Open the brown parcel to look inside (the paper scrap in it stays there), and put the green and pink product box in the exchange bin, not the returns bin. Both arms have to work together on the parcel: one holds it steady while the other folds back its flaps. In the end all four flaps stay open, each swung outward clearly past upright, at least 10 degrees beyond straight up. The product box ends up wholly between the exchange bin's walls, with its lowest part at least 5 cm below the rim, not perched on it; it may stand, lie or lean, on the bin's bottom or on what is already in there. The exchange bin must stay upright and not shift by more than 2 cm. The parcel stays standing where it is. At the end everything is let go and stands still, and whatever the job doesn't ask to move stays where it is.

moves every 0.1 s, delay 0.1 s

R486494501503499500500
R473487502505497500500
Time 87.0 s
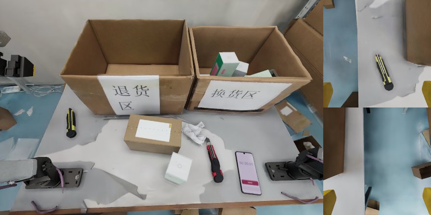C558 R675581340499588547600500502094 L383581333499589546600500501094

R461481502508496500500
R467479500508497500500
R466480499509498501500
R464483501508498501500
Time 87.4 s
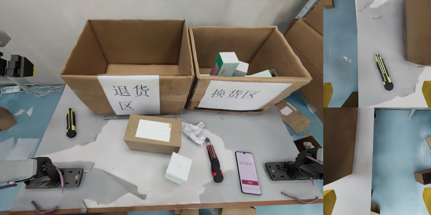C558 R664576340497585552600499507094 L383581333499589546600500501094

R457484504508497502500
R468486503507499501500
R470488502507500501500
R468492503506500501500
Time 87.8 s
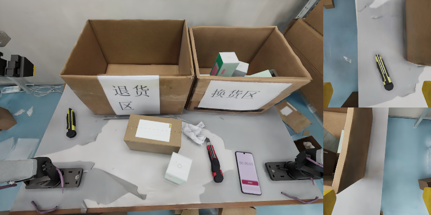C558 R652573340492583556599500513094 L383581333499589546600500501094

R459493504506498501500
R470491504506500500500
R471490504506501500500
R469491505506501500500
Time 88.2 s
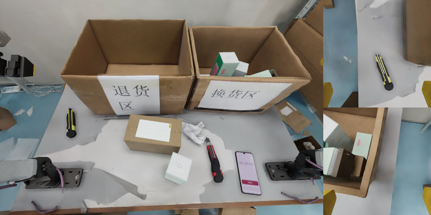C558 R639573341489581557598501519094 L383581333499589546600500501094

R461492505506500501500
R472492504506501501500
R474490505507502501500
R470490505507502501500
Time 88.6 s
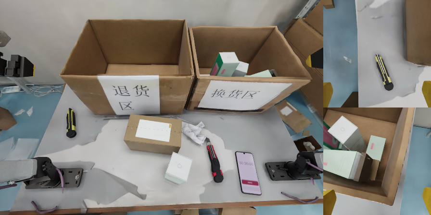C558 R627572342486581557597501523094 L383581333499589546600500501094

R463490505508500501500
R471490505507501502500
R478490506507503502500
R482490507507504502500
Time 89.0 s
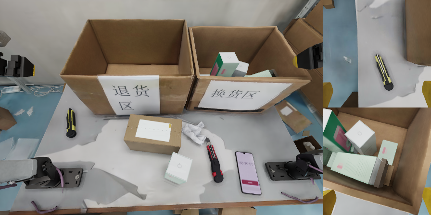C558 R616572342483579559596500528094 L383581333499589546600500501094

R480491507506502502500
R483492507506502502500
R486493508505502501500
R488493508505502501500
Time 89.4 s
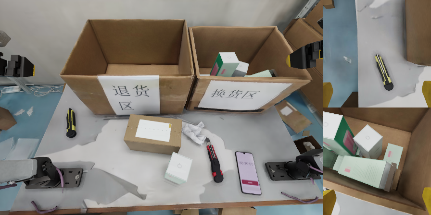C558 R609571341482577561596500529094 L383581333499589546600500501094

R490493508504502501500
R491492508505502502500
R491490507505502502500
R490489507506501502500
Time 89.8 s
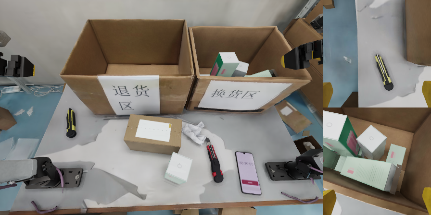C558 R607572342482578560596499530094 L383581333499589546600500501094

R492489507505501502500
R495489507505502502500
R497489507505502502500
R497489506506502502500
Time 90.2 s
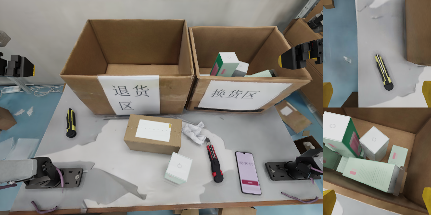C558 R605572342482578560595499530094 L383581333499589546600500501094

R498489506505502502500
R498489506505501502500
R498489505505501502500
R498490505505501502500
R498489505505501502500
R498490505505501502500
R498489505505501502500
R498490505505501502500
R498490505505501502500
R498490505505501502500
R498490505505501502500
R498490505505501502500
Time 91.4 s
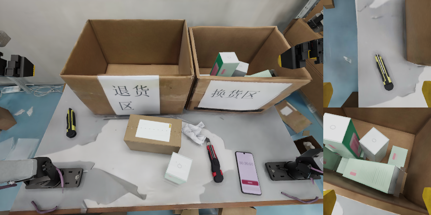C558 R605572343482577561596499529094 L383581333499589546600500501094

R499491504504501502500
R499492503503501502500
R500494501
R500495501
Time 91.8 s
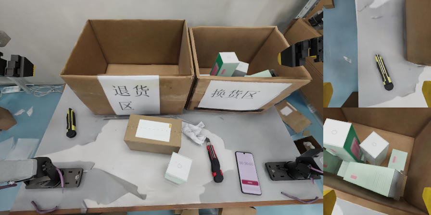C558 R604570344481575563596499529094 L383581333499589546600500501094

R500496500
R500496500
R501496500
R501496500
R500496500
R500496500
R492497488502498500500
R483498476502495501500
R477499465502493501500
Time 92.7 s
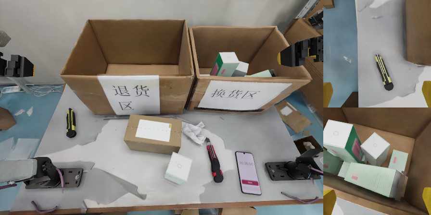C558 R601570341479575563595499532094 L383581333499589546600500501094

R486500471502496501500
R487502472501498501500
R486506471500498500500
R480508466500496499500
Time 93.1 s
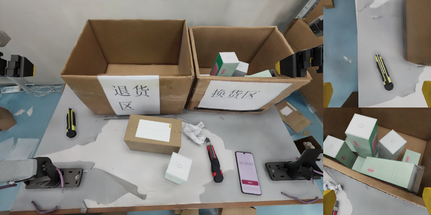C558 R593569331472572563592500540094 L383581333499589546600500501094

R488507474
R491506474500499499500
R490507472500499499500
R486509465500497498500
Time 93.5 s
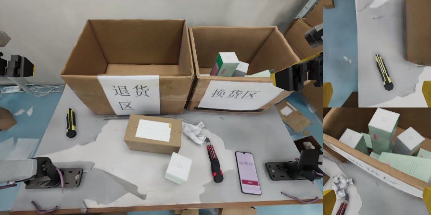C558 R585569321466571562588501547094 L383581333499589546600500501094

R492508473
R493509476500500498500
R491510475501500498500
R485512469501497497500
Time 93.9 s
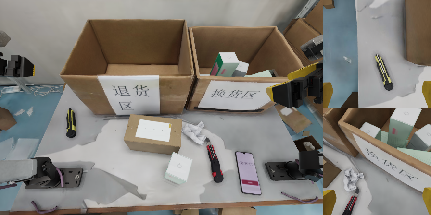C558 R578570311461570560585502553094 L383581333499589546600500501094

R491510478501499497500
R491512481501500497500
R487515480501498496500
R480518473501495496500
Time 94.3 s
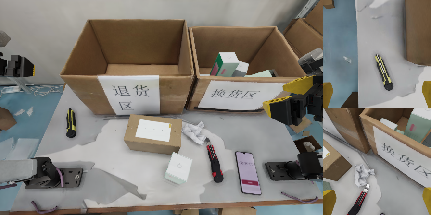C558 R572571301456569558581502559094 L383581333499589546600500501094

R485515482501497496500
R484516484502498497500
R481515483502497499500
R474518476502494499500
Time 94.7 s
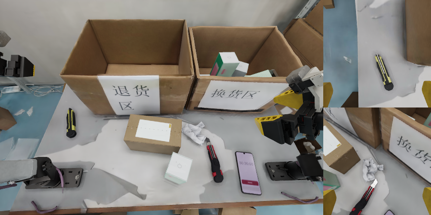C558 R565575293453569554576501565094 L383581333499589546600500501094

R480515483502496499500
R478516485502495499500
R477517484502494500500
R471520479502492499500
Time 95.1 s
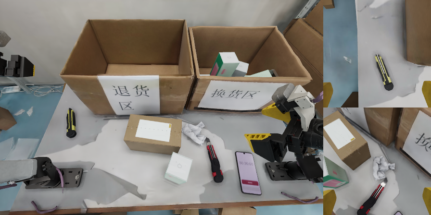C558 R557579286448569550570501571094 L383581333499589546600500501094

R477518483502493499500
R475519483502493499500
R474519482503491499500
R469522477503489499500
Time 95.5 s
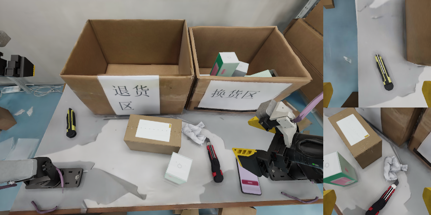C558 R549584280444568546565502576094 L383581333499589546600500501094

R475520482502490498500
R475520480502490498500
R473520478501489499500
R470523474501487499500
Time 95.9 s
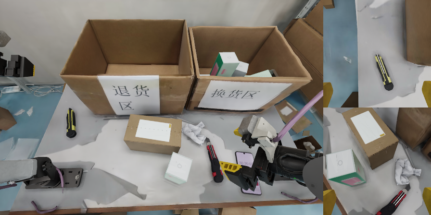C558 R541589273439567542558501582094 L383581333499589546600500501094

R475523479501489498500
R478520481501490498500
R481516483501491498500
R482515484501491498500
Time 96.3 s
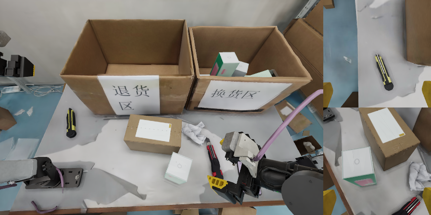C558 R534594267436567537550501587094 L383581333499589546600500501094

R485515486501492498500
R487513489501493498500
R490511490501494498500
R492512491501494498500
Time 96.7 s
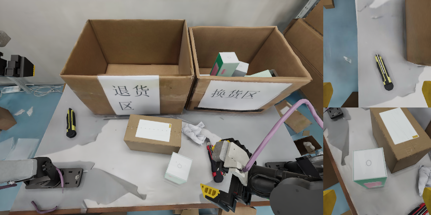C558 R529596264434567533546501589094 L383581333499589546600500501094

R493512491501495497500
R493512492501495497500
R493513492501495497500
R494511494501495497500
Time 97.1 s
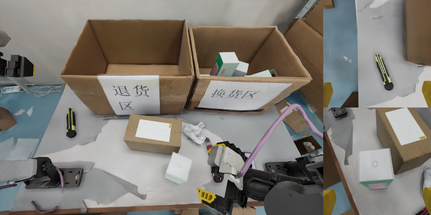C558 R527598262433567531543501590094 L383581333499589546600500501094

R497508495501496498500
R498507496501497498500
R499507497501498497500
R500508498501498497500
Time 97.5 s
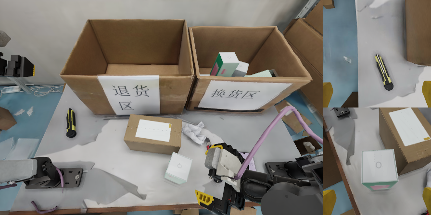C558 R526598262432567530542501591094 L383581333499589546600500501094

R500508498501498497500
R500507498501498497500
R500507498501498497500
R500507498501498497500
R500507498501498497500
R500507498501498497500
R501507498501498497500
R501504499
R502502500
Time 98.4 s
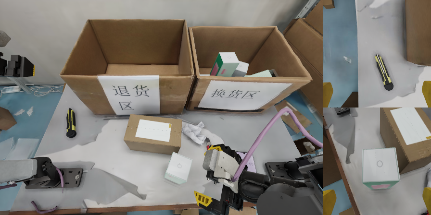C558 R526600261433568530541500591094 L383581333499589546600500501094

R502502500
R502502500
R502502500
R502502500
R502502501
R502502501
R502502501
R502502501
R502502501
R502502501
R502502501
R502502501
R494514505
R486526509
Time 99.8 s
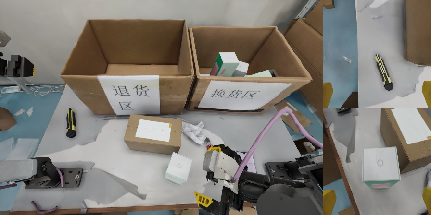C558 R526600261433568530540499592094 L383581333499589546600500501094

R483529510500499500500
R478531512
R474528513500499504500
R476518509499499505500
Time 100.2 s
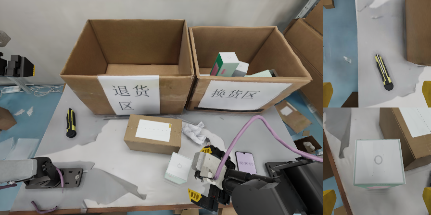C558 R522612264436571529539497592094 L383581333499589546600500501094

R476516508499499505500
R476513508499499505500
R477512508499500505500
R479513509499500504500
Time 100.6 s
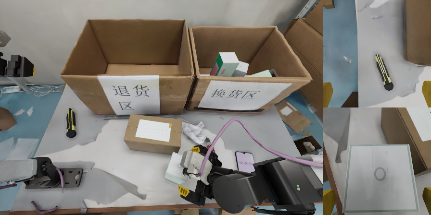C558 R517618266435570529538497592094 L383581333499589546600500501094

R485507506499500503500
R490501504500500504500
R493497503500500504495
R494496503500501504495
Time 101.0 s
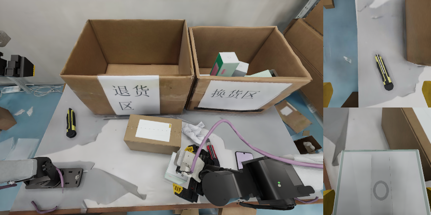C558 R514621267434570528537498593093 L383581333499589546600500501094

R496497503499501503490
R496498503499501502490
R496498503499501502490
R497498503500501502490
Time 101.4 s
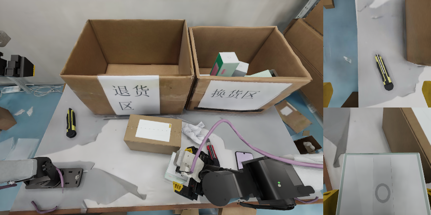C558 R514621267434570528537498593079 L383581333499589546600500501094

R497498504500501502490
R497498504500501502490
R496498503500501502490
R497498503500501502490
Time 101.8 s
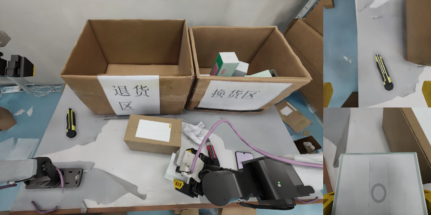C558 R514621267434570528537498593069 L383581333499589546600500501094

R497498503500501502495
R497498503500501502495
R497484503500501503495
R498469504500501504505
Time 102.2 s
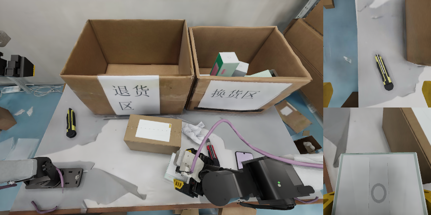C558 R514621267434570528537498593069 L383581333499589546600500501094

R501452503500501505500
R502435503501501506500
R502416503501501510500
R500423503501501512500
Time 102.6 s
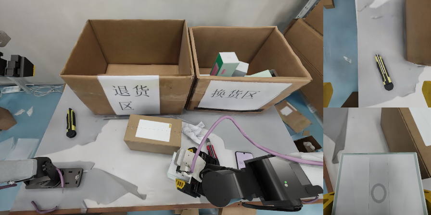C558 R515615267438573528537495593069 L383581333499589546600500501094

R504416505501502513500
R508414506501502512500
R507428506501502510500
R509421506502502512500
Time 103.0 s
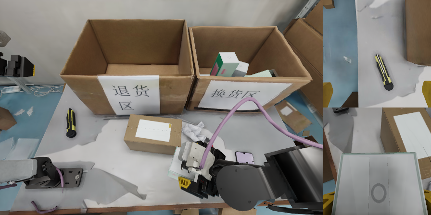C558 R515598267434570528536497593069 L383581333499589546600500501094

R509439506502502510500
R506450506502503510500
R504461505501503510500
R503466505501503510500
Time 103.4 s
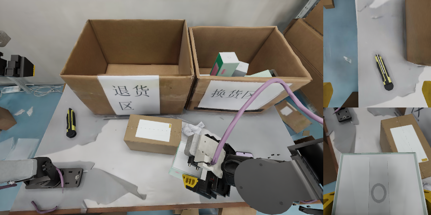C558 R517592267434570528536496593069 L383581333499589546600500501094

R501464504501502511500
R500463504501502512500
R500463504501502512500
R500462504501503512500
R500462504501503512500
R500462504501503512500
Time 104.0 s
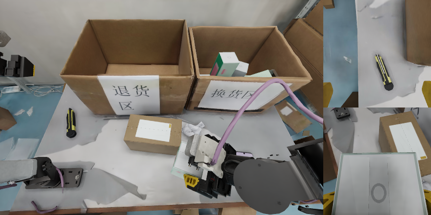C558 R518592267435571529536495593069 L383581333499589546600500501094

R499462504500503512500
R499462504500503513500
R499464504500502512500
R499467503500502511500
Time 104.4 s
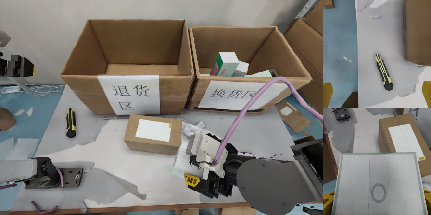C558 R518590268434569529537496593069 L383581333499589546600500501094

R498470503500502510500
R498472503500502510500
R498472503500502510500
R497472503500502510500
R498472503500502510500
R498472503500502510500
R498472503500502510500
R497472503500502510500
R497472503500502510500
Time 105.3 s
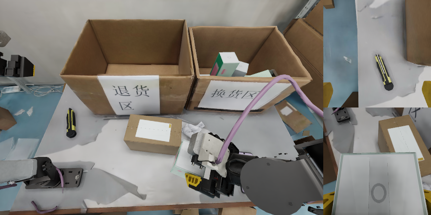C558 R518589268434569529537496593069 L383581333499589546600500501094

R497473502500502509500
R497476502500501509500
R497478501500501508500
R497480501500501508500
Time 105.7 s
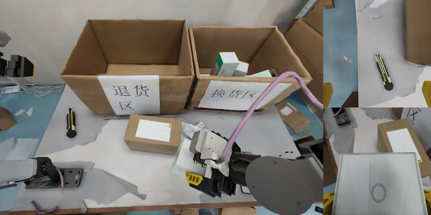C558 R518588268433568530537496593069 L383581333499589546600500501094

R497481501500501507500
R497481501500501507500
R510464511501508509500
R524447522503515511500
R537432531505522513500
R532442527504518512500
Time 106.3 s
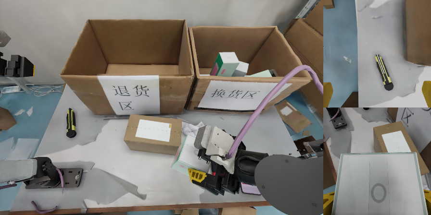C558 R522580271433564537545495589069 L383581333499589546600500501094

R536444530504520511500
R538451532505522508500
R542450536505525507500
R547448540506527507500
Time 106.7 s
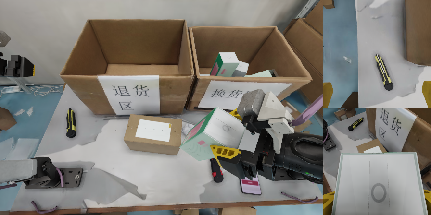C558 R532562279434555551560498580069 L383581333499589546600500501094

R550451543506527506500
R547464542506525503500
R542477541505522500500
R536487538505519498500
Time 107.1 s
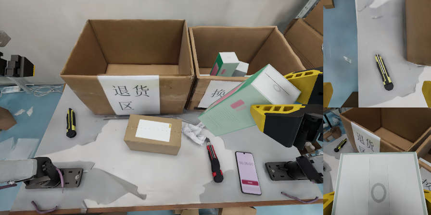C558 R546545289441547565575502566069 L383581333499589546600500501094

R533491537504516497500
R533491536504515498500
R535488537503514500500
R538486537503512501500
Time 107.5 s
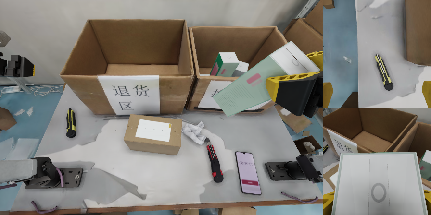C558 R555543299452548573583499555069 L383581333499589546600500501094

R540485537503510502500
R540486536503508501500
R525492524502505500500
R517495523501503500500
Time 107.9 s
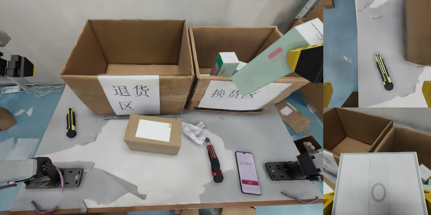C558 R570538311461545580590499544069 L383581333499589546600500501094

R514499526500502500500
R518499531500503500500
R515496524
R515492522501501503500
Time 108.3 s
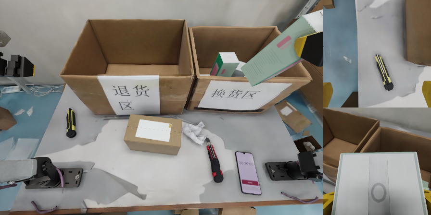C558 R578539320467547582592497539069 L383581333499589546600500501094

R515492525501501503500
R518493532501502503500
R512494525
R508494525502499502500
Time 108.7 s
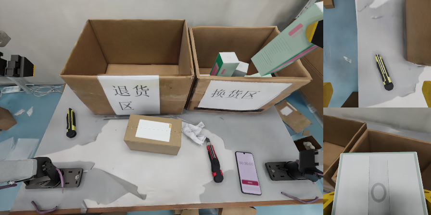C558 R587538328473548584595497532069 L383581333499589546600500501094

R508493529502499503500
R512493536502500504500
R506494529502500503500
R499496531502499503500
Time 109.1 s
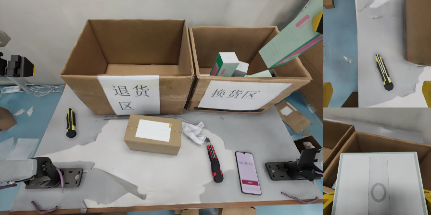C558 R596537337478548585596497527069 L383581333499589546600500501094

R496498536502499503500
R499499547502501504500
R497496539503501503500
R494495539504500504500
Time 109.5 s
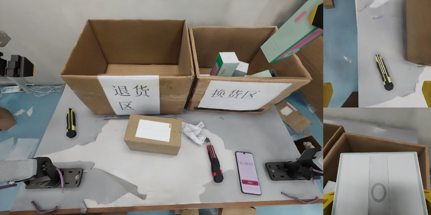C558 R599540346482551584597496523069 L383581333499589546600500501094

R495493541504501505500
R497492548505502505500
R498492542505503504500
R497495542505502504500
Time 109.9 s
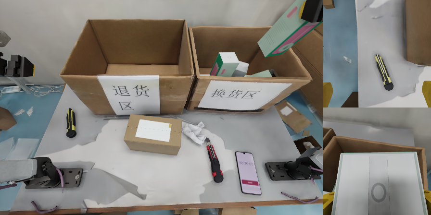C558 R601542357486552584598497518069 L383581333499589546600500501094

R498495544505503504500
R502494550505504505500
R500493543506503504500
R499500542504502504500
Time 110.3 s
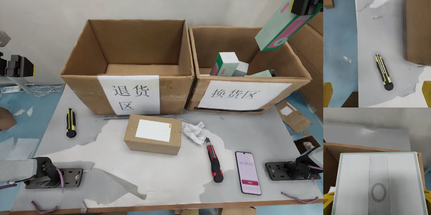C558 R603544368491552585599497512069 L383581333499589546600500501094

R499504541503502503500
R501505546504502503500
R501514547502502503500
R500521545501500503500
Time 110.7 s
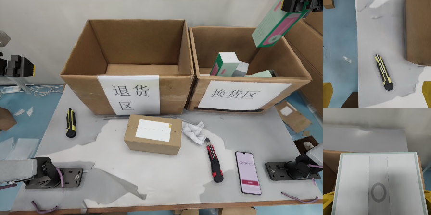C558 R605549378495555584600497508069 L383581333499589546600500501094

R499523544501499503500
R496515534502499503500
R495519534502498503500
R495524535501498503500
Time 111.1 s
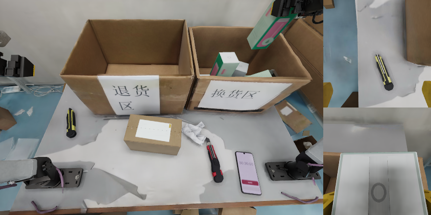C558 R606556386496558582600497507069 L383581333499589546600500501094

R497530539500498503500
R498523535501498503500
R497526535500498503500
R496529533500498503500
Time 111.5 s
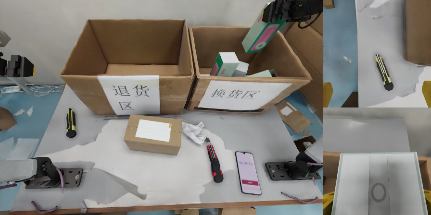C558 R607566393496562579600497507069 L383581333499589546600500501094

R497534535500498502500
R497528530500498502500
R497531527500498502500
R496533524500498503500
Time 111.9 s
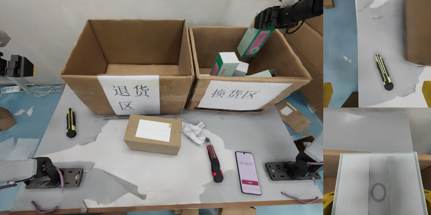C558 R607576399497565576600497507069 L383581333499589546600500501094

R497539523499498503500
R497527520501498503500
R497528519502498503500
R497533518502498503500
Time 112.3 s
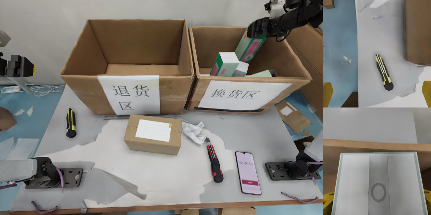C558 R607587402497569573600497507069 L383581333499589546600500501094

R497541516500498503500
R498527513501499503500
R497523514504499503500
R497525515506499503500
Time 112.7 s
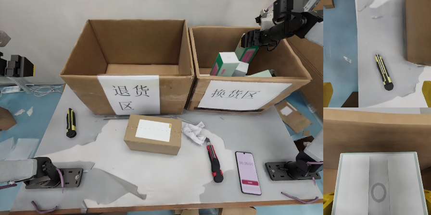C558 R607599403497572570600497508069 L383581333499589546600500501094

R498531512505499503500
R498520510504499503500
R498508511506499504500
R497502513508499504500
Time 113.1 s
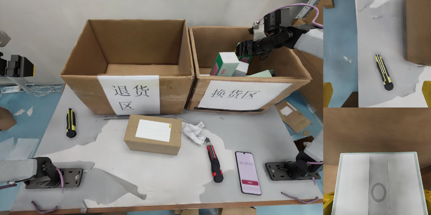C558 R607610403497573568600497508069 L383581333499589546600500501094

R498507511507499504500
R499510508505499503500
R499506508505499503500
R498502509506499504500
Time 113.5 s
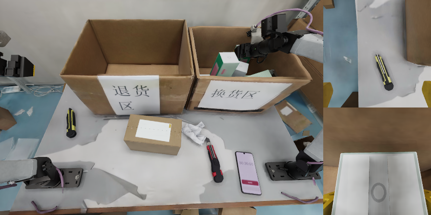C558 R607615403497572569600497508069 L383581333499589546600500501094

R498501509506499504500
R499503508505499503500
R499504507504499503500
R499505505503499503500
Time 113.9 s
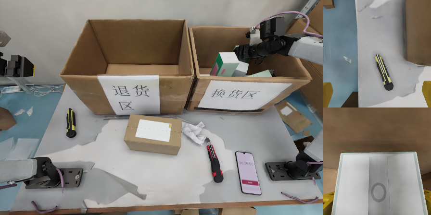C558 R606615405496570571600497508069 L383581333499589546600500501094

R499504504502499503500
R500504503501499502500
R500504503
R500504503
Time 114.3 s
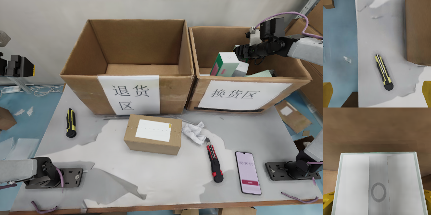C558 R606616405496569572600498508069 L383581333499589546600500501094

R500504503
R500504503
R500504503
R500504503
R499504502
R499504501
R499503501
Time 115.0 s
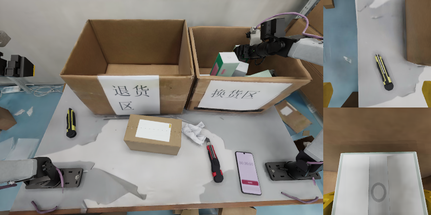C558 R607616406495569572600499508069 L383581333499589546600500501094

R499504500
R499503500
R499503500
R499503500
R499503500
R499503500
R499503500
R499503500
R499503500
R499503500
R500503500
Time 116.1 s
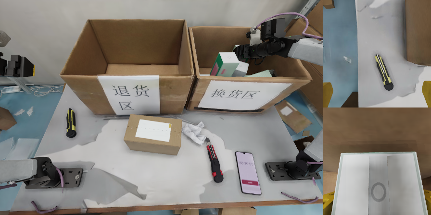C558 R607616406494568573600499508069 L383581333499589546600500501094

R500503500
R500503500
R500503500
R500503500500500500522 L508501496501508502500
R500503500500500500522 L515503492502515504500
R501490493499500500514 L520504489504521506500
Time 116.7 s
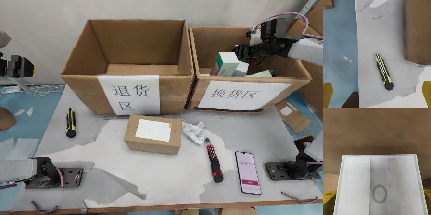C558 R606615407494566575600500508090 L384583332500589545600502497094

R502480484496500499500 L524501488506523506500
R503477482496500499500 L519498493506519505500
R503463479496500499500 L518498495505519505500
R502450477 L517500496505519505500
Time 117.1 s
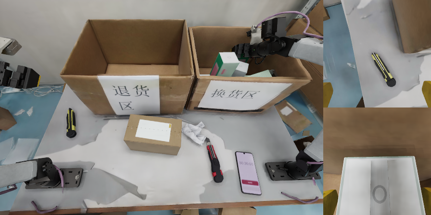C558 R607613406494568573600499508090 L390583329504587548597508478094

R502448476 L517502495504519504500
R502448472 L518501493505518504500
R501453469496500499500 L518499493505519504500
R500456467494499499500 L519500493505519504500
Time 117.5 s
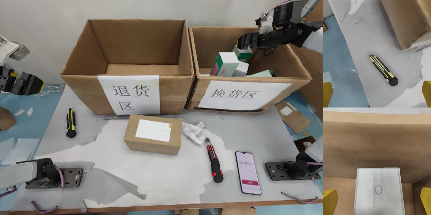C558 R607597403493565576600500509090 L394584326508587549591513462094

R496460461494497499500 L520500493505520504500
R493463455494495498500 L520501493505520504500
R492468453494494498500 L519501493505519504500
R488472450494491498500 L519501493505519504500
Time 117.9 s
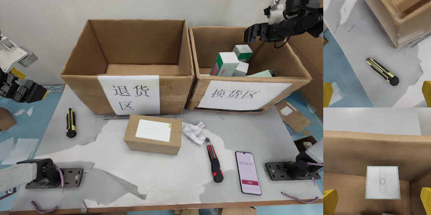C558 R604585396491565575599500512090 L400585324513586550582519446094

R486476448495488498500 L519501493504519504500
R483480445494486498500 L519501493504519504500
R482483443494485498500 L519501493504519504500
R481488443493485498500 L519502493505518504500
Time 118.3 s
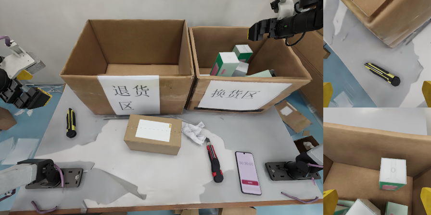C558 R599576385482564575597500523090 L405586321517585549570524433094

R482493443492485497500 L519502493505518503500
R489500455492489497500 L513500495504513502500
R489502455492488496500 L513500496504514502500
R488503452493487496500 L516502496504515502500
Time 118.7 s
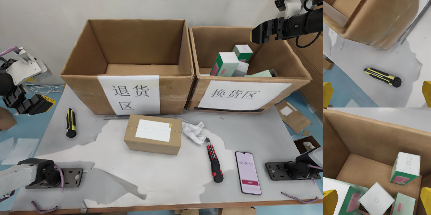C558 R593571375473565571594500535090 L409586319521584549559529425094

R483501446493485496500 L519503494504518503500
R481499442493484496495 L520503493505518503500
R482499442494484497495 L520502493506518503500
R484504443493484496490 L519503494506518502500
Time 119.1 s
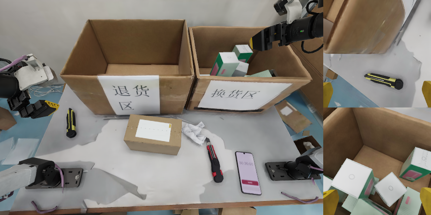C558 R585569362464566566587499549086 L414588317526584547544533417094

R484510444492484495490 L519503495506518503500
R483512445493484495490 L518504496506518503500
R483514445493484494490 L520504495506518503500
R484515445493484494490 L519504496506518502500
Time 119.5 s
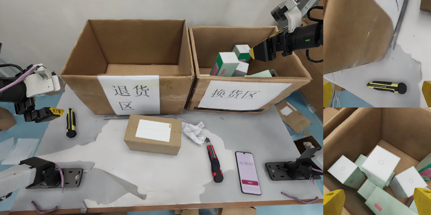C558 R577570349455568558578498563071 L420590315531583546528538412094

R484513446494485494490 L519504496506518502500
R485514447494485494490 L519504496507517502500
R494512460494489495490 L515502497505513501500
R496512461494490494490 L515502497505513501495
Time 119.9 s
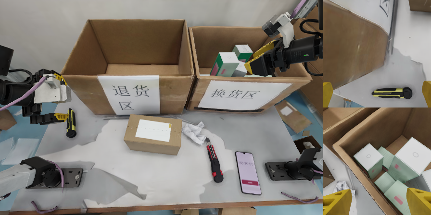C558 R568572336447569549566498575056 L425592313536583543511542410094

R494513458494489494490 L515503498506514501495
R489515450494486494490 L518505497506516501500
R496512460495489494490 L514503497505513501500
R497511462495490494490 L515502498506513500500
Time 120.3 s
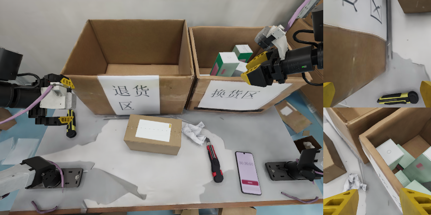C558 R562574326443571540556498583041 L429594312539582542499546411090

R495511460496489494490 L517503497506514500500
R491514452495486493490 L520506496506517501500
R497513462496490493490 L516503497505513500500
R498513466496491493490 L516503498506513500494
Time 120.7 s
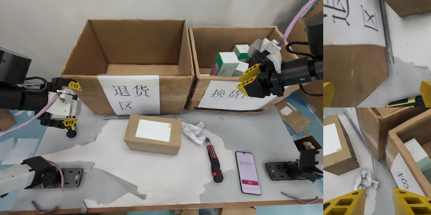C558 R555576315439572532545498589025 L433596311542581540486550414090

R496515464496490493490 L518505498506514500494
R491518458496488492490 L521507497506517500500
R486523460496488492491 L522507497507518500500
R483527466496490491493 L523507498507519500500
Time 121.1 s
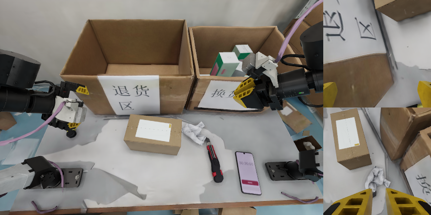C558 R550578305436573523533498595010 L437598310546580538473554420085

R482530473496492491495 L523508498507519500500
R480533478496493490495 L523508498506519500495
R479534482497494491500 L523508497506519500495
R478534484497495491500 L524508497506519500500
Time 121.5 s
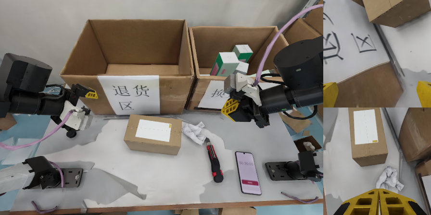C558 R541586297439577515523499597000 L443601310550579535459557429081

R477536486498496491500 L524508496507519500500
R476537487498496491500 L523508496507519500500
R476536488498497492505 L523508496507519500500
R486526492499498493500 L517505497504514499500
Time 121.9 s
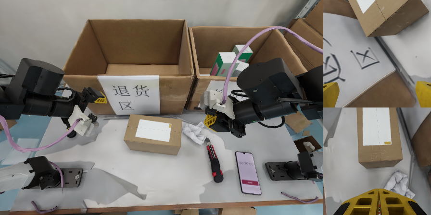C558 R530597293443581510516500599000 L449604309554579531446560441081

R485524492499498494500 L518505497504514499494
R484523492499498494500 L518506496504515499494
R480525490499498493500 L520508495504516500500
R483522491499498493500 L517508495503514500500
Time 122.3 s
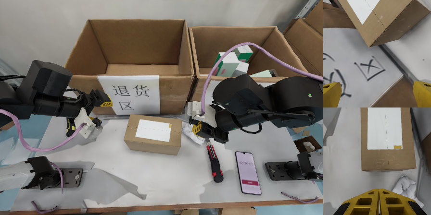C558 R523605291445583507513500599000 L453606309556578527438561451075

R493512494499499495500 L519508495504516500500
R502503497500500496500 L520508494505517500500
R506497498500501497500 L520509494505518500500
R506498498500501497500 L515507494503514499500
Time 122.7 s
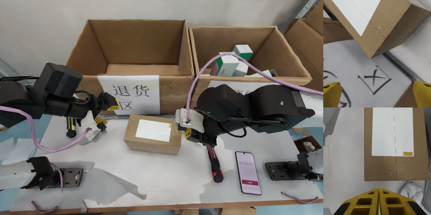C558 R520609291447584506512500599000 L458609308558578523431562463075

R507498498500501496500 L513505495503512499495
R507499497500501496500 L512505495502511499495
R507499497500501496500 L513506494502511499500
R508500497499501496500 L512506494502511500500
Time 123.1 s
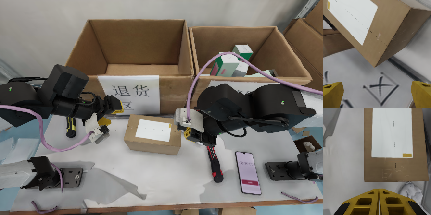C558 R519608291446584507512500599000 L461610308559578520427563472071

R508500497499501496500 L512506494502511499500
R508500497499501496500 L512506494501510500500
R508500497499501496500 L510505495500508499500
R508500497499501496500 L507503495500506499500
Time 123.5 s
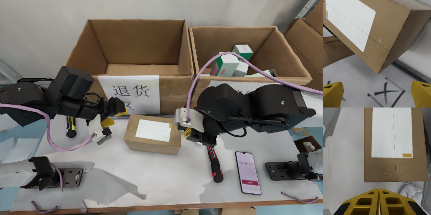C558 R519608291446584507512500599000 L463612307560578518425562479071

R508500497499501496500 L505501495499505498500
R508501497499501496500 L504500495499504498500
R508502497499500496500 L504501495498503499500
R506502498500500496500 L503501495498503499500
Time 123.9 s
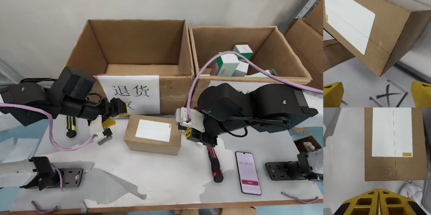C558 R520608290447585506512500599000 L464612307560578517424563481071

R505502499 L503501495498502499500
R504501499 L503501495498502499500
R504503499 L503501495498502499500
R504504499 L503501496498502499500
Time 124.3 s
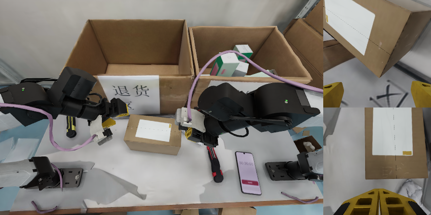C558 R521607290448585507512500599000 L464612307560578517424563481071

R504503499 L503501496498502499500
R504503499 L502501496
R504503499 L502501496
R504503499 L502501496
R504503499 L502501497
R503503499 L502501497
R502502499 L502501497
L502501497
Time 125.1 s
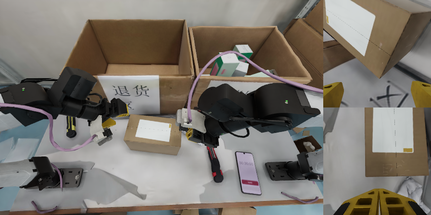C558 R521608290449586507512500599000 L464612307561578517424563481071

L502501497
L502501497
L501501498
hold
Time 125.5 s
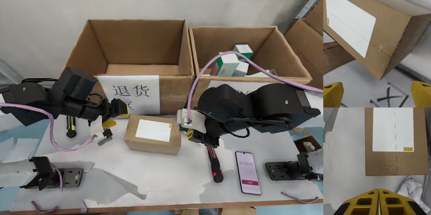C558 R522608290449586507512500599000 L464612306561578515425563481071

hold
hold
R488510501499500497500
R476519502499500493500
R477520502499500493500
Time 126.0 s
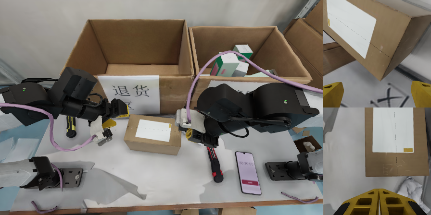C558 R518608290450586506512500599000 L465612306561578515425563482071

R478527502498501490500
R481528501498501488500
R483518502499501492500
R493521500499501493500 L508507503
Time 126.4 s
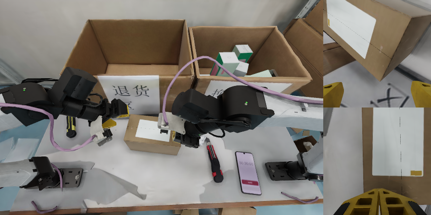C558 R508615291456590506512500599000 L465612306561578515425563482071

R504523499499501493500 L517513507
R505521500499501496500 L520517507
R505524500 L518516507
R507529499 L514507506501497498500
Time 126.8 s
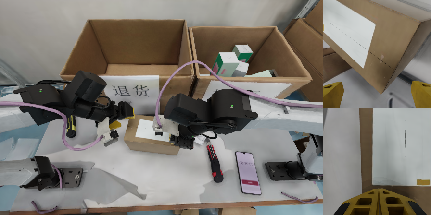C558 R509621291461592505512500599000 L470618306561579511423562483071

R507526500 L512500506502497498500
R506521500 L510496506502496499500
R506521500 L509496506502496500500
R506521500499500496500 L507493506502495500500
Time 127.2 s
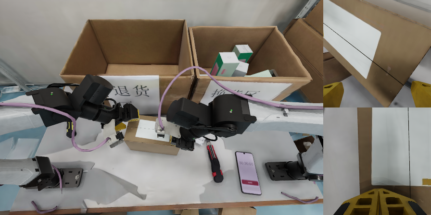C558 R509622291458591506512500599000 L473620306561578511423562484071

R506521500499500495500 L505489508502495499500
R507521500499500495500 L504484509502495498500
R507521500499500495500 L503483509502496498500
R507521500499500495500 L503482508502496498500
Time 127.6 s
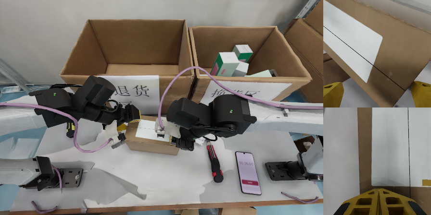C558 R509622291457590506512500599000 L473619306561579511423562483071

R507521499499500495500 L503482508502496498500
R507521500499500495500 L503482508502496498500
R508521499499500495500 L503482508502497498500
R508521499499500495500 L499483508502497498500
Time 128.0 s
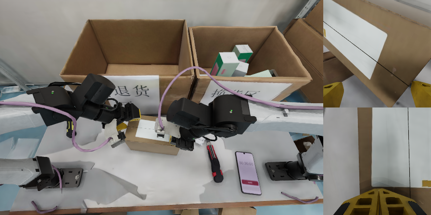C558 R509622291457590506512499599000 L474618306560579512423561483071

R508521499499500494500 L496484508502497498500
R508521499499500494500 L492488507501497498500
R508521499499500494500 L490490506501498498500
R508521499499500494500 L491494505501498498500
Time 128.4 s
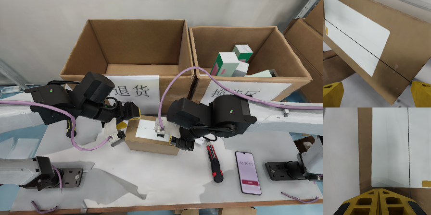C558 R509622291457590506512499599000 L473617307561578513424562482071

R508521499499500494500 L494501501
R508522499499500494500 L499503499
R508521499499500494500 L503500501
R508521499499500494500 L508494502
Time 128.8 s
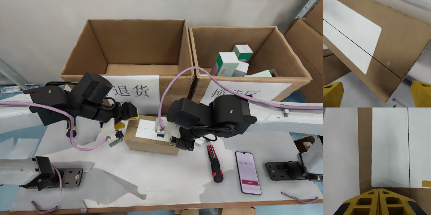C558 R509622291457590506512499599000 L472618307561579512424562482071

R508521499499500494500 L509494503
R508521499499500494500 L510493502
R508521499499500494500 L509490504501497499500
R508521499499500494500 L509485507502496499500
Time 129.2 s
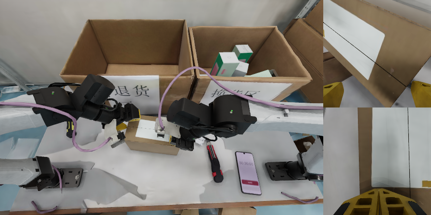C558 R509622291457590506512499599000 L474619306561579511423562483071

R508521499499500494500 L510481508502496498500
R508521499499500494500 L513476511503497497500
R508521499499500494500 L515470513503497496500
R508521499499500494500 L517464519503497495500
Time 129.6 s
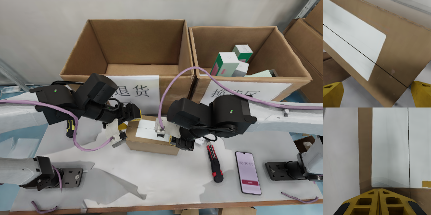C558 R509622291457590506512499599000 L474618307557581511421558481071

R508521499499500494500 L517459523503498494500
R508521499498500494500 L516461529503498493500
R509521499498500494500 L508473530501499497500
R509521499498500494500 L500490531
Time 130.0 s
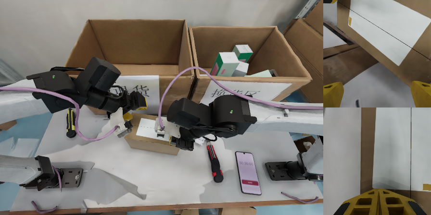C558 R509622291456590506513499599000 L480607314563577515425564483071

R509521499498500494500 L498496530
R509521499498500493500 L493493511
R509521499498500493500 L488487494
R509521499498500493500 L482486477
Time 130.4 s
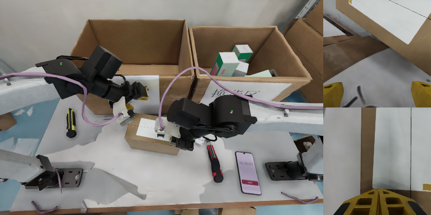C558 R509622291456590506513499599000 L480608320561578514424562482071

R509521499498500493500 L478485469
R509521499499500493500 L477489468
R509521499498500493500 L480497475
R508521499498500493500 L482504485499497501500
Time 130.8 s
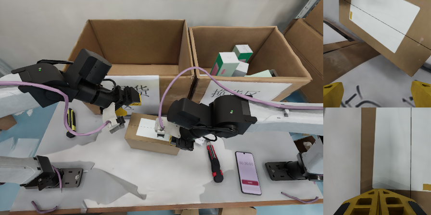C558 R509622291456590506513499599000 L474604311563577513425564485071

R508521499498500493500 L483508490499496501500
R508521498498500493500 L486505493500496501500
R509521499498500493500 L488500496501496499500
R509521499498500493500 L491497498501497499500
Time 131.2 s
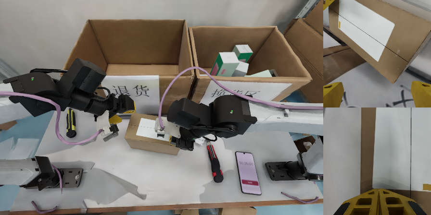C558 R509622291456590506513499599000 L470609307561578512424562483071

R509521498498500493500 L491498499501497499500
R508521499498500493500 L491499499501497499500
R508521499498500493500 L491500497501497499500
R508521499498500493500 L493497498502497499500
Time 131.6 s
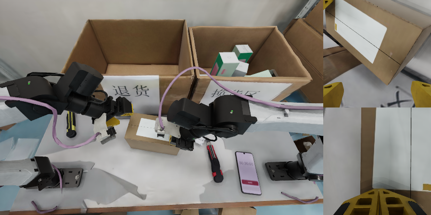C558 R509622291456590506513499599000 L468610306561579512423562483071

R508521499498500493500 L496494501502497498500
R509521499498500493500 L498494503502497499500
R509521499498500493500 L497495504501497499500
R508521499498500493500 L497495503501497499500
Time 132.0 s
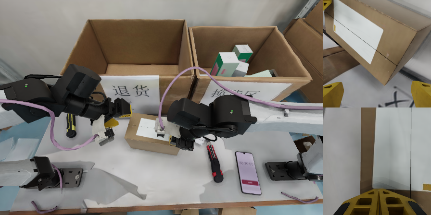C558 R509622291456590506513499599000 L467610305561578512424563484071

R508521499498500493500 L497495503501497499500
R509521498498500493500 L498495502
R508521499498500493500 L498495502501497499500
R509521499498500493500 L498495502501497499500
R509521499498500493500 L497495503501497499500
R508521499498500493500 L497496503501497499500
R508521498498500493500 L497496503501497499500
R508521499498500493500 L498496502
R508521499498500494500 L497495502501497499500
R509521499498500493500 L497495502501497499500
R509521499498500493500 L497495502501497499500
R509521499498500493500 L497495502501497499500
R508521499498500493500 L497495502501497499500
R509521499498500493500 L498495502
R509521499498500493500 L498497502
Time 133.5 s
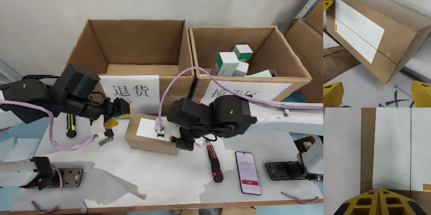C558 R509622291456590506513499599000 L467609305562577513425564483071

R508521499498500493500 L499499502
R509521499498500493500 L499500502
R509521499498500493500 L499500502
R508521499498500493500 L499500502
R509521498498500493500 L499500502
R508521499498500493500 L499500502
R510524498498500492500 L504508508500498501500
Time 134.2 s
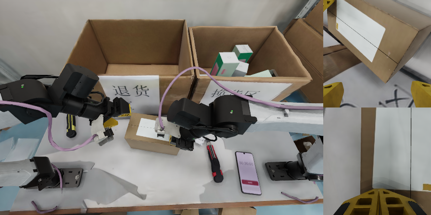C558 R509622291456590506513499599000 L467609305562577514425564483071

R511527498498500492500 L508515513500497501500
R512529498498500491500 L511520515500497501500
R514531498498500490500 L512522513500497501500
R515533497497500489500 L512518511
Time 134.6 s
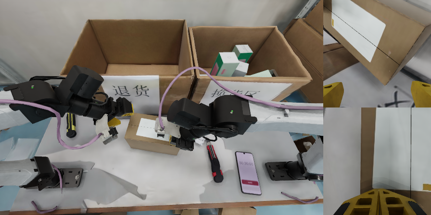C558 R509622291456590506513499599000 L469614308561578515424563481071

R515535497497500489500 L512512508
R516536497497500488500 L510509507
R517538497497500488500 L509507504
R519541497497500487500 L508505502
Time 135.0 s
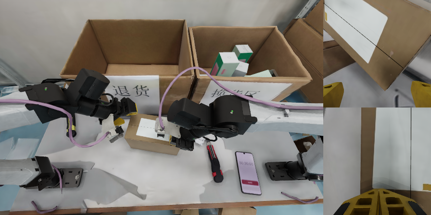C558 R509622291456590506513499599000 L471616311561577517426564480071

R520543497497500486500 L507505500
R519543497497500485500 L507505500
R519543497496500485500 L508504500
R519543497496500485500 L508504501
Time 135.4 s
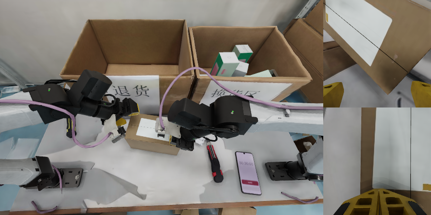C558 R509622291455589507513499599000 L473616310561577517426564480071

R519543497496500485500 L507502501
R519543497497500485500 L506501502
R520543497497500485500 L505500502
R520543497497500485500 L505499502
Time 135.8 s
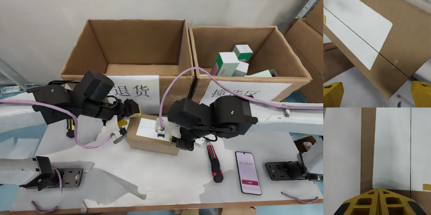C558 R509622291455589507513499599000 L473617310561578517425563480071

R519543497496500485500 L505500502
R519543497496500485500 L505500502
R519543497497500485500 L505500502
R520543497497500485500 L505500502
R520543497497500485500 L504500502
R519543497496500485500 L504499502
R519543497496500485500 L503496502
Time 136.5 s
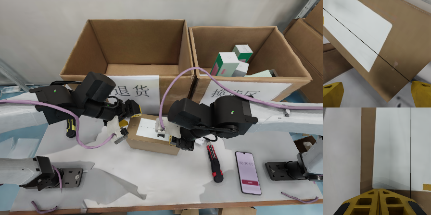C558 R509622291455589507513499599000 L474618310560578516425562479071

R519543497496500485500 L503495502
R520543497497500485500 L503495502
R520543497497500485500 L503496502
R520543497497500485500 L503496502
R519543497496500485500 L502497501
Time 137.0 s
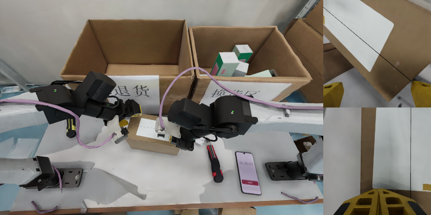C558 R509622291455589507513499599000 L474618310561578516425563479071

R519543497496500485500 L501498501
R519543497496500485500 L501498501
R520543497497500485500 L501498501
R520543497497500485500 L502498501
R520543497497500485500 L502498501
R519543497497500485500 L501498501
R520543497496500485500 L501498501
R519543497496500485500 L501498501
R519543497496500485500 L501498501
R520543497497500485500 L501498501
R520543497497500485500 L501498501
R520543497497500485500 L501498501
R519543497497500485500
R520543497496500485500
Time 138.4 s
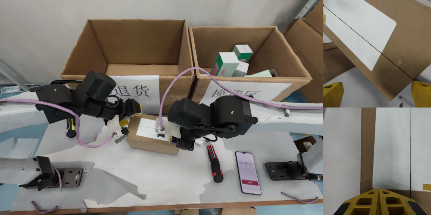C558 R509622291455589507513499599000 L474618310560578517425563479071

R519543497496500485500 L502499500
R519543497496500485500 L503499500
R520543497497500485500 L503499500
R520543497497500485500 L504498500
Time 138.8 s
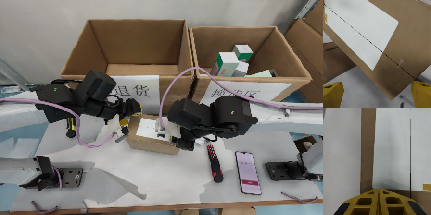C558 R509622291455589507513499599000 L475617311560578517425563479071

R520543497497500485500 L504496500
R519543497496500485500 L504494500
R519543497496500485500 L503492500
R519543497496500485500 L503490499
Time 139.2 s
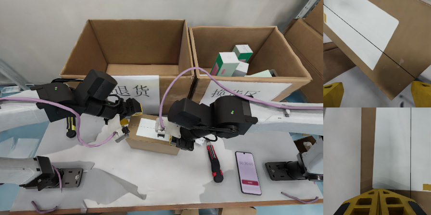C558 R509622291455589507513499599000 L475617311560579517424562479071

R519543497497500485500 L503490500
R520543497497500485500 L503490500
R519543497497500485500 L501492499
R519543497497500485500 L499496497
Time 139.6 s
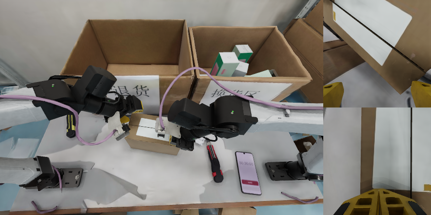C558 R509622291455589507513499599000 L476613312562577518426564481071

R520543497496500485500 L494499496
R519543497496500485500 L490501496
R519543497496500485500 L487503496
R519543497497500485500 L487504496
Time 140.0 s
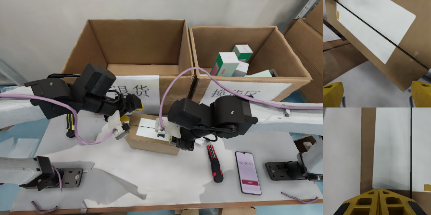C558 R509622291455589507513499599000 L476613312561577518425564480071

R520543497497500485500 L487505496
R520543497497500485500 L489509494
R519543497496500485500 L492513492498502501500
R519543497496500485500 L495514493
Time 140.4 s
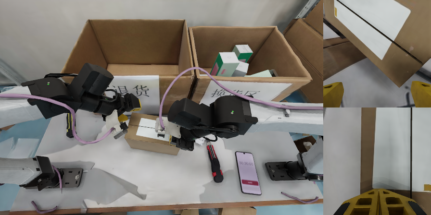C558 R509622291455589507513499599000 L474613312561578518425563479071

R519543497496500485500 L496509494
R520543497497500485500 L497506495
R520543497497500485500 L497505495
R520543497497500485500 L496505495
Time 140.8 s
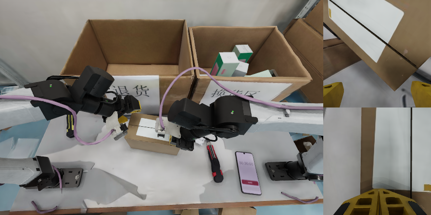C558 R509622291455589507513499599000 L474614312561577518425563479071

R520543497497500485500 L496505494
R520543497496500485500 L496505494
R519543497496500485500 L496505494
R519543497496500485500 L496506494
R519543497497500485500 L496506494
R519543497497500485500 L496505494
R520543497497500485500 L496506494
R520543497496500485500 L495506494
R519543497496500485500 L495506494
R520543497496500485500 L496505494
R519543497497500485500 L496505494
R520543497497500485500 L496505494
R520543497497500485500 L496505494
R519543497497500485500 L496505494
R519543497496500485500 L496504495
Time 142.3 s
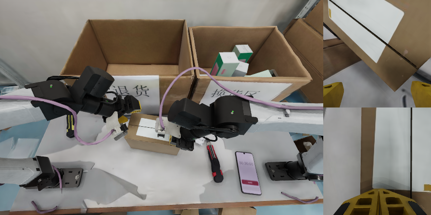C558 R509622291455589507513499599000 L474615312561578518425563479071

R520543497496500485500 L497501496
R519543497496500485500 L498500498
R520543497497500485500
R519543497497500485500
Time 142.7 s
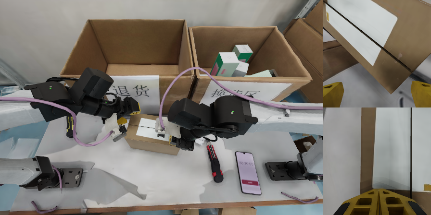C558 R509622291455589507513499599000 L473616311561578516425563480071

R520543497497500485500
R519543497497500485500 L501502499
R519543497496500485500 L504503499
R519543497496500485500 L506502500
R519543497496500485500 L508502500
R520543497497500485500 L507503500
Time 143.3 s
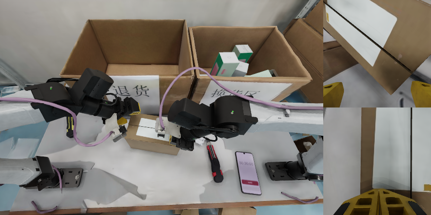C558 R509622291455589507513499599000 L474616311561577517426564480071

R520543497497500485500 L508503500
R520543497497500485500 L507502500
R520543497497500485500 L506501501
R519543497496500485500 L505497503
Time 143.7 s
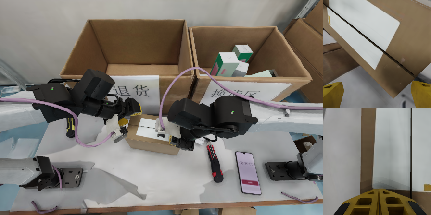C558 R509622291455589507513499599000 L475616310562577516425564481071

R519543497496500485500 L505494503
R519543497496500485500 L505492504
R520543497497500485500 L505491504
R520543497497500485500 L504492504499498502500
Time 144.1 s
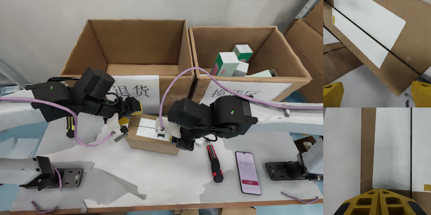C558 R509622291455589507513499599000 L476614311563576517426565482071

R520543497497500485500 L503493504498498502500
R520543497496500485500 L502493504498498502500
R520543497496500485500 L501494505498498502500
R520543497496500485500 L502496503498498502500
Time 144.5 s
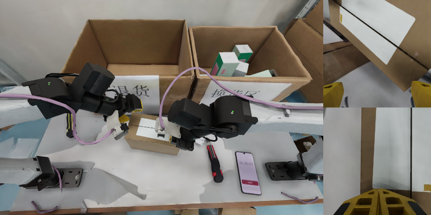C558 R509622291455589507513499599000 L476611311563576517426565482071

R520543497497500485500 L502499502498499502500
R520543497497500485500 L501501502498498502500
R520543497497500485500 L501501502
R520543497497500485500 L502500502
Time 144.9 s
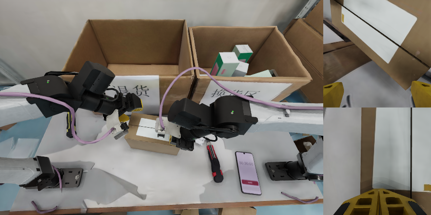C558 R509622291455589507513499599000 L476610311562577516426564481071

R519543497496500485500 L502500503
R519543497496500485500 L502500503
R520543497496500485500 L502500503
R519543497497500485500 L502500503
R520543497497500485500 L502500503
R520543497497500485500 L502500502
R520543497497500485500
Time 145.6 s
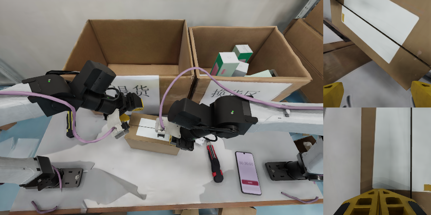C558 R509622291455589507513499599000 L477610312562577516426564480071

R519543497496500485500
R519543497496500485500
R519543497496500485500 L494503500
R519543497497500485500 L488506499
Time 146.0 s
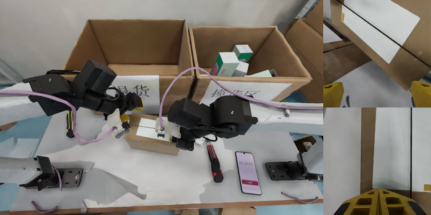C558 R509622291455589507513499599000 L477610312562577516426564479071

R520543497497500485500 L487510498
R520543497497500485500 L487514497
R520543497496500485500 L492514497
R519543497496500485500 L496512498502502499500
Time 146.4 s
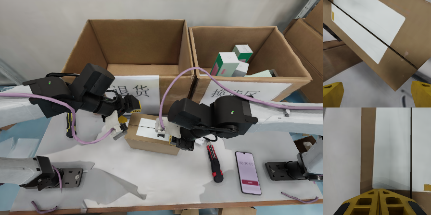C558 R509622291455589507513499599000 L474615311559579515424561477071

R519543497496500485500 L498508499503502498500
R520543497497500485500 L500503500503502498500
R520543497497500485500 L502502499503501498500
R520543497497500485500 L504500499503501498500
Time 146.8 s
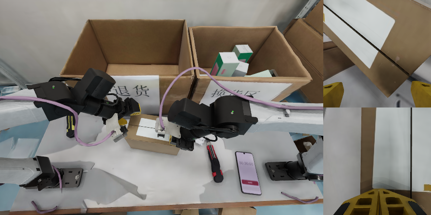C558 R509622291455589507513499599000 L474617311560579515425562477071

R519543497497500485500 L505501498503501498500
R520543497496500485500 L505502499
R520543497496500485500 L505503498
R520543497496500485500 L504504498
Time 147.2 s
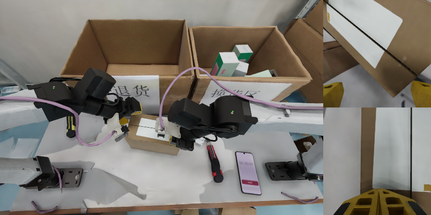C558 R509622291455589507513499599000 L475616311561577517426563479071

R520543497497500485500 L504504499
R520543497497500485500 L503505500
R520543497497500485500 L502505500
R520543497497500485500 L501503500
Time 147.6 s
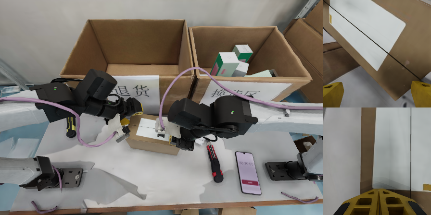C558 R509622291455589507513499599000 L476616310561578517425563479071

R519543497496500485500 L501503500
R519543497496500485500 L501503500
R520543497496500485500 L501503500
R520543497497500485500 L501503500
R520543497497500485500 L501503500
R520543497497500485500 L500503500
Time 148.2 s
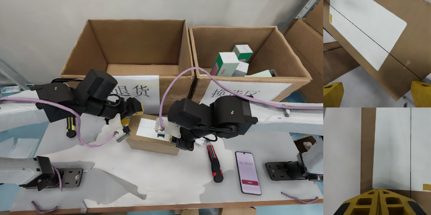C558 R509622291455589507513499599000 L476616311561577517426564479071

R520543497496500485500 L499504499
R519543497496500485500 L499504499
R520543497496500485500 L499503499
R520543497497500485500 L499503499
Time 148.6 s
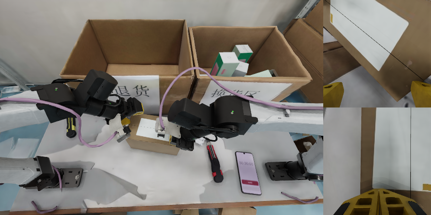C558 R509622291455589507513499599000 L476616311562577518426564479071

R520543497497500485500 L499503499
R520543497497500485500 L499503499
R519543497497500485500 L499503499
R519543497496500485500 L499503499
R520543497496500485500 L499502499
R520543497496500485500 L499502499
R520543497497500485500 L498502499
R520543497497500485500 L498502499
R520543497497500485500 L498502499
R519543497497500485500 L498502499
R519543497496500485500 L499502499
R519543497496500485500 L498502499
R520543497496500485500 L498502499
R520543497497500485500 L498502499
R520543497497500485500 L498502499
R520543497497500485500 L498502499
R520543497496500485500 L493499500
R519543497496500485500 L487497500
R520543497496500485500 L488497499
R520543497497500485500 L489502498
R520543497497500485500 L491505498
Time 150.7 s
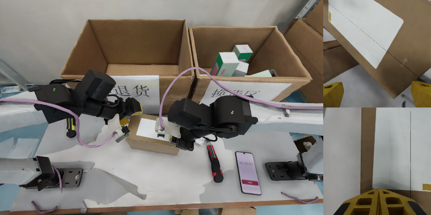C558 R509622291455589507513499599000 L474617311560578518425563478071

R520543497497500485500 L494504499
R520543497497500485500 L499496501501502498500
R520543497496500485500 L504490502502502497500
R520543497496500485500 L507487502502502496500
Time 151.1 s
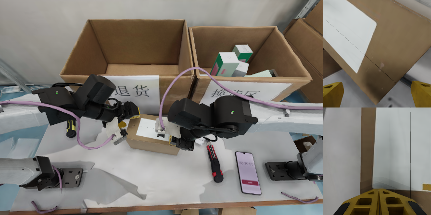C558 R509622291455589507513499599000 L472621310558580516423560477071

R520543497496500485500 L508487502502502496500
R520543497497500485500 L510487502502502496500
R520543497497500485500 L512487502502502496500
R520543497497500485500 L513487503502502496500
R520543497496500485500 L514486503502502496500
R520543497496500485500 L514485503503501496500
R520543497496500485500 L512484504503501495500
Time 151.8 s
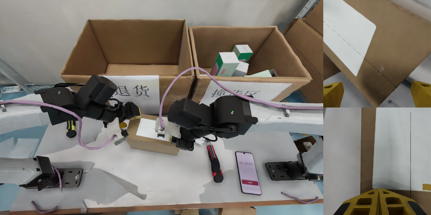C558 R509622291455589507513499599000 L473622309558580515423559478071

R520543497497500485500 L510484505503500495500
R520543497497500485500 L509485506503500496500
R519543497497500485500 L508485506502500496500
R519543497497500485500 L508486506502500496500
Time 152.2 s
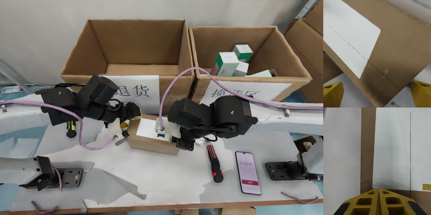C558 R509622291455589507513499599000 L473622309558580515423560478071

R520543497496500485500 L508486506502500496500
R520543497496500485500 L508486505502500496500
R519543497496500485500 L508486505502500496500
R520543497497500485500 L508486505502500496500
R520543497497500485500 L508486505502500496500
R520543497497500485500 L508486505502500496500
R520543497496500485500 L507487505502500496500
R520543497496500485500 L505492503
R519543497496500485500 L504494502
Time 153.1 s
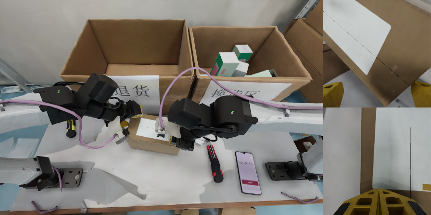C558 R509622291455589507513499599000 L474620310559579516424561479071

R520543497497500485500 L505494502
R520543497497500485500 L504494502
R520543497497500485500 L505494502
R520543497497500485500 L504494502
R520543497496500485500 L505494502
R520543497496500485500 L504494502
R519543497496500485500 L505494502
R520543497497500485500 L505494502
R520543497497500485500 L505494502
R520543497497500485500 L505494502
R520543497497500485500 L504494502
R520543497496500485500 L504494502
R519543497496500485500 L504494502
R519543497496500485500 L505494501
R520543497497500485500 L505494501
R520543497497500485500 L504492502
R520543497497500485500 L504490503
R520543497496500485500 L504488503
R519543497496500485500 L505487503
R520543497496500485500 L505487502
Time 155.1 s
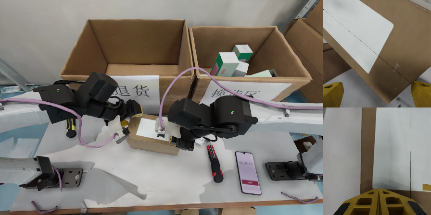C558 R509622291455589507513499599000 L475618310559579517424561478071

R520543497497500485500 L505488502
R520543497497500485500 L505487501501501497500
R520543497497500485500 L505485501501501497500
R520543497496500485500 L505484501501501496500
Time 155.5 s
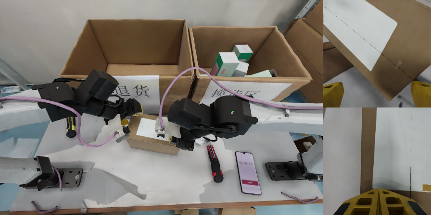C558 R509622291455589507513499599000 L475616311559579517424561478071

R520543497496500485500 L503488500500502497500
R520543496496500485500 L499495498
R520543497497500485500 L497497498
R520543497497500485500 L495500498
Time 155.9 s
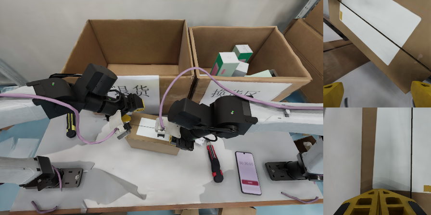C558 R509622291455589507513499599000 L478611312563576518427566481071

R520543497497500485500 L494504497498501503500
R520543497496500485500 L492508496497500504500
R520543496496500485500 L492509496497500504500
R520543496496500485500 L492509496497500504500
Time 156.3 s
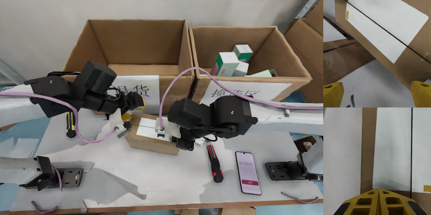C558 R509622291455589507513499599000 L478610312563575518427566481071

R520543497497500485500 L492509496498500504500
R520543497497500485500 L493509496498500504500
R520543497497500485500 L492509496497500504500
R520543496496500485500 L492509497498500504500
R520543496496500485500 L492509497498500504500
R520543496496500485500 L493509497498500504500
R520543497496500485500 L492509497498500504500
R520543497497500485500 L493509497498500504500
R520543497497500485500 L493509497498500504500
R520543497497500485500 L492509496498500504500
R520543496496500485500 L493509496498500504500
R520543496496500485500 L493509497498500504500
R520543496496500485500 L492509497498500504500
R520543497496500485500 L492509497498500504500
R520543497497500485500 L493509497498500504500
R520543497497500485500 L493509496498500504500
R520543497497500485500 L493509496497500504500
R520543497496500485500 L492509497498500504500
R520543496496500485500 L493509497498500504500
R520543496496500485500 L493509497498500504500
R520543497497500485500 L492509497498500504500
R520543497497500485500 L493509496498500504500
R520543497497500485500 L485510496498500504500
R520543497496500485500 L479510497498500504500
R520543496496500485500 L479510496498501504500
R520543496496500485500 L479514493498501504500
R520543497497500485500 L481518490497502504500
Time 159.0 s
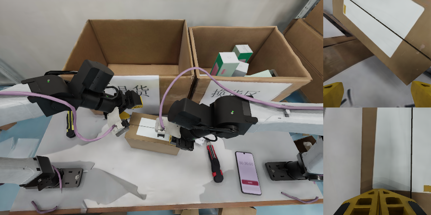C558 R509622291455589507513499599000 L476610314563575520428566480071

R520543497497500485500 L483518491497502504500
R520543497496500485500 L487516493498502503500
R520543496496500485500 L490515493499502502500
R520543496496500485500 L491516493499502502500
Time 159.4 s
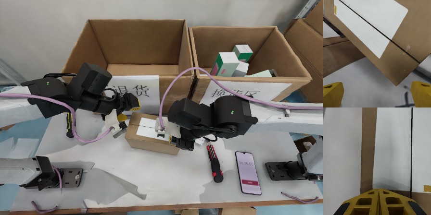C558 R509622291455589507513499599000 L474613313562576518427565478071

R520543497497500485500 L492516493499502502500
R520543497497500485500 L494511494
R520543497497500485500 L496509494
R520543497496500485500 L496508494
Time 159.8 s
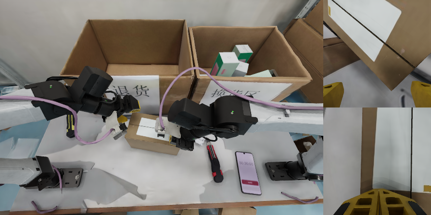C558 R509622291455589507513499599000 L474615313562576518427565479071

R520543496496500485500 L496509493499502502500
R520543496496500485500 L495510493499502503500
R520543497497500485500 L494510493499502503500
R520543497497500485500 L493510494499501503500
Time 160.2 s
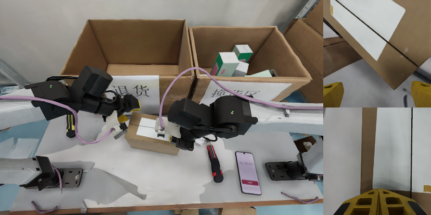C558 R509622291455589507513499599000 L474615313563576519427566479071

R520543497497500485500 L493510494499501503500
R520543497496500485500 L493511494499501503500
R520543496496500485500 L493511494498501503500
R520543496496500485500 L492511494498501504500
R520543497497500485500 L492511493498501504500
R520543497497500485500 L492511493498502504500
R520543497497500485500 L492511493498501504500
R520543496496500485500 L492511493498501504500
R520543496496500485500 L492511493498501504500
R520543496496500485500 L492511493498501504500
R520543497496500485500 L492511493498501504500
R520543497497500485500 L492511493498501504500
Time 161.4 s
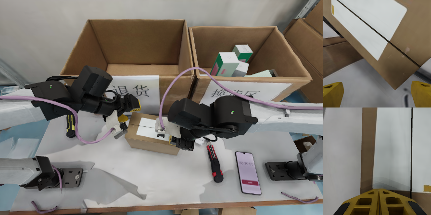C558 R509622291455589507513499599000 L474615313563576518427565479071

R520543497497500485500 L493508494499501503500
R520543497497500485500 L496504497
R520543497496500485500 L498499499
R520543496496500485500 L499498500
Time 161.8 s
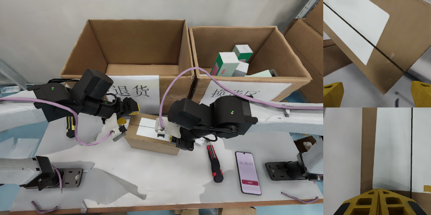C558 R509622291455589507513499599000 L472618312560578517425563478071

R520543496496500485500 L500498500
R520543497497500485500 L500498500
R520543497497500485500 L499498500
R520543497497500485500 L500498500
R520543496496500485500 L500498500
R520543496496500485500 L500498500
R520543496496500485500 L500498500
R520543497496500485500 L499498500
R520543497497500485500 L499498500
R520543497497500485500
R520543497497500485500
R520543497496500485500
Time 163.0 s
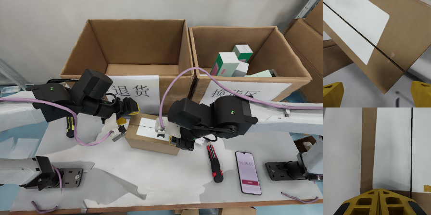C558 R509622291455589507513499599000 L472617311561578517425563479071

R520543496496500485500
R520543496496500485500 L503499500
R520543497497500485500 L506499499
R520543497497500485500 L507499499
R520543497497500485500 L508499500
R520543496496500485500 L508499503
R520543496496500485500 L509499504
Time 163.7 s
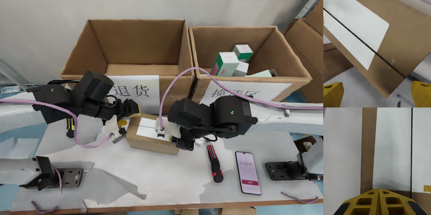C558 R509622291455589507513499599000 L473617310561578516425563481071

R520543496496500485500 L509499505
R520543497496500485500 L509498506
R520543497497500485500 L509496506
R520543497497500485500 L509494507
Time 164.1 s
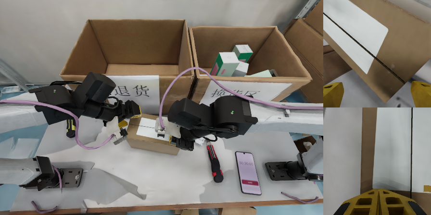C558 R509622291455589507513499599000 L474618309560579516424562481071

R520543497497500485500 L509493507
R520543497496500485500 L509492507
R520543496496500485500 L509492506
R520543496496500485500 L509492505
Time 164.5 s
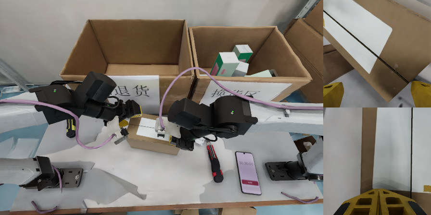C558 R509622291455589507513499599000 L475617309560578516424563481071

R520543497497500485500 L509492505
R520543497497500485500 L509491505
R520543497497500485500 L510490505
R520543497496500485500 L511489505
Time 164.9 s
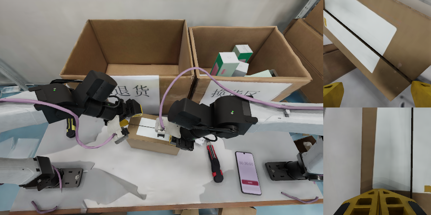C558 R509622291455589507513499599000 L475616309560579516424562481071

R520543496496500485500 L511488506
R520543496496500485500 L511488506
R520543497496500485500 L510490506
R520543497497500485500 L509494505
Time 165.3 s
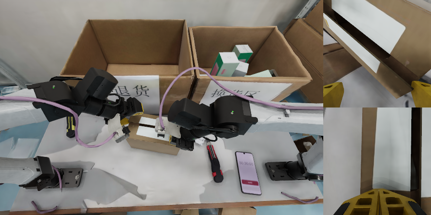C558 R509622291455589507513499599000 L476614310560578517424562481071

R520543497497500485500 L507496504
R520543497497500485500 L507497504
R520543497496500485500 L507496504
R520543496496500485500 L507496504
R520543496496500485500 L507496505
R520543497497500485500 L507496505
R520543497497500485500 L506496505
R520543497497500485500 L506496505
R520543496496500485500 L506496505
R520543496496500485500 L506496505
R520543496496500485500 L506496505
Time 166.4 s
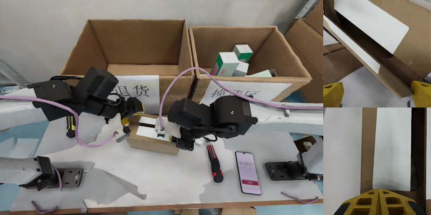C558 R509622291455589507513499599000 L477614310560578517424562481071

R520543497496500485500 L506496504
R520543497497500485500 L504497503
R520543497497500485500 L503498502
R520543497497500485500 L502498501
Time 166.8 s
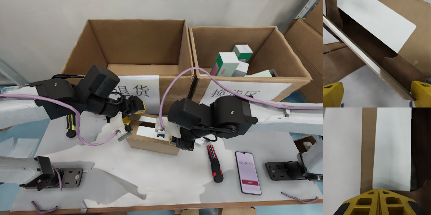C558 R509622291455589507513499599000 L478613311560578517425562479071

R520543497496500485500 L502498501
R520543496496500485500 L502498501
R520543496496500485500 L502498501
R520543497497500485500 L502498501
R520543497497500485500 L502498501
R520543497497500485500 L502498501
R520543496496500485500 L502499501
R520543496496500485500 L502499501
R520543496496500485500
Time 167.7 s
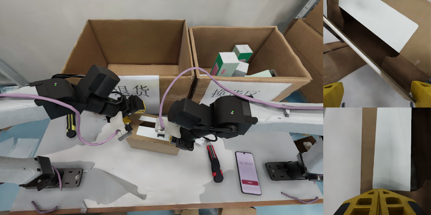C558 R509622291455589507513499599000 L478613311560578517425563479071

R520543497496500485500
R520543497497500485500
R520543497497500485500
R520543497497500485500 L504495504
R520543496496500485500 L507490508
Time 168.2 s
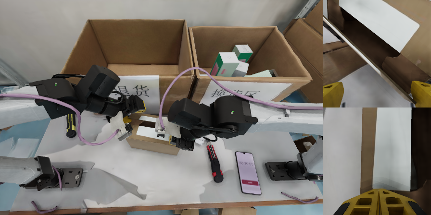C558 R509622291455589507513499599000 L478613311560578517425563479071

R520543496496500485500 L508484515
R520543496496500485500 L504483519
R520543497496500485500 L501491522
R520543497497500485500 L496500525497502503500
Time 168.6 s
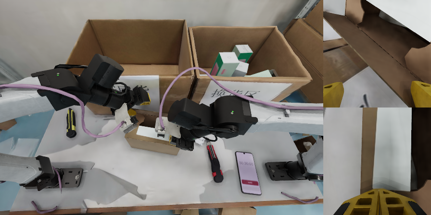C558 R508622291455589507513499599000 L483605318563575520428566480071

R520543497497500485500 L494507520497503504500
R520543497497500485500 L494508515497503504500
R520543497496500485500 L487504496497503503500
R520543496496500485500 L481500481498503502500
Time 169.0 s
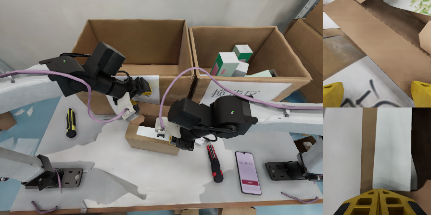C558 R508622291455589507513499599000 L483606325562576520427565479071

R520543496496500485500 L473504468498503502500
R520543497496500485500 L469506462498503502500
R520543497497500485500 L472508465498502502500
R520543497497500485500 L479513471497502503500
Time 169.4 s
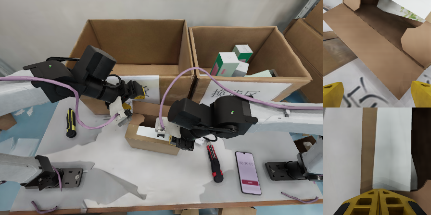C558 R508622291455589507513499599000 L477605318563575520427566480071

R520543497497500485500 L482519477497501503500
R520543496496500485500 L484520482497500503500
R520543496496500485500 L485517485498500502500
R520543496496500485500 L488511488
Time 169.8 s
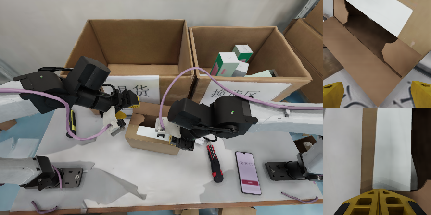C558 R508622291455589507513499599000 L473609312562577517426564480071

R520543497496500485500 L490509490
R520543497497500485500 L490510490
R520543497497500485500 L490511490
R520543497497500485500 L489512489
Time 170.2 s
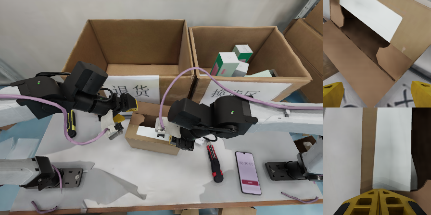C558 R508622291455589507513499599000 L472611310562576517426564480071

R520543497496500485500 L490509492
R520543496496500485500 L492507494
R520543496496500485500 L493506496
R520543497496500485500 L493506496
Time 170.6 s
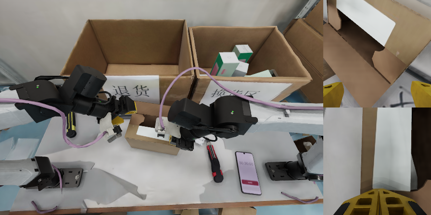C558 R508622291455589507513499599000 L471611309563576517426565480071

R520543497497500485500 L492507496
R520543497497500485500 L492507496
R520543497497500485500 L492507496
R520543497496500485500 L492507495
R520543496496500485500 L492507495
R520543496496500485500 L492507496
R520543497497500485500 L492507496
R520543497497500485500 L492507496
R520543497496500485500 L492507496
R520543496496500485500 L492507496
R520543496496500485500 L493506496
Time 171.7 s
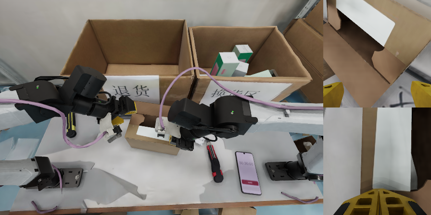C558 R508622291455589507513499599000 L471612309562576517426565480071

R520543497497500485500 L495504497
R520543497497500485500 L497502498
R520543497496500485500 L498502499
R520543497496500485500 L498502499
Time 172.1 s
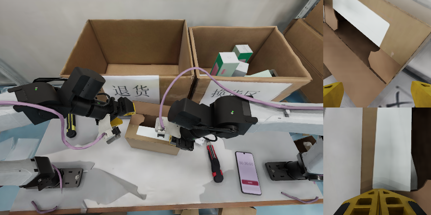C558 R508622291455589507513499599000 L470612308562577517426564480071

R520543496496500485500 L498502499
R520543497497500485500 L498502498
R520543497497500485500 L498502498
R520543497497500485500 L498502499
R520543496496500485500 L498502499
R520543496496500485500 L498502498
R520543496496500485500 L498502498
R514529498497501488500 L501508498
R508515499498502491500 L505513497
R507513499498502491500 L505513497
R504500502498502493500 L507512499
R502486506499502496500 L508513501
R505484520497503498500 L507512501
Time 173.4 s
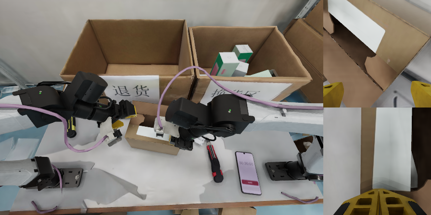C558 R508622291459591506514499599000 L471615307562577517426564480071

R510483533495504500500 L505509501
R512489533494503500500 L503505502
R513497537493502500500 L503504502
R511501534492500501500 L502504501
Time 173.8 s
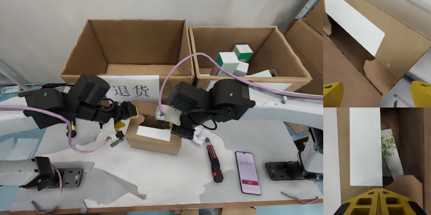C558 R511618302460591506521503598000 L472616307562577517426564480071

R506510523494498501500 L502505501
R502517513496497501500 L502505501
R501520503497497500500 L502505501
R502523498497496498500 L502505500
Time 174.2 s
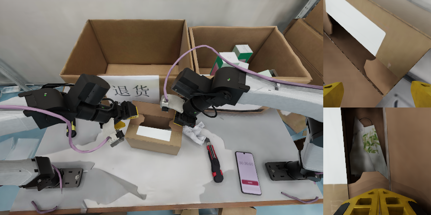C558 R514622309461592502522507597000 L472616307562577517426564480071

R503521497496497497500 L502505500
R507525496495497494500 L501504500
R511533494494498491500 L503504500
R515540492493498489500 L506504500
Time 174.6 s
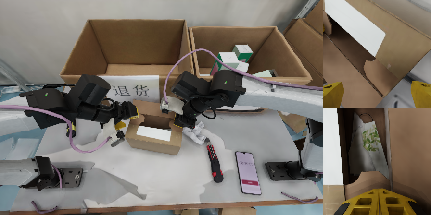C558 R514623309461592502521507597000 L472617307562577517426564480071

R515540492493498489500 L507503500
R515539493493498489500 L508502500
R515539493493498488500 L508500501
R515540493493498488500 L508498501
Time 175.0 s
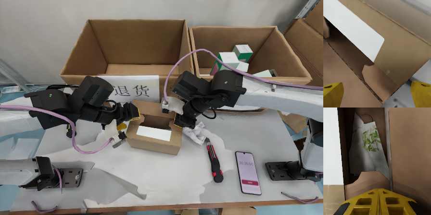C558 R514623309461592502521507597000 L473618306561578516425563479071

R515539493493498488500 L507496502
R515539493493498488500 L506494503
R515539493493498488500 L505491504
R515539493493498488500 L505489504
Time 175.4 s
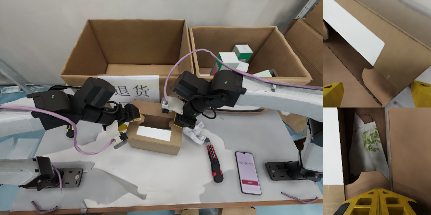C558 R514623309461592502521507597000 L474619306560578516425562479071

R515539493493498488500 L505488503
R515539493493498488500 L505487502
R515539493493498488500 L505487502
R515539493493498488500 L504487502
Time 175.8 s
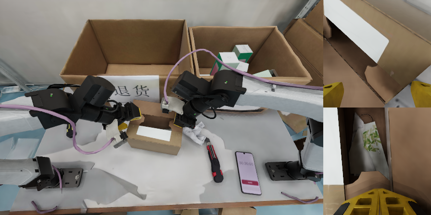C558 R514623309461592502521508597000 L474617307561578517425563479071

R515539493493498488500 L500490502
R515539493493498488500 L494493501
R515539493493498488500 L491496501
R515539493493498488500 L491497500
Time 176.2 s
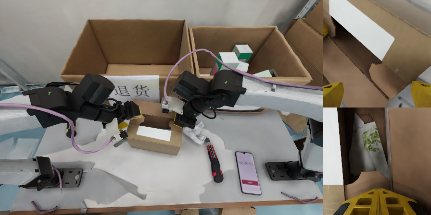C558 R514623309461592502521508597000 L474616307560578517425563479071

R515539493493498488500 L491497500
R515539493493498488500 L494502498
R515539492493498488500 L496507497
R515539492493498488500 L498509497
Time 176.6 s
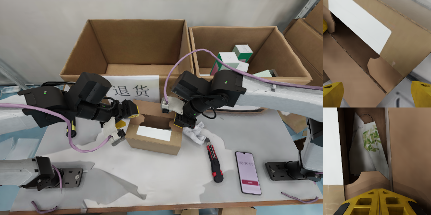C558 R514623309461592501521508597000 L472616307560578518425563478071

R515539493493498488500 L500505498
R515539493493498488500
R515539493493498488500 L503498500
R515539493493498488500 L502498499
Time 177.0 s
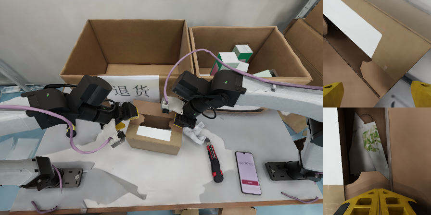C558 R514623309461592501521508597000 L472618307560578518425562478071

R515539493493498488500 L502499499
R515539493493498488500
R515539492493498488500 L501499499
R515539492493498488500
R515539493493498488500
R515539493493498488500
R515539493493498488500
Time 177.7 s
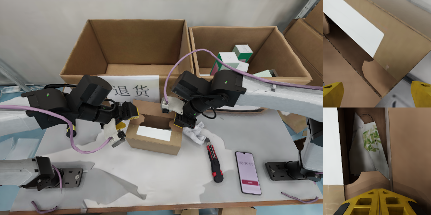C558 R514623309460592501521508597000 L472617307560578518425563479071

R515539493493498488500
R515539493493498488500
R515539493494498488500
R515539493493498488500
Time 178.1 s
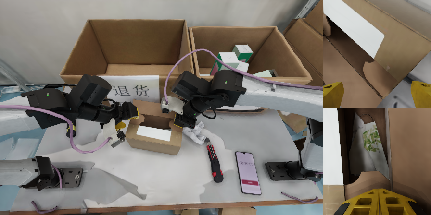C558 R514623309460592501521508597000 L472617307561577516425563480071

R515539493493498488500
R515539493493498488500 L502491503499500501484
R515539493493498488500 L503481506498500501484
R515539493493498488500 L506485510492500504469
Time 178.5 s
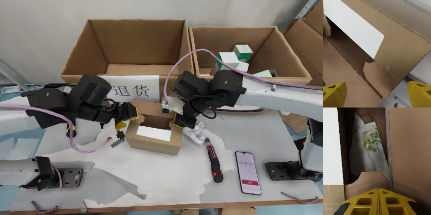C558 R514623309460592501521508597000 L472616307561578516425563480056

R515539493493498488500 L508493512487501507478
R515539493494498488500 L507510511481501511467
R515539493494498488500 L505519507478502514478
R515539493493498488500 L503520503479503512475
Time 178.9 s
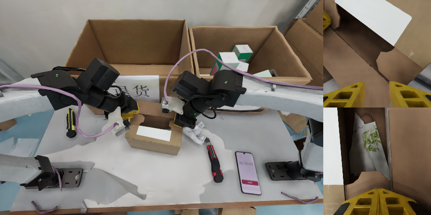C558 R514623309460592501521508597000 L477615314556583506421555472013

R515539493493498488500 L502518500481503510486
R515539493494498488500 L498518495487502507500
R515539493494498488500 L497518493491502505500
R515539493494498488500 L492519490493501506500
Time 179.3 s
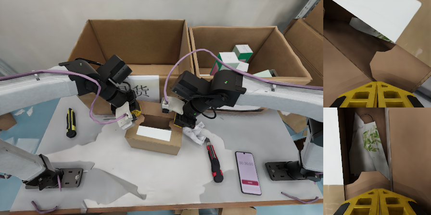C558 R514623309460592501521508597000 L478621316550586495418546466000

R515539493494498488500 L488523489493500509500
R510525496496498493500 L484528489492500512500
R505511498498498497500 L482529489492499513500
R504511498498498497500 L482529489492499513500
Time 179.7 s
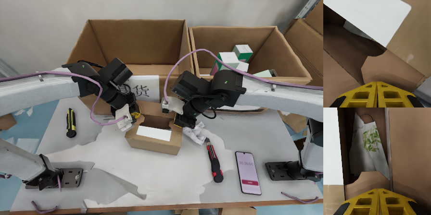C558 R514623309460592501521508597000 L477623315549587493417544466000

R501498497498498500514 L482528489492499513500
R498486495499498502507 L482528489492499513500
R491485490498498503521 L482528489492499513500
R484485487497499505516 L482528489492499513500
R479489482495499506531 L482528489492499513500
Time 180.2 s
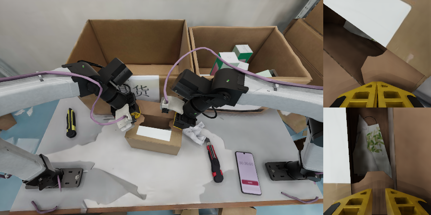C558 R512619307458591500520509598025 L477623315549587493417544466000

R478495479492499505520 L482528489492499513500
R476496479491500506531 L482528489492499513500
R474494479491500507521 L482528489492499513500
R474492478491500507531 L482528489493499513500
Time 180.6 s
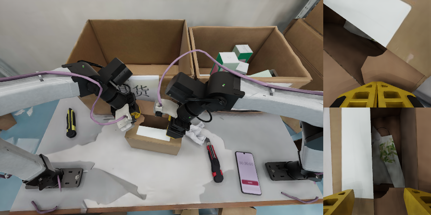C558 R506619301455589495519515597064 L477623315549587493417544466000

R472489478491500508521 L482528489493499513500
R475494481492500508521 L482528489493499514500
R480500483493501507510 L482528489493499514500
R486508487495501505505 L482528489492499514500
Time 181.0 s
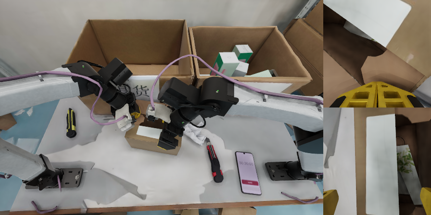C558 R499618295450586490518521596094 L477623315549587493417544466000

R490517490496500504500 L482528489493499514500
R492514490497500503500 L482528489493499514500
R492504490498499504500 L482528489493499514500
R495497489497500503500 L482528489493499513500
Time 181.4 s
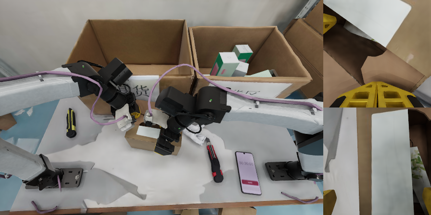C558 R497624293449585489519523596094 L477623315549587493417544466000

R497497488498499502500 L482528489493499514500
R498496490498500502500 L482528489493499514500
R499494491 L482528489493499514500
R499491493 L482528489492499514500
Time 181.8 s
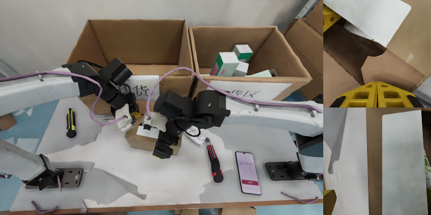C558 R496624291449585489518524596094 L477623315549587493417544466000

R500488495 L482528489493499514500
R500483495 L482528489493499514500
R500478494 L482528489493499514500
R499473491 L482528489492499514500
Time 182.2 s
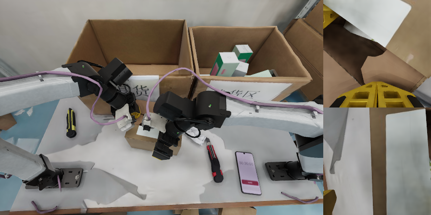C558 R496622290449585489519524595094 L477623315549587493417544466000

R498473487 L482528489492499514500
R498475483 L482528489493499514500
R498479480 L482528489493499514500
R498486476 L482528489493499514500
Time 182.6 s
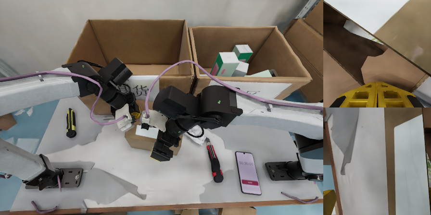C558 R494613286446583489517524595094 L477623315549587493417544466000

R499491475 L482528489493499514500
R500496482 L482528489492499514500
R499499485 L482528489493499514500
R498500487 L482528489493499514500
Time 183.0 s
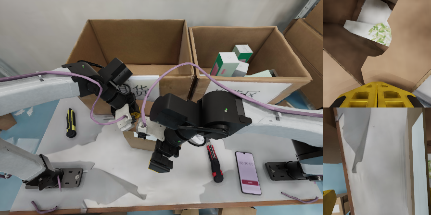C558 R494610278447584487517525595094 L477623315549587493417544466000

R497500487 L482528489493499514500
R497499489 L482528489493499514500
R497500490 L482528489493499514500
R497500493 L482528489493499514500
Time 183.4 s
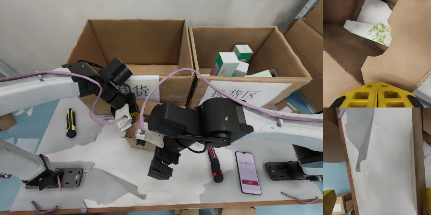C558 R494611274448585488517525595094 L477623315549587493417544466000

R496502493 L482528489493499514500
R496503492 L482528489493499514500
R496504492 L482528489492499514500
R496504493 L482528489493499513500
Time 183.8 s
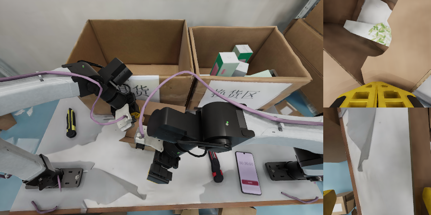C558 R494612272449585488518524595094 L477623315549587493417544466000

R496501496 L482528489493499514500
R496498499 L482528489492499514500
R496497501 L482528489493499513500
R496497501 L482528489493499514500
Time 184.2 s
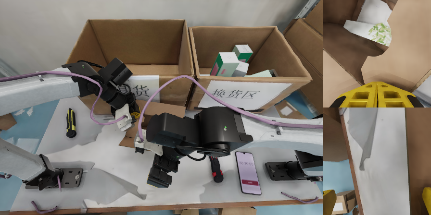C558 R493613271449585487518525595094 L477623315549587493417544466000

R497497501 L482528489492499514500
R497497501 L482528489493499514500
R498497501 L482528489493499514500
R498497501 L482528489492499514500
R498497501 L482528489493499514500
R498497501 L482528489493499514500
R498497501 L482528489493499514500
R498497501 L482528489492499514500
R498497501 L482528489492499514500
R498497501 L482528489493499514500
R498497501 L482528489493499513500
R498497501 L482528489493499514500
R498497501 L482528489493499514500
R498497501 L482528489492499514500
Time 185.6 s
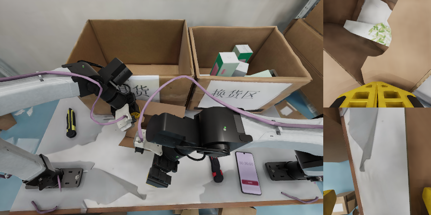C558 R493613271448585488518525595094 L477623315549587493417544466000

R499498501 L482528489493499514500
L482528489493499514500
L482528489492499514500
R500498501 L482528489493499513500
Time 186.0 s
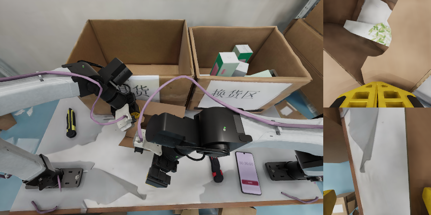C558 R493613271448584488518525595094 L477623315549587493417544466000

R500498501 L482528489493499514500
R509493506505493500500 L482528489493499514500
R518489512509487500500 L482528489493499514500
R525486516513481499500 L482528489493499514500
R530480519516478499500 L482528489492499514500
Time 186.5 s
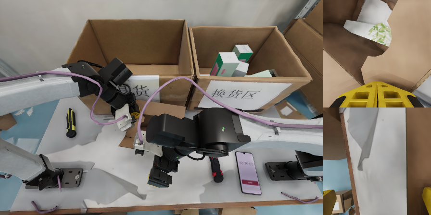C558 R495615272451586488510520598094 L477623315549587493417544466000

R530476521517476501500 L482528489493499514500
R531479519517474501500 L482528489493499514500
R531485517516473500500 L482528489493499514500
R529489517516473499500 L482528489492499514500
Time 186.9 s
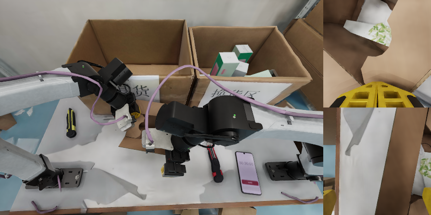C558 R502611278454588490489505599094 L477623315549587493417544466000

R528491517516473499500 L482528489492499514500
R528491517516473499500 L482528489493499514500
R527490517515472499500 L482528489493499514500
R524490517515472499500 L482528489493499514500
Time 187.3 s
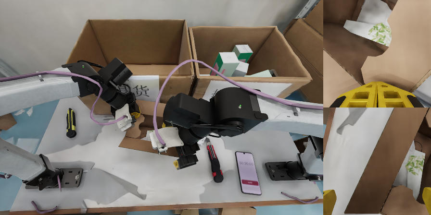C558 R508613283458590492465492594094 L477623315549587493417544466000

R521492518514472498500 L482528489492499513500
R521496518514472497500 L482528489493499514500
R519498519513472496500 L482528489493499514500
R516500520513472496500 L482528489493499514500
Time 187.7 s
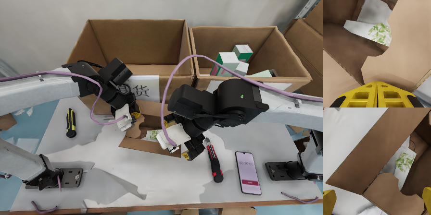C558 R512613289461592493444482581094 L477623315549587493417544466000

R513502520512471495500 L482528489493499514500
R510506520512471494500 L482528489492499514500
R509513520512471492500 L482528489492499514500
R511517520511471490500 L482528489493499514500
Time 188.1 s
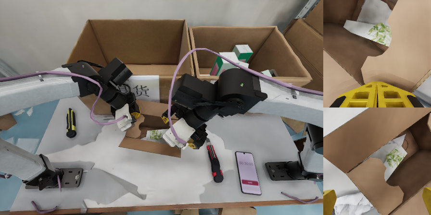C558 R513613295464593496425474561094 L477623315549587493417544466000

R512517520511471490500 L482528489493499514500
R512515521511471491500 L482528489492499514500
R513515520510473491500 L482528489492499514500
R513515518510474491500 L482528489493499514500
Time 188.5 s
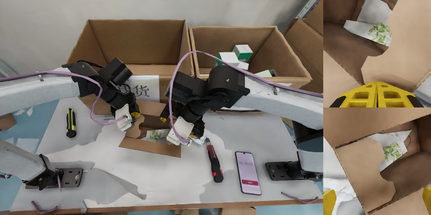C558 R513617302470595498411473537094 L477623315549587493417544466000

R512520513507479492500 L482528489493499513500
R511525507504485493500 L482528489493499514500
R510531503502490494500 L482528489493499514500
R508531502501494496500 L482528489492499514500
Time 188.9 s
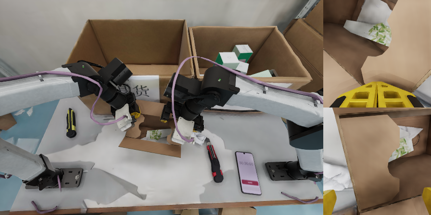C558 R515625304477597499405477521094 L477623315549587493417544466000

R507516502501496500500 L482528489493499514500
R507499502501498502500 L482528489493499514500
R509486502501498504500 L482528489493499514500
R511478501501499504500 L482528489493499514500
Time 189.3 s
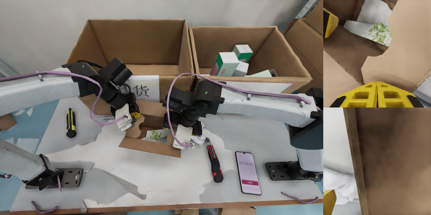C558 R517634304480598499404480519094 L477623315549587493417544466000

R512478501501499503500 L482528489492499514500
R512481500 L482528489493499514500
R512483500 L482528489493499514500
R512482500 L482528489493499514500
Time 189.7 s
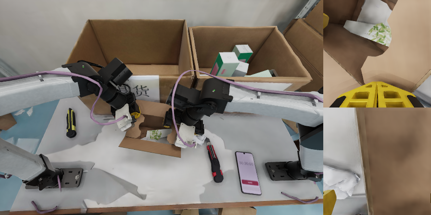C558 R518631304476597500405476519094 L477623315549587493417544466000

R513479500 L482528489493499514500
R514474499 L482528489493499514500
R517470499 L482528489493499514500
R520468498 L482528489493499514500
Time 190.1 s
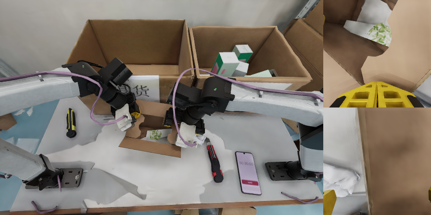C558 R518629304476597500405476519094 L477623315549587493417544466000

R525466497 L482528489493499514500
R529465497 L482528489493499514500
R534470496 L482528489493499514500
R538476494 L482528489493499514500
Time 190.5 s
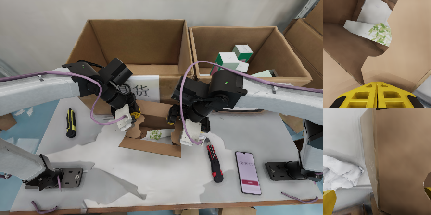C558 R522621304474597501405475519094 L477623315549587493417544466000

R539486493498498497500 L482528489493499514500
R537491493498498497500 L482528489493499514500
R521494496500498502495 L482528489493499514500
R505493499502499508495 L482528489493499514500
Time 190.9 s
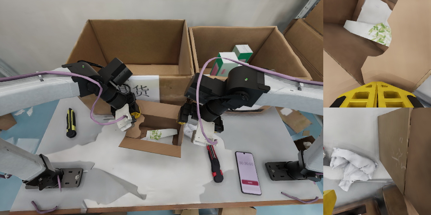C558 R532620302477597500404478519093 L477623315549587493417544466000

R492492501504499513493 L482528489493499514500
R487490502504499515493 L482528489492499514500
R485489502505499515493 L482528489493499514500
R485487502504499514493 L482528489493499514500
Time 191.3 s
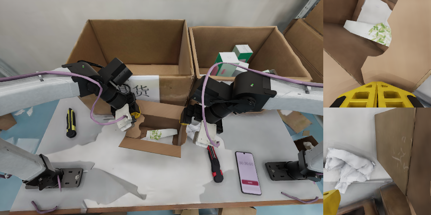C558 R530621303467594504407467518082 L477623315549587493417544466000

R487488501504499513493 L482528489493499514500
R488488501503499512493 L482528489493499514500
R490488500503499511493 L482528489493499514500
R489487499503499511493 L482528489493499514500
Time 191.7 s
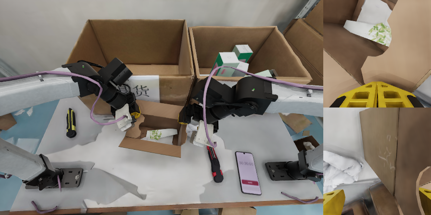C558 R526621305458590507411457517072 L477623315549587493417544466000

R491487498503499509493 L482528489493499514500
R495487497502500507493 L482528489493499514500
R497487497501500505493 L482528489493499514500
R501488498500500503493 L482528489493499514500
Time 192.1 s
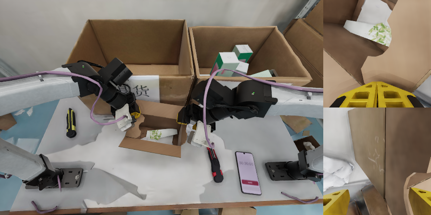C558 R523621305453588509414452515062 L477623315549587493417544466000

R502489498500500502493 L482528489493499514500
R503489497500500502493 L482528489493499514500
R503489497500500502493 L482528489493499514500
R503490497500500502493 L482528489493499514500
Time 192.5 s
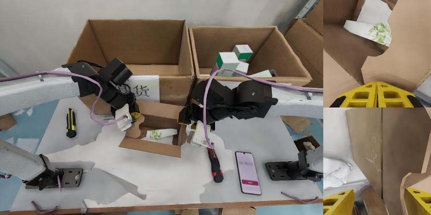C558 R523621305452587509414451515051 L477623315549587493417544466000

R503490497500500502493 L482528489493499514500
R504490497500500501493 L482528489493499514500
R504489497500500501493 L482528489493499514500
R504489497500500501493 L482528489493499514500
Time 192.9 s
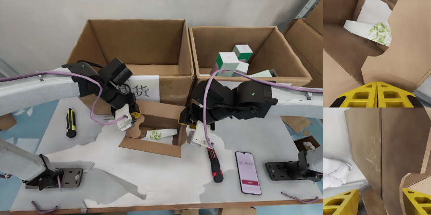C558 R523621305452587510414451515041 L477623315549587493417544466000

R504489497500500501493 L482528489493499514500
R504489497499500501493 L482528489493499514500
R504489497499500501493 L482528489493499514500
R503490497499500501493 L482528489493499514500
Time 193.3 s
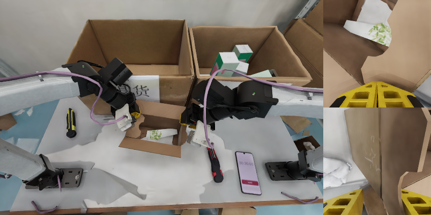C558 R523620305451587510415450515031 L477623315549587493417544466000

R503492497499499501493 L482528489493499514500
R503493497499499501493 L482528489493499514500
R503493497499499501493 L482528489493499514500
R503493497499499501493 L482528489493499514500
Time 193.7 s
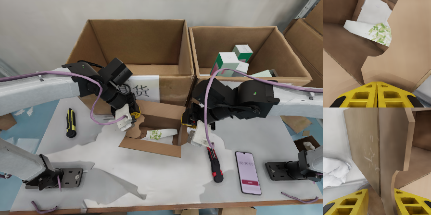C558 R523620305451587510415450515020 L477623315549587493417544466000

R503493497499499500493 L482528489493499514500
R503493497499499500493 L482528489493499514500
R503494497499499500494 L482528489493499514500
R503494497499499500495 L482528489493499514500
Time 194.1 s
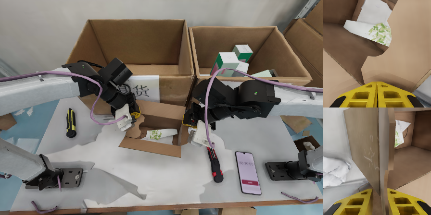C558 R523620305451587510415450515010 L477623315549587493417544466000

R502494497499499500495 L482528489493499514500
R502494497499499500495 L482528489493499514500
R504496497 L482528489493499514500
R504496496 L482528489493499514500
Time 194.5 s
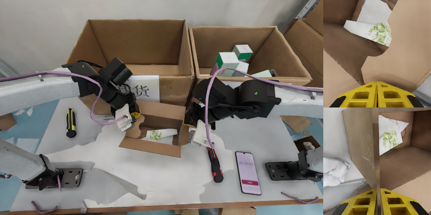C558 R523619305450586510415449515002 L477623315550586492417545466000

R504496496 L482528489493499514500
R504496497499500499506 L482528489493499514500
R504496496 L482528489493499514500
R504496496 L482528489493499514500
R504496497 L482528489493499514500
R504496497 L482528489493499514500
R504496496 L482528489493499514500
R504496497 L482528489493499514500
R504496497 L482528489493499514500
R504496497 L482528489493499514500
R504496497 L482528489493499514500
R504496497 L482528489493499514500
R504496496 L482528489493499514500
R504496497 L482528489493499514500
R504496497 L482528489493499514500
R504496497 L482528489493499514500
R504496497 L482528489493499514500
R504496497 L482528489493499514500
R504496497 L482528489493499514500
R502497498 L481528489493499514500
R501496498 L481527489493499514500
R501496499 L481528489493499514500
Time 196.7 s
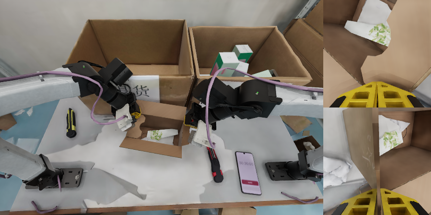C558 R523619305451587510415450516002 L478623315550586492417545466000

R500496499 L480527489493499514500
R500496499 L480527489493499514500
R500496499 L480528489493499514500
R500497499 L480528489493499514500
R500497499 L480528489493499515500
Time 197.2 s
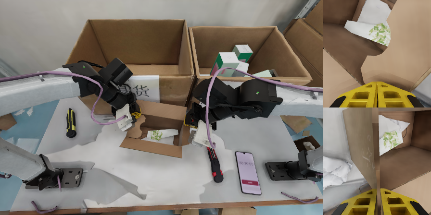C558 R524619305451587510415450516002 L478622315551586492418545466000

R500497499 L480528489493499515500
R500497499 L480528489493499515500
R500497499 L479528489493499515500
R500497499 L488514494496499509500
R500498499 L497501499498500503500
R500497499 L497490497499500504514
R499498499 L497479496500500505510
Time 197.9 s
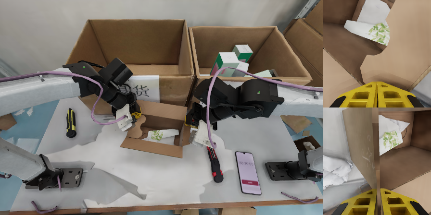C558 R525618304452587510414451516002 L478622315551586491417545466002

R496500500 L496479494502502510529
R493501501 L496483493504504513520
R491501502501499503500 L496491491506505517533
R490501503501499504500 L493497490506506520522
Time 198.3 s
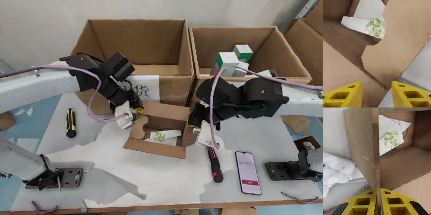C558 R527618304454588509413453516002 L478618314542590493413538469040

R489500503501499504500 L491497491507506521533
R489500503501499504500 L490495493508506521522
R489500503501499504500 L490494493509506521533
R489500503501499504500 L489494493509506522522
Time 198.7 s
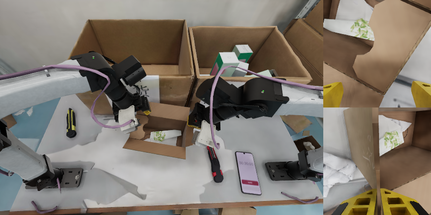C558 R527618304454588509413453516002 L478618311524597497405522477082

R489500503501499504500 L490495496506504516512
R490500503501499504500 L490495498504502511500
R490501503501499503500 L491494500502500506500
R492502502 L494493500502500503500
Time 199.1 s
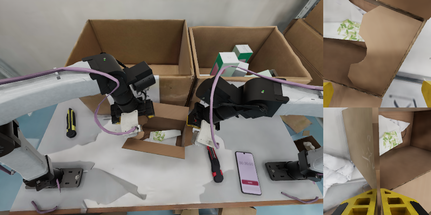C558 R525618304452587509414451516002 L476619309511599500402511482093

R494503502 L497492500
R495504502 L498493500
R495504502 L499492500
R496504501 L499492500
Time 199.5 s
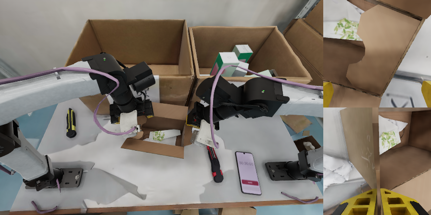C558 R525617304451587509415450516003 L476619310511599501402510482093

R496504501 L499492500
R496505501 L499492500
R496505501 L499492500
R496505501 L499494500
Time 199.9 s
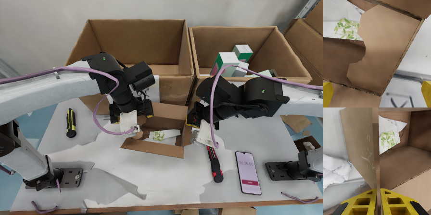C558 R525617304451587509415450516003 L476618310510599501402510482093

R497505501 L499496499
R497505501 L499498499
R497505501
R497505501
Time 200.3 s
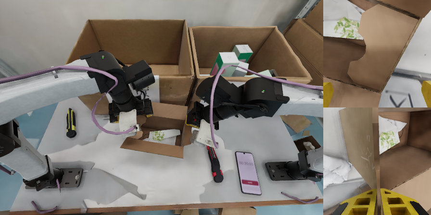C558 R525617304451586510415450516003 L475617310510600501402510482093

R498505501
R498505501
R498506501
R498506501
R498506501
R498506501
R498506501
R498506501
R499506501
R499504500
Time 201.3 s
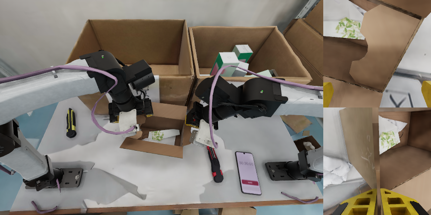C558 R524618304451587509415450516003 L475617310510600502402510482093

hold
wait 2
R500502500 L500506500
R500504500 L501513499
R500505500 L501520499
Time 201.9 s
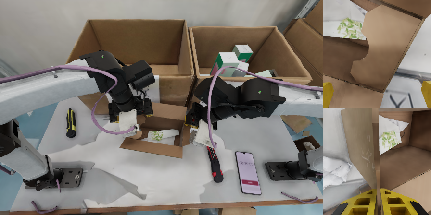C558 R524618304451586509415450515003 L475618310510600502402510482093

R501507500 L501524499
R502507500 L502523500
R503508499 L503522501
R504508499 L500515501
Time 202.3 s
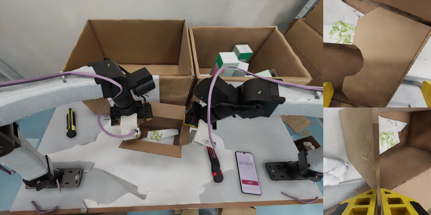C558 R523617305449586510416448515003 L474625309508600500402508482093

R504509499 L497508502
R505509499 L494502503502501498500
R505509499 L492499503502501498500
R505509499 L492498502
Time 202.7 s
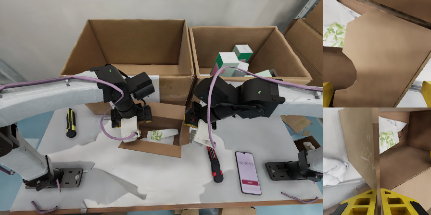C558 R523617305449586510416448515003 L474627309508600501402508483093

R505509499 L493497503
R505509498 L494494502
R504508499 L495492502
R504505499 L494488501
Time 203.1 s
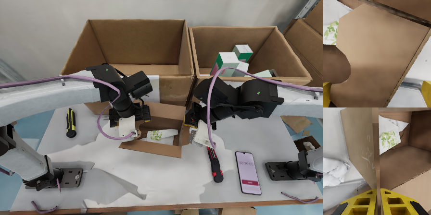C558 R523619305450586510415449515003 L473626309509600501402509483093

R504504499 L493484502
R504504499 L489480502500498499500
R504504499 L485479501
R504504499 L480479500500496499500
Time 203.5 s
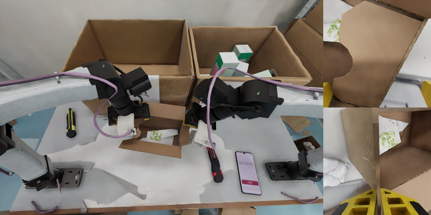C558 R523618305449586510416448515003 L472622310510599502402510483093

R505505499 L476480498499495500500
R505505499 L470483497499494501500
R505505499 L465488497498493502500
R505503499 L470495495497494503500
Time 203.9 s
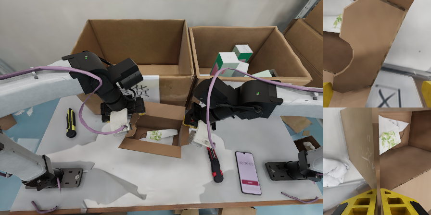C558 R523619305449586510416448515003 L467615311514599505403515479093

R504503499 L472502495497494502500
R503502499 L478506496498495501500
R503502499 L479506497499495500500
R503502499 L485503499500496499500
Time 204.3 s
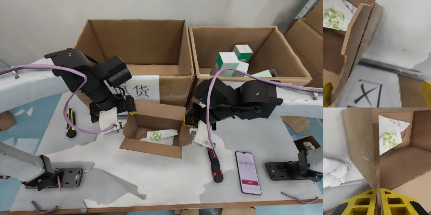C558 R523619304450586510415449515003 L459615310511599504404512474093

R503502500 L490503500500496498500
R502501500 L492505501500496498500
R502501500 L491507501500496498500
R502501500 L491507501500496497500
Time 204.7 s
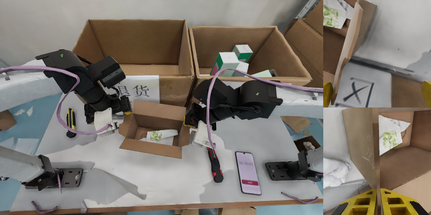C558 R523619304450586510415449515003 L456616310511599504405512472093

R502501500 L491506501500496497500
R502501500 L495504501500497497500
R502501500 L498503501500498497500
R502501500 L500503500500498497500
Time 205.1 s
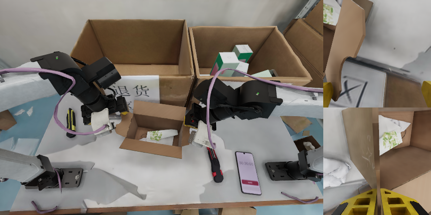C558 R523619304450586510415449515003 L454616311512599505406513470093

R502501500 L500503500
R502501500 L500503499
R502501499 L500502499
R502501499 L500503499
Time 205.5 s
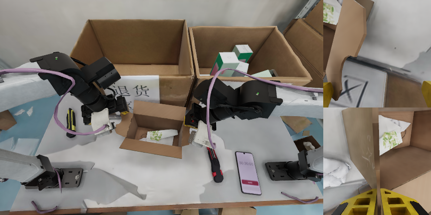C558 R523619304450586510415449515003 L454616311513599506406514470093

R502501500 L500503499
R502501499 L500503499
R502501500 L500502499
R502501500 L500503499
R502501500
R502501500
R502501500
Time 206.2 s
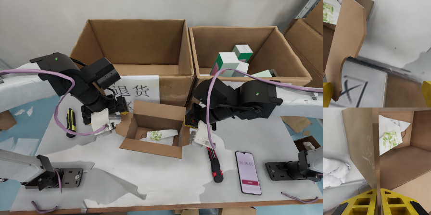C558 R523619304450586510415449515003 L454617311513599506406514470093

R502501499
R502501499
R502501500
R502501500
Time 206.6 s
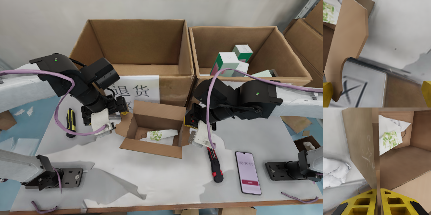C558 R523619304450586510415449515003 L453617310514599505406515468093

R502501500
R502501500
R502501499
R502501499
R502501500
R502501500
R502501499
R502501499
R502501500499500499518 L501487499
R502501500499500500518 L502475498501499498500
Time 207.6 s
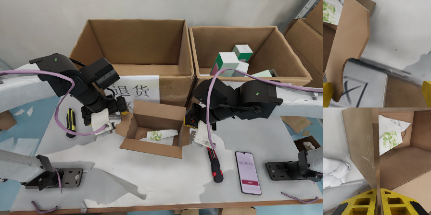C558 R524620304451587509415450515008 L454617310514599505406515468093

R501498500500500500532 L497462495502497495500
R498494500501500503521 L491456491503495492500
R497493501501500503511 L488463489502496493500
R504479501501500504500 L475464483503493491500
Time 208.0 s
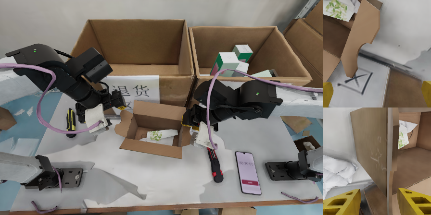C558 R525621304454588508413453515040 L452605309522597510409524466093

R512465499501501504500 L464464479503491489500
R520454496500503505500 L470475482502492492500
R525444495499506508500 L482487487500496496500
R525445495499508509500 L497502494497499500500
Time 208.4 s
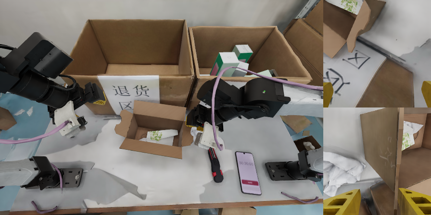C558 R531616301456590507412456518040 L442594304532593518416537460093

R524454496498509508500 L502509500496500503500
R520467497497509506500 L503506501497500502500
R517475498497508505500 L503504502
R514478499497507506500 L503503502
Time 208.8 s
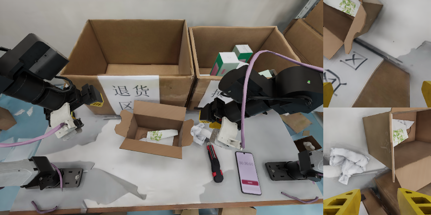C558 R539606300455589508415454526040 L442595304531594516415535460093

R512479499498506506500 L503503502
R510481499499505506500 L503503502
R508483499499504506500 L503503502
R507485500499504506500 L503503502
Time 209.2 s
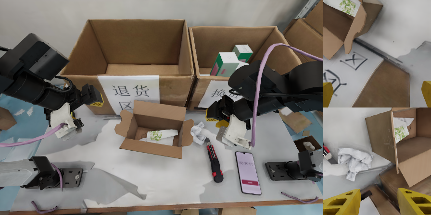C558 R542603299455589508417454531040 L442595304531594516415535460093

R507485500499504506500 L503503502
R507484500499504506500 L503502502
R504485500500503506500 L502501502
R502486501501502506500 L502500501
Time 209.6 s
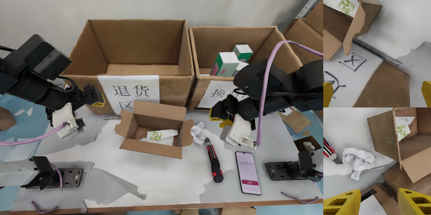C558 R545602298455589508418455534040 L443596304530594515415533459093

R499488501501501506500 L501499501
R499488502501501506500 L501499501
R498488502501501506500 L501499501
R498488502502501506500
R498488502502501506500
R498488502502501506500
R498488502502500506500
R498488502502500506500
R498488502502500506500
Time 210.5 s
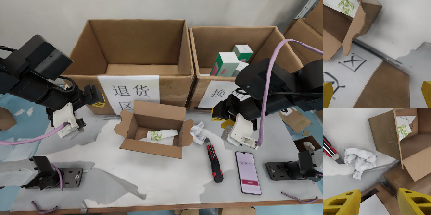C558 R545602298455589507418456535040 L443597304530594515415533459093

R497488502502500506500
R497488502502500506500
R497489502502500506500
R497490502502500506500
R497490502502500505500
R497490503502500505500
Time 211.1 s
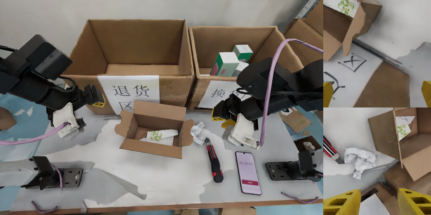C558 R546601298455589508418455535040 L443597304530594515415533459093

R496490503502500505500
R496490503502500505500
R496490503502500505500
R496490503502500505500
R496490503502500505500
R496490502502500505500
R496491502501500505500
R497494501501500504500
R497497501
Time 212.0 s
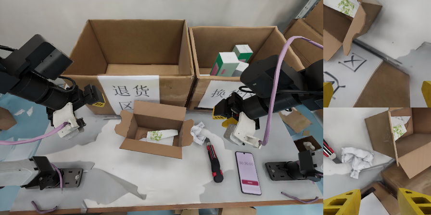C558 R545599299452587509420452535040 L443596304530594515415533459093

R498499500
hold
hold
hold
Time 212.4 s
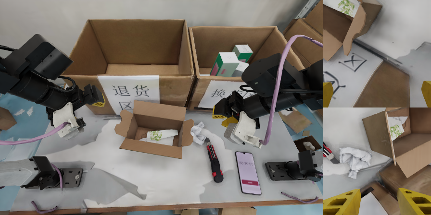C558 R545598299451587509420451535040 L443596304530594515415533459093

hold
hold
hold
hold
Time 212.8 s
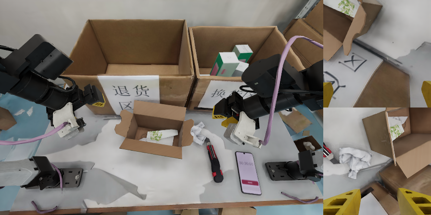C558 R545599299450586509420451535040 L443596304530594515415533459093

hold
hold
hold
hold
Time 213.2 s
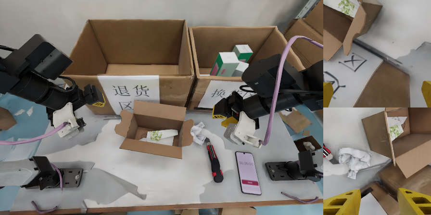C558 R545599299450586509421450535040 L443596304530594515415533459093

hold
hold
hold
hold
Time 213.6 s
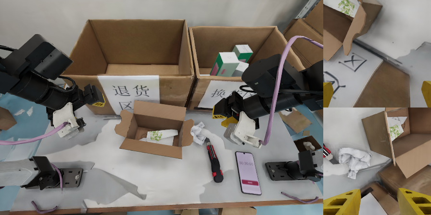C558 R545599299450586509421450535040 L443596304530594515415533459093

hold
hold
hold
hold
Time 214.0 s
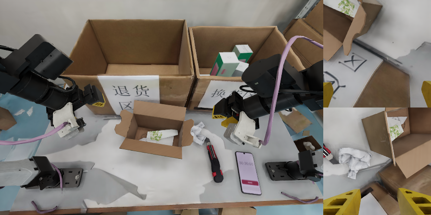C558 R545599299450586509421450535040 L443596304530594515415533459093

done
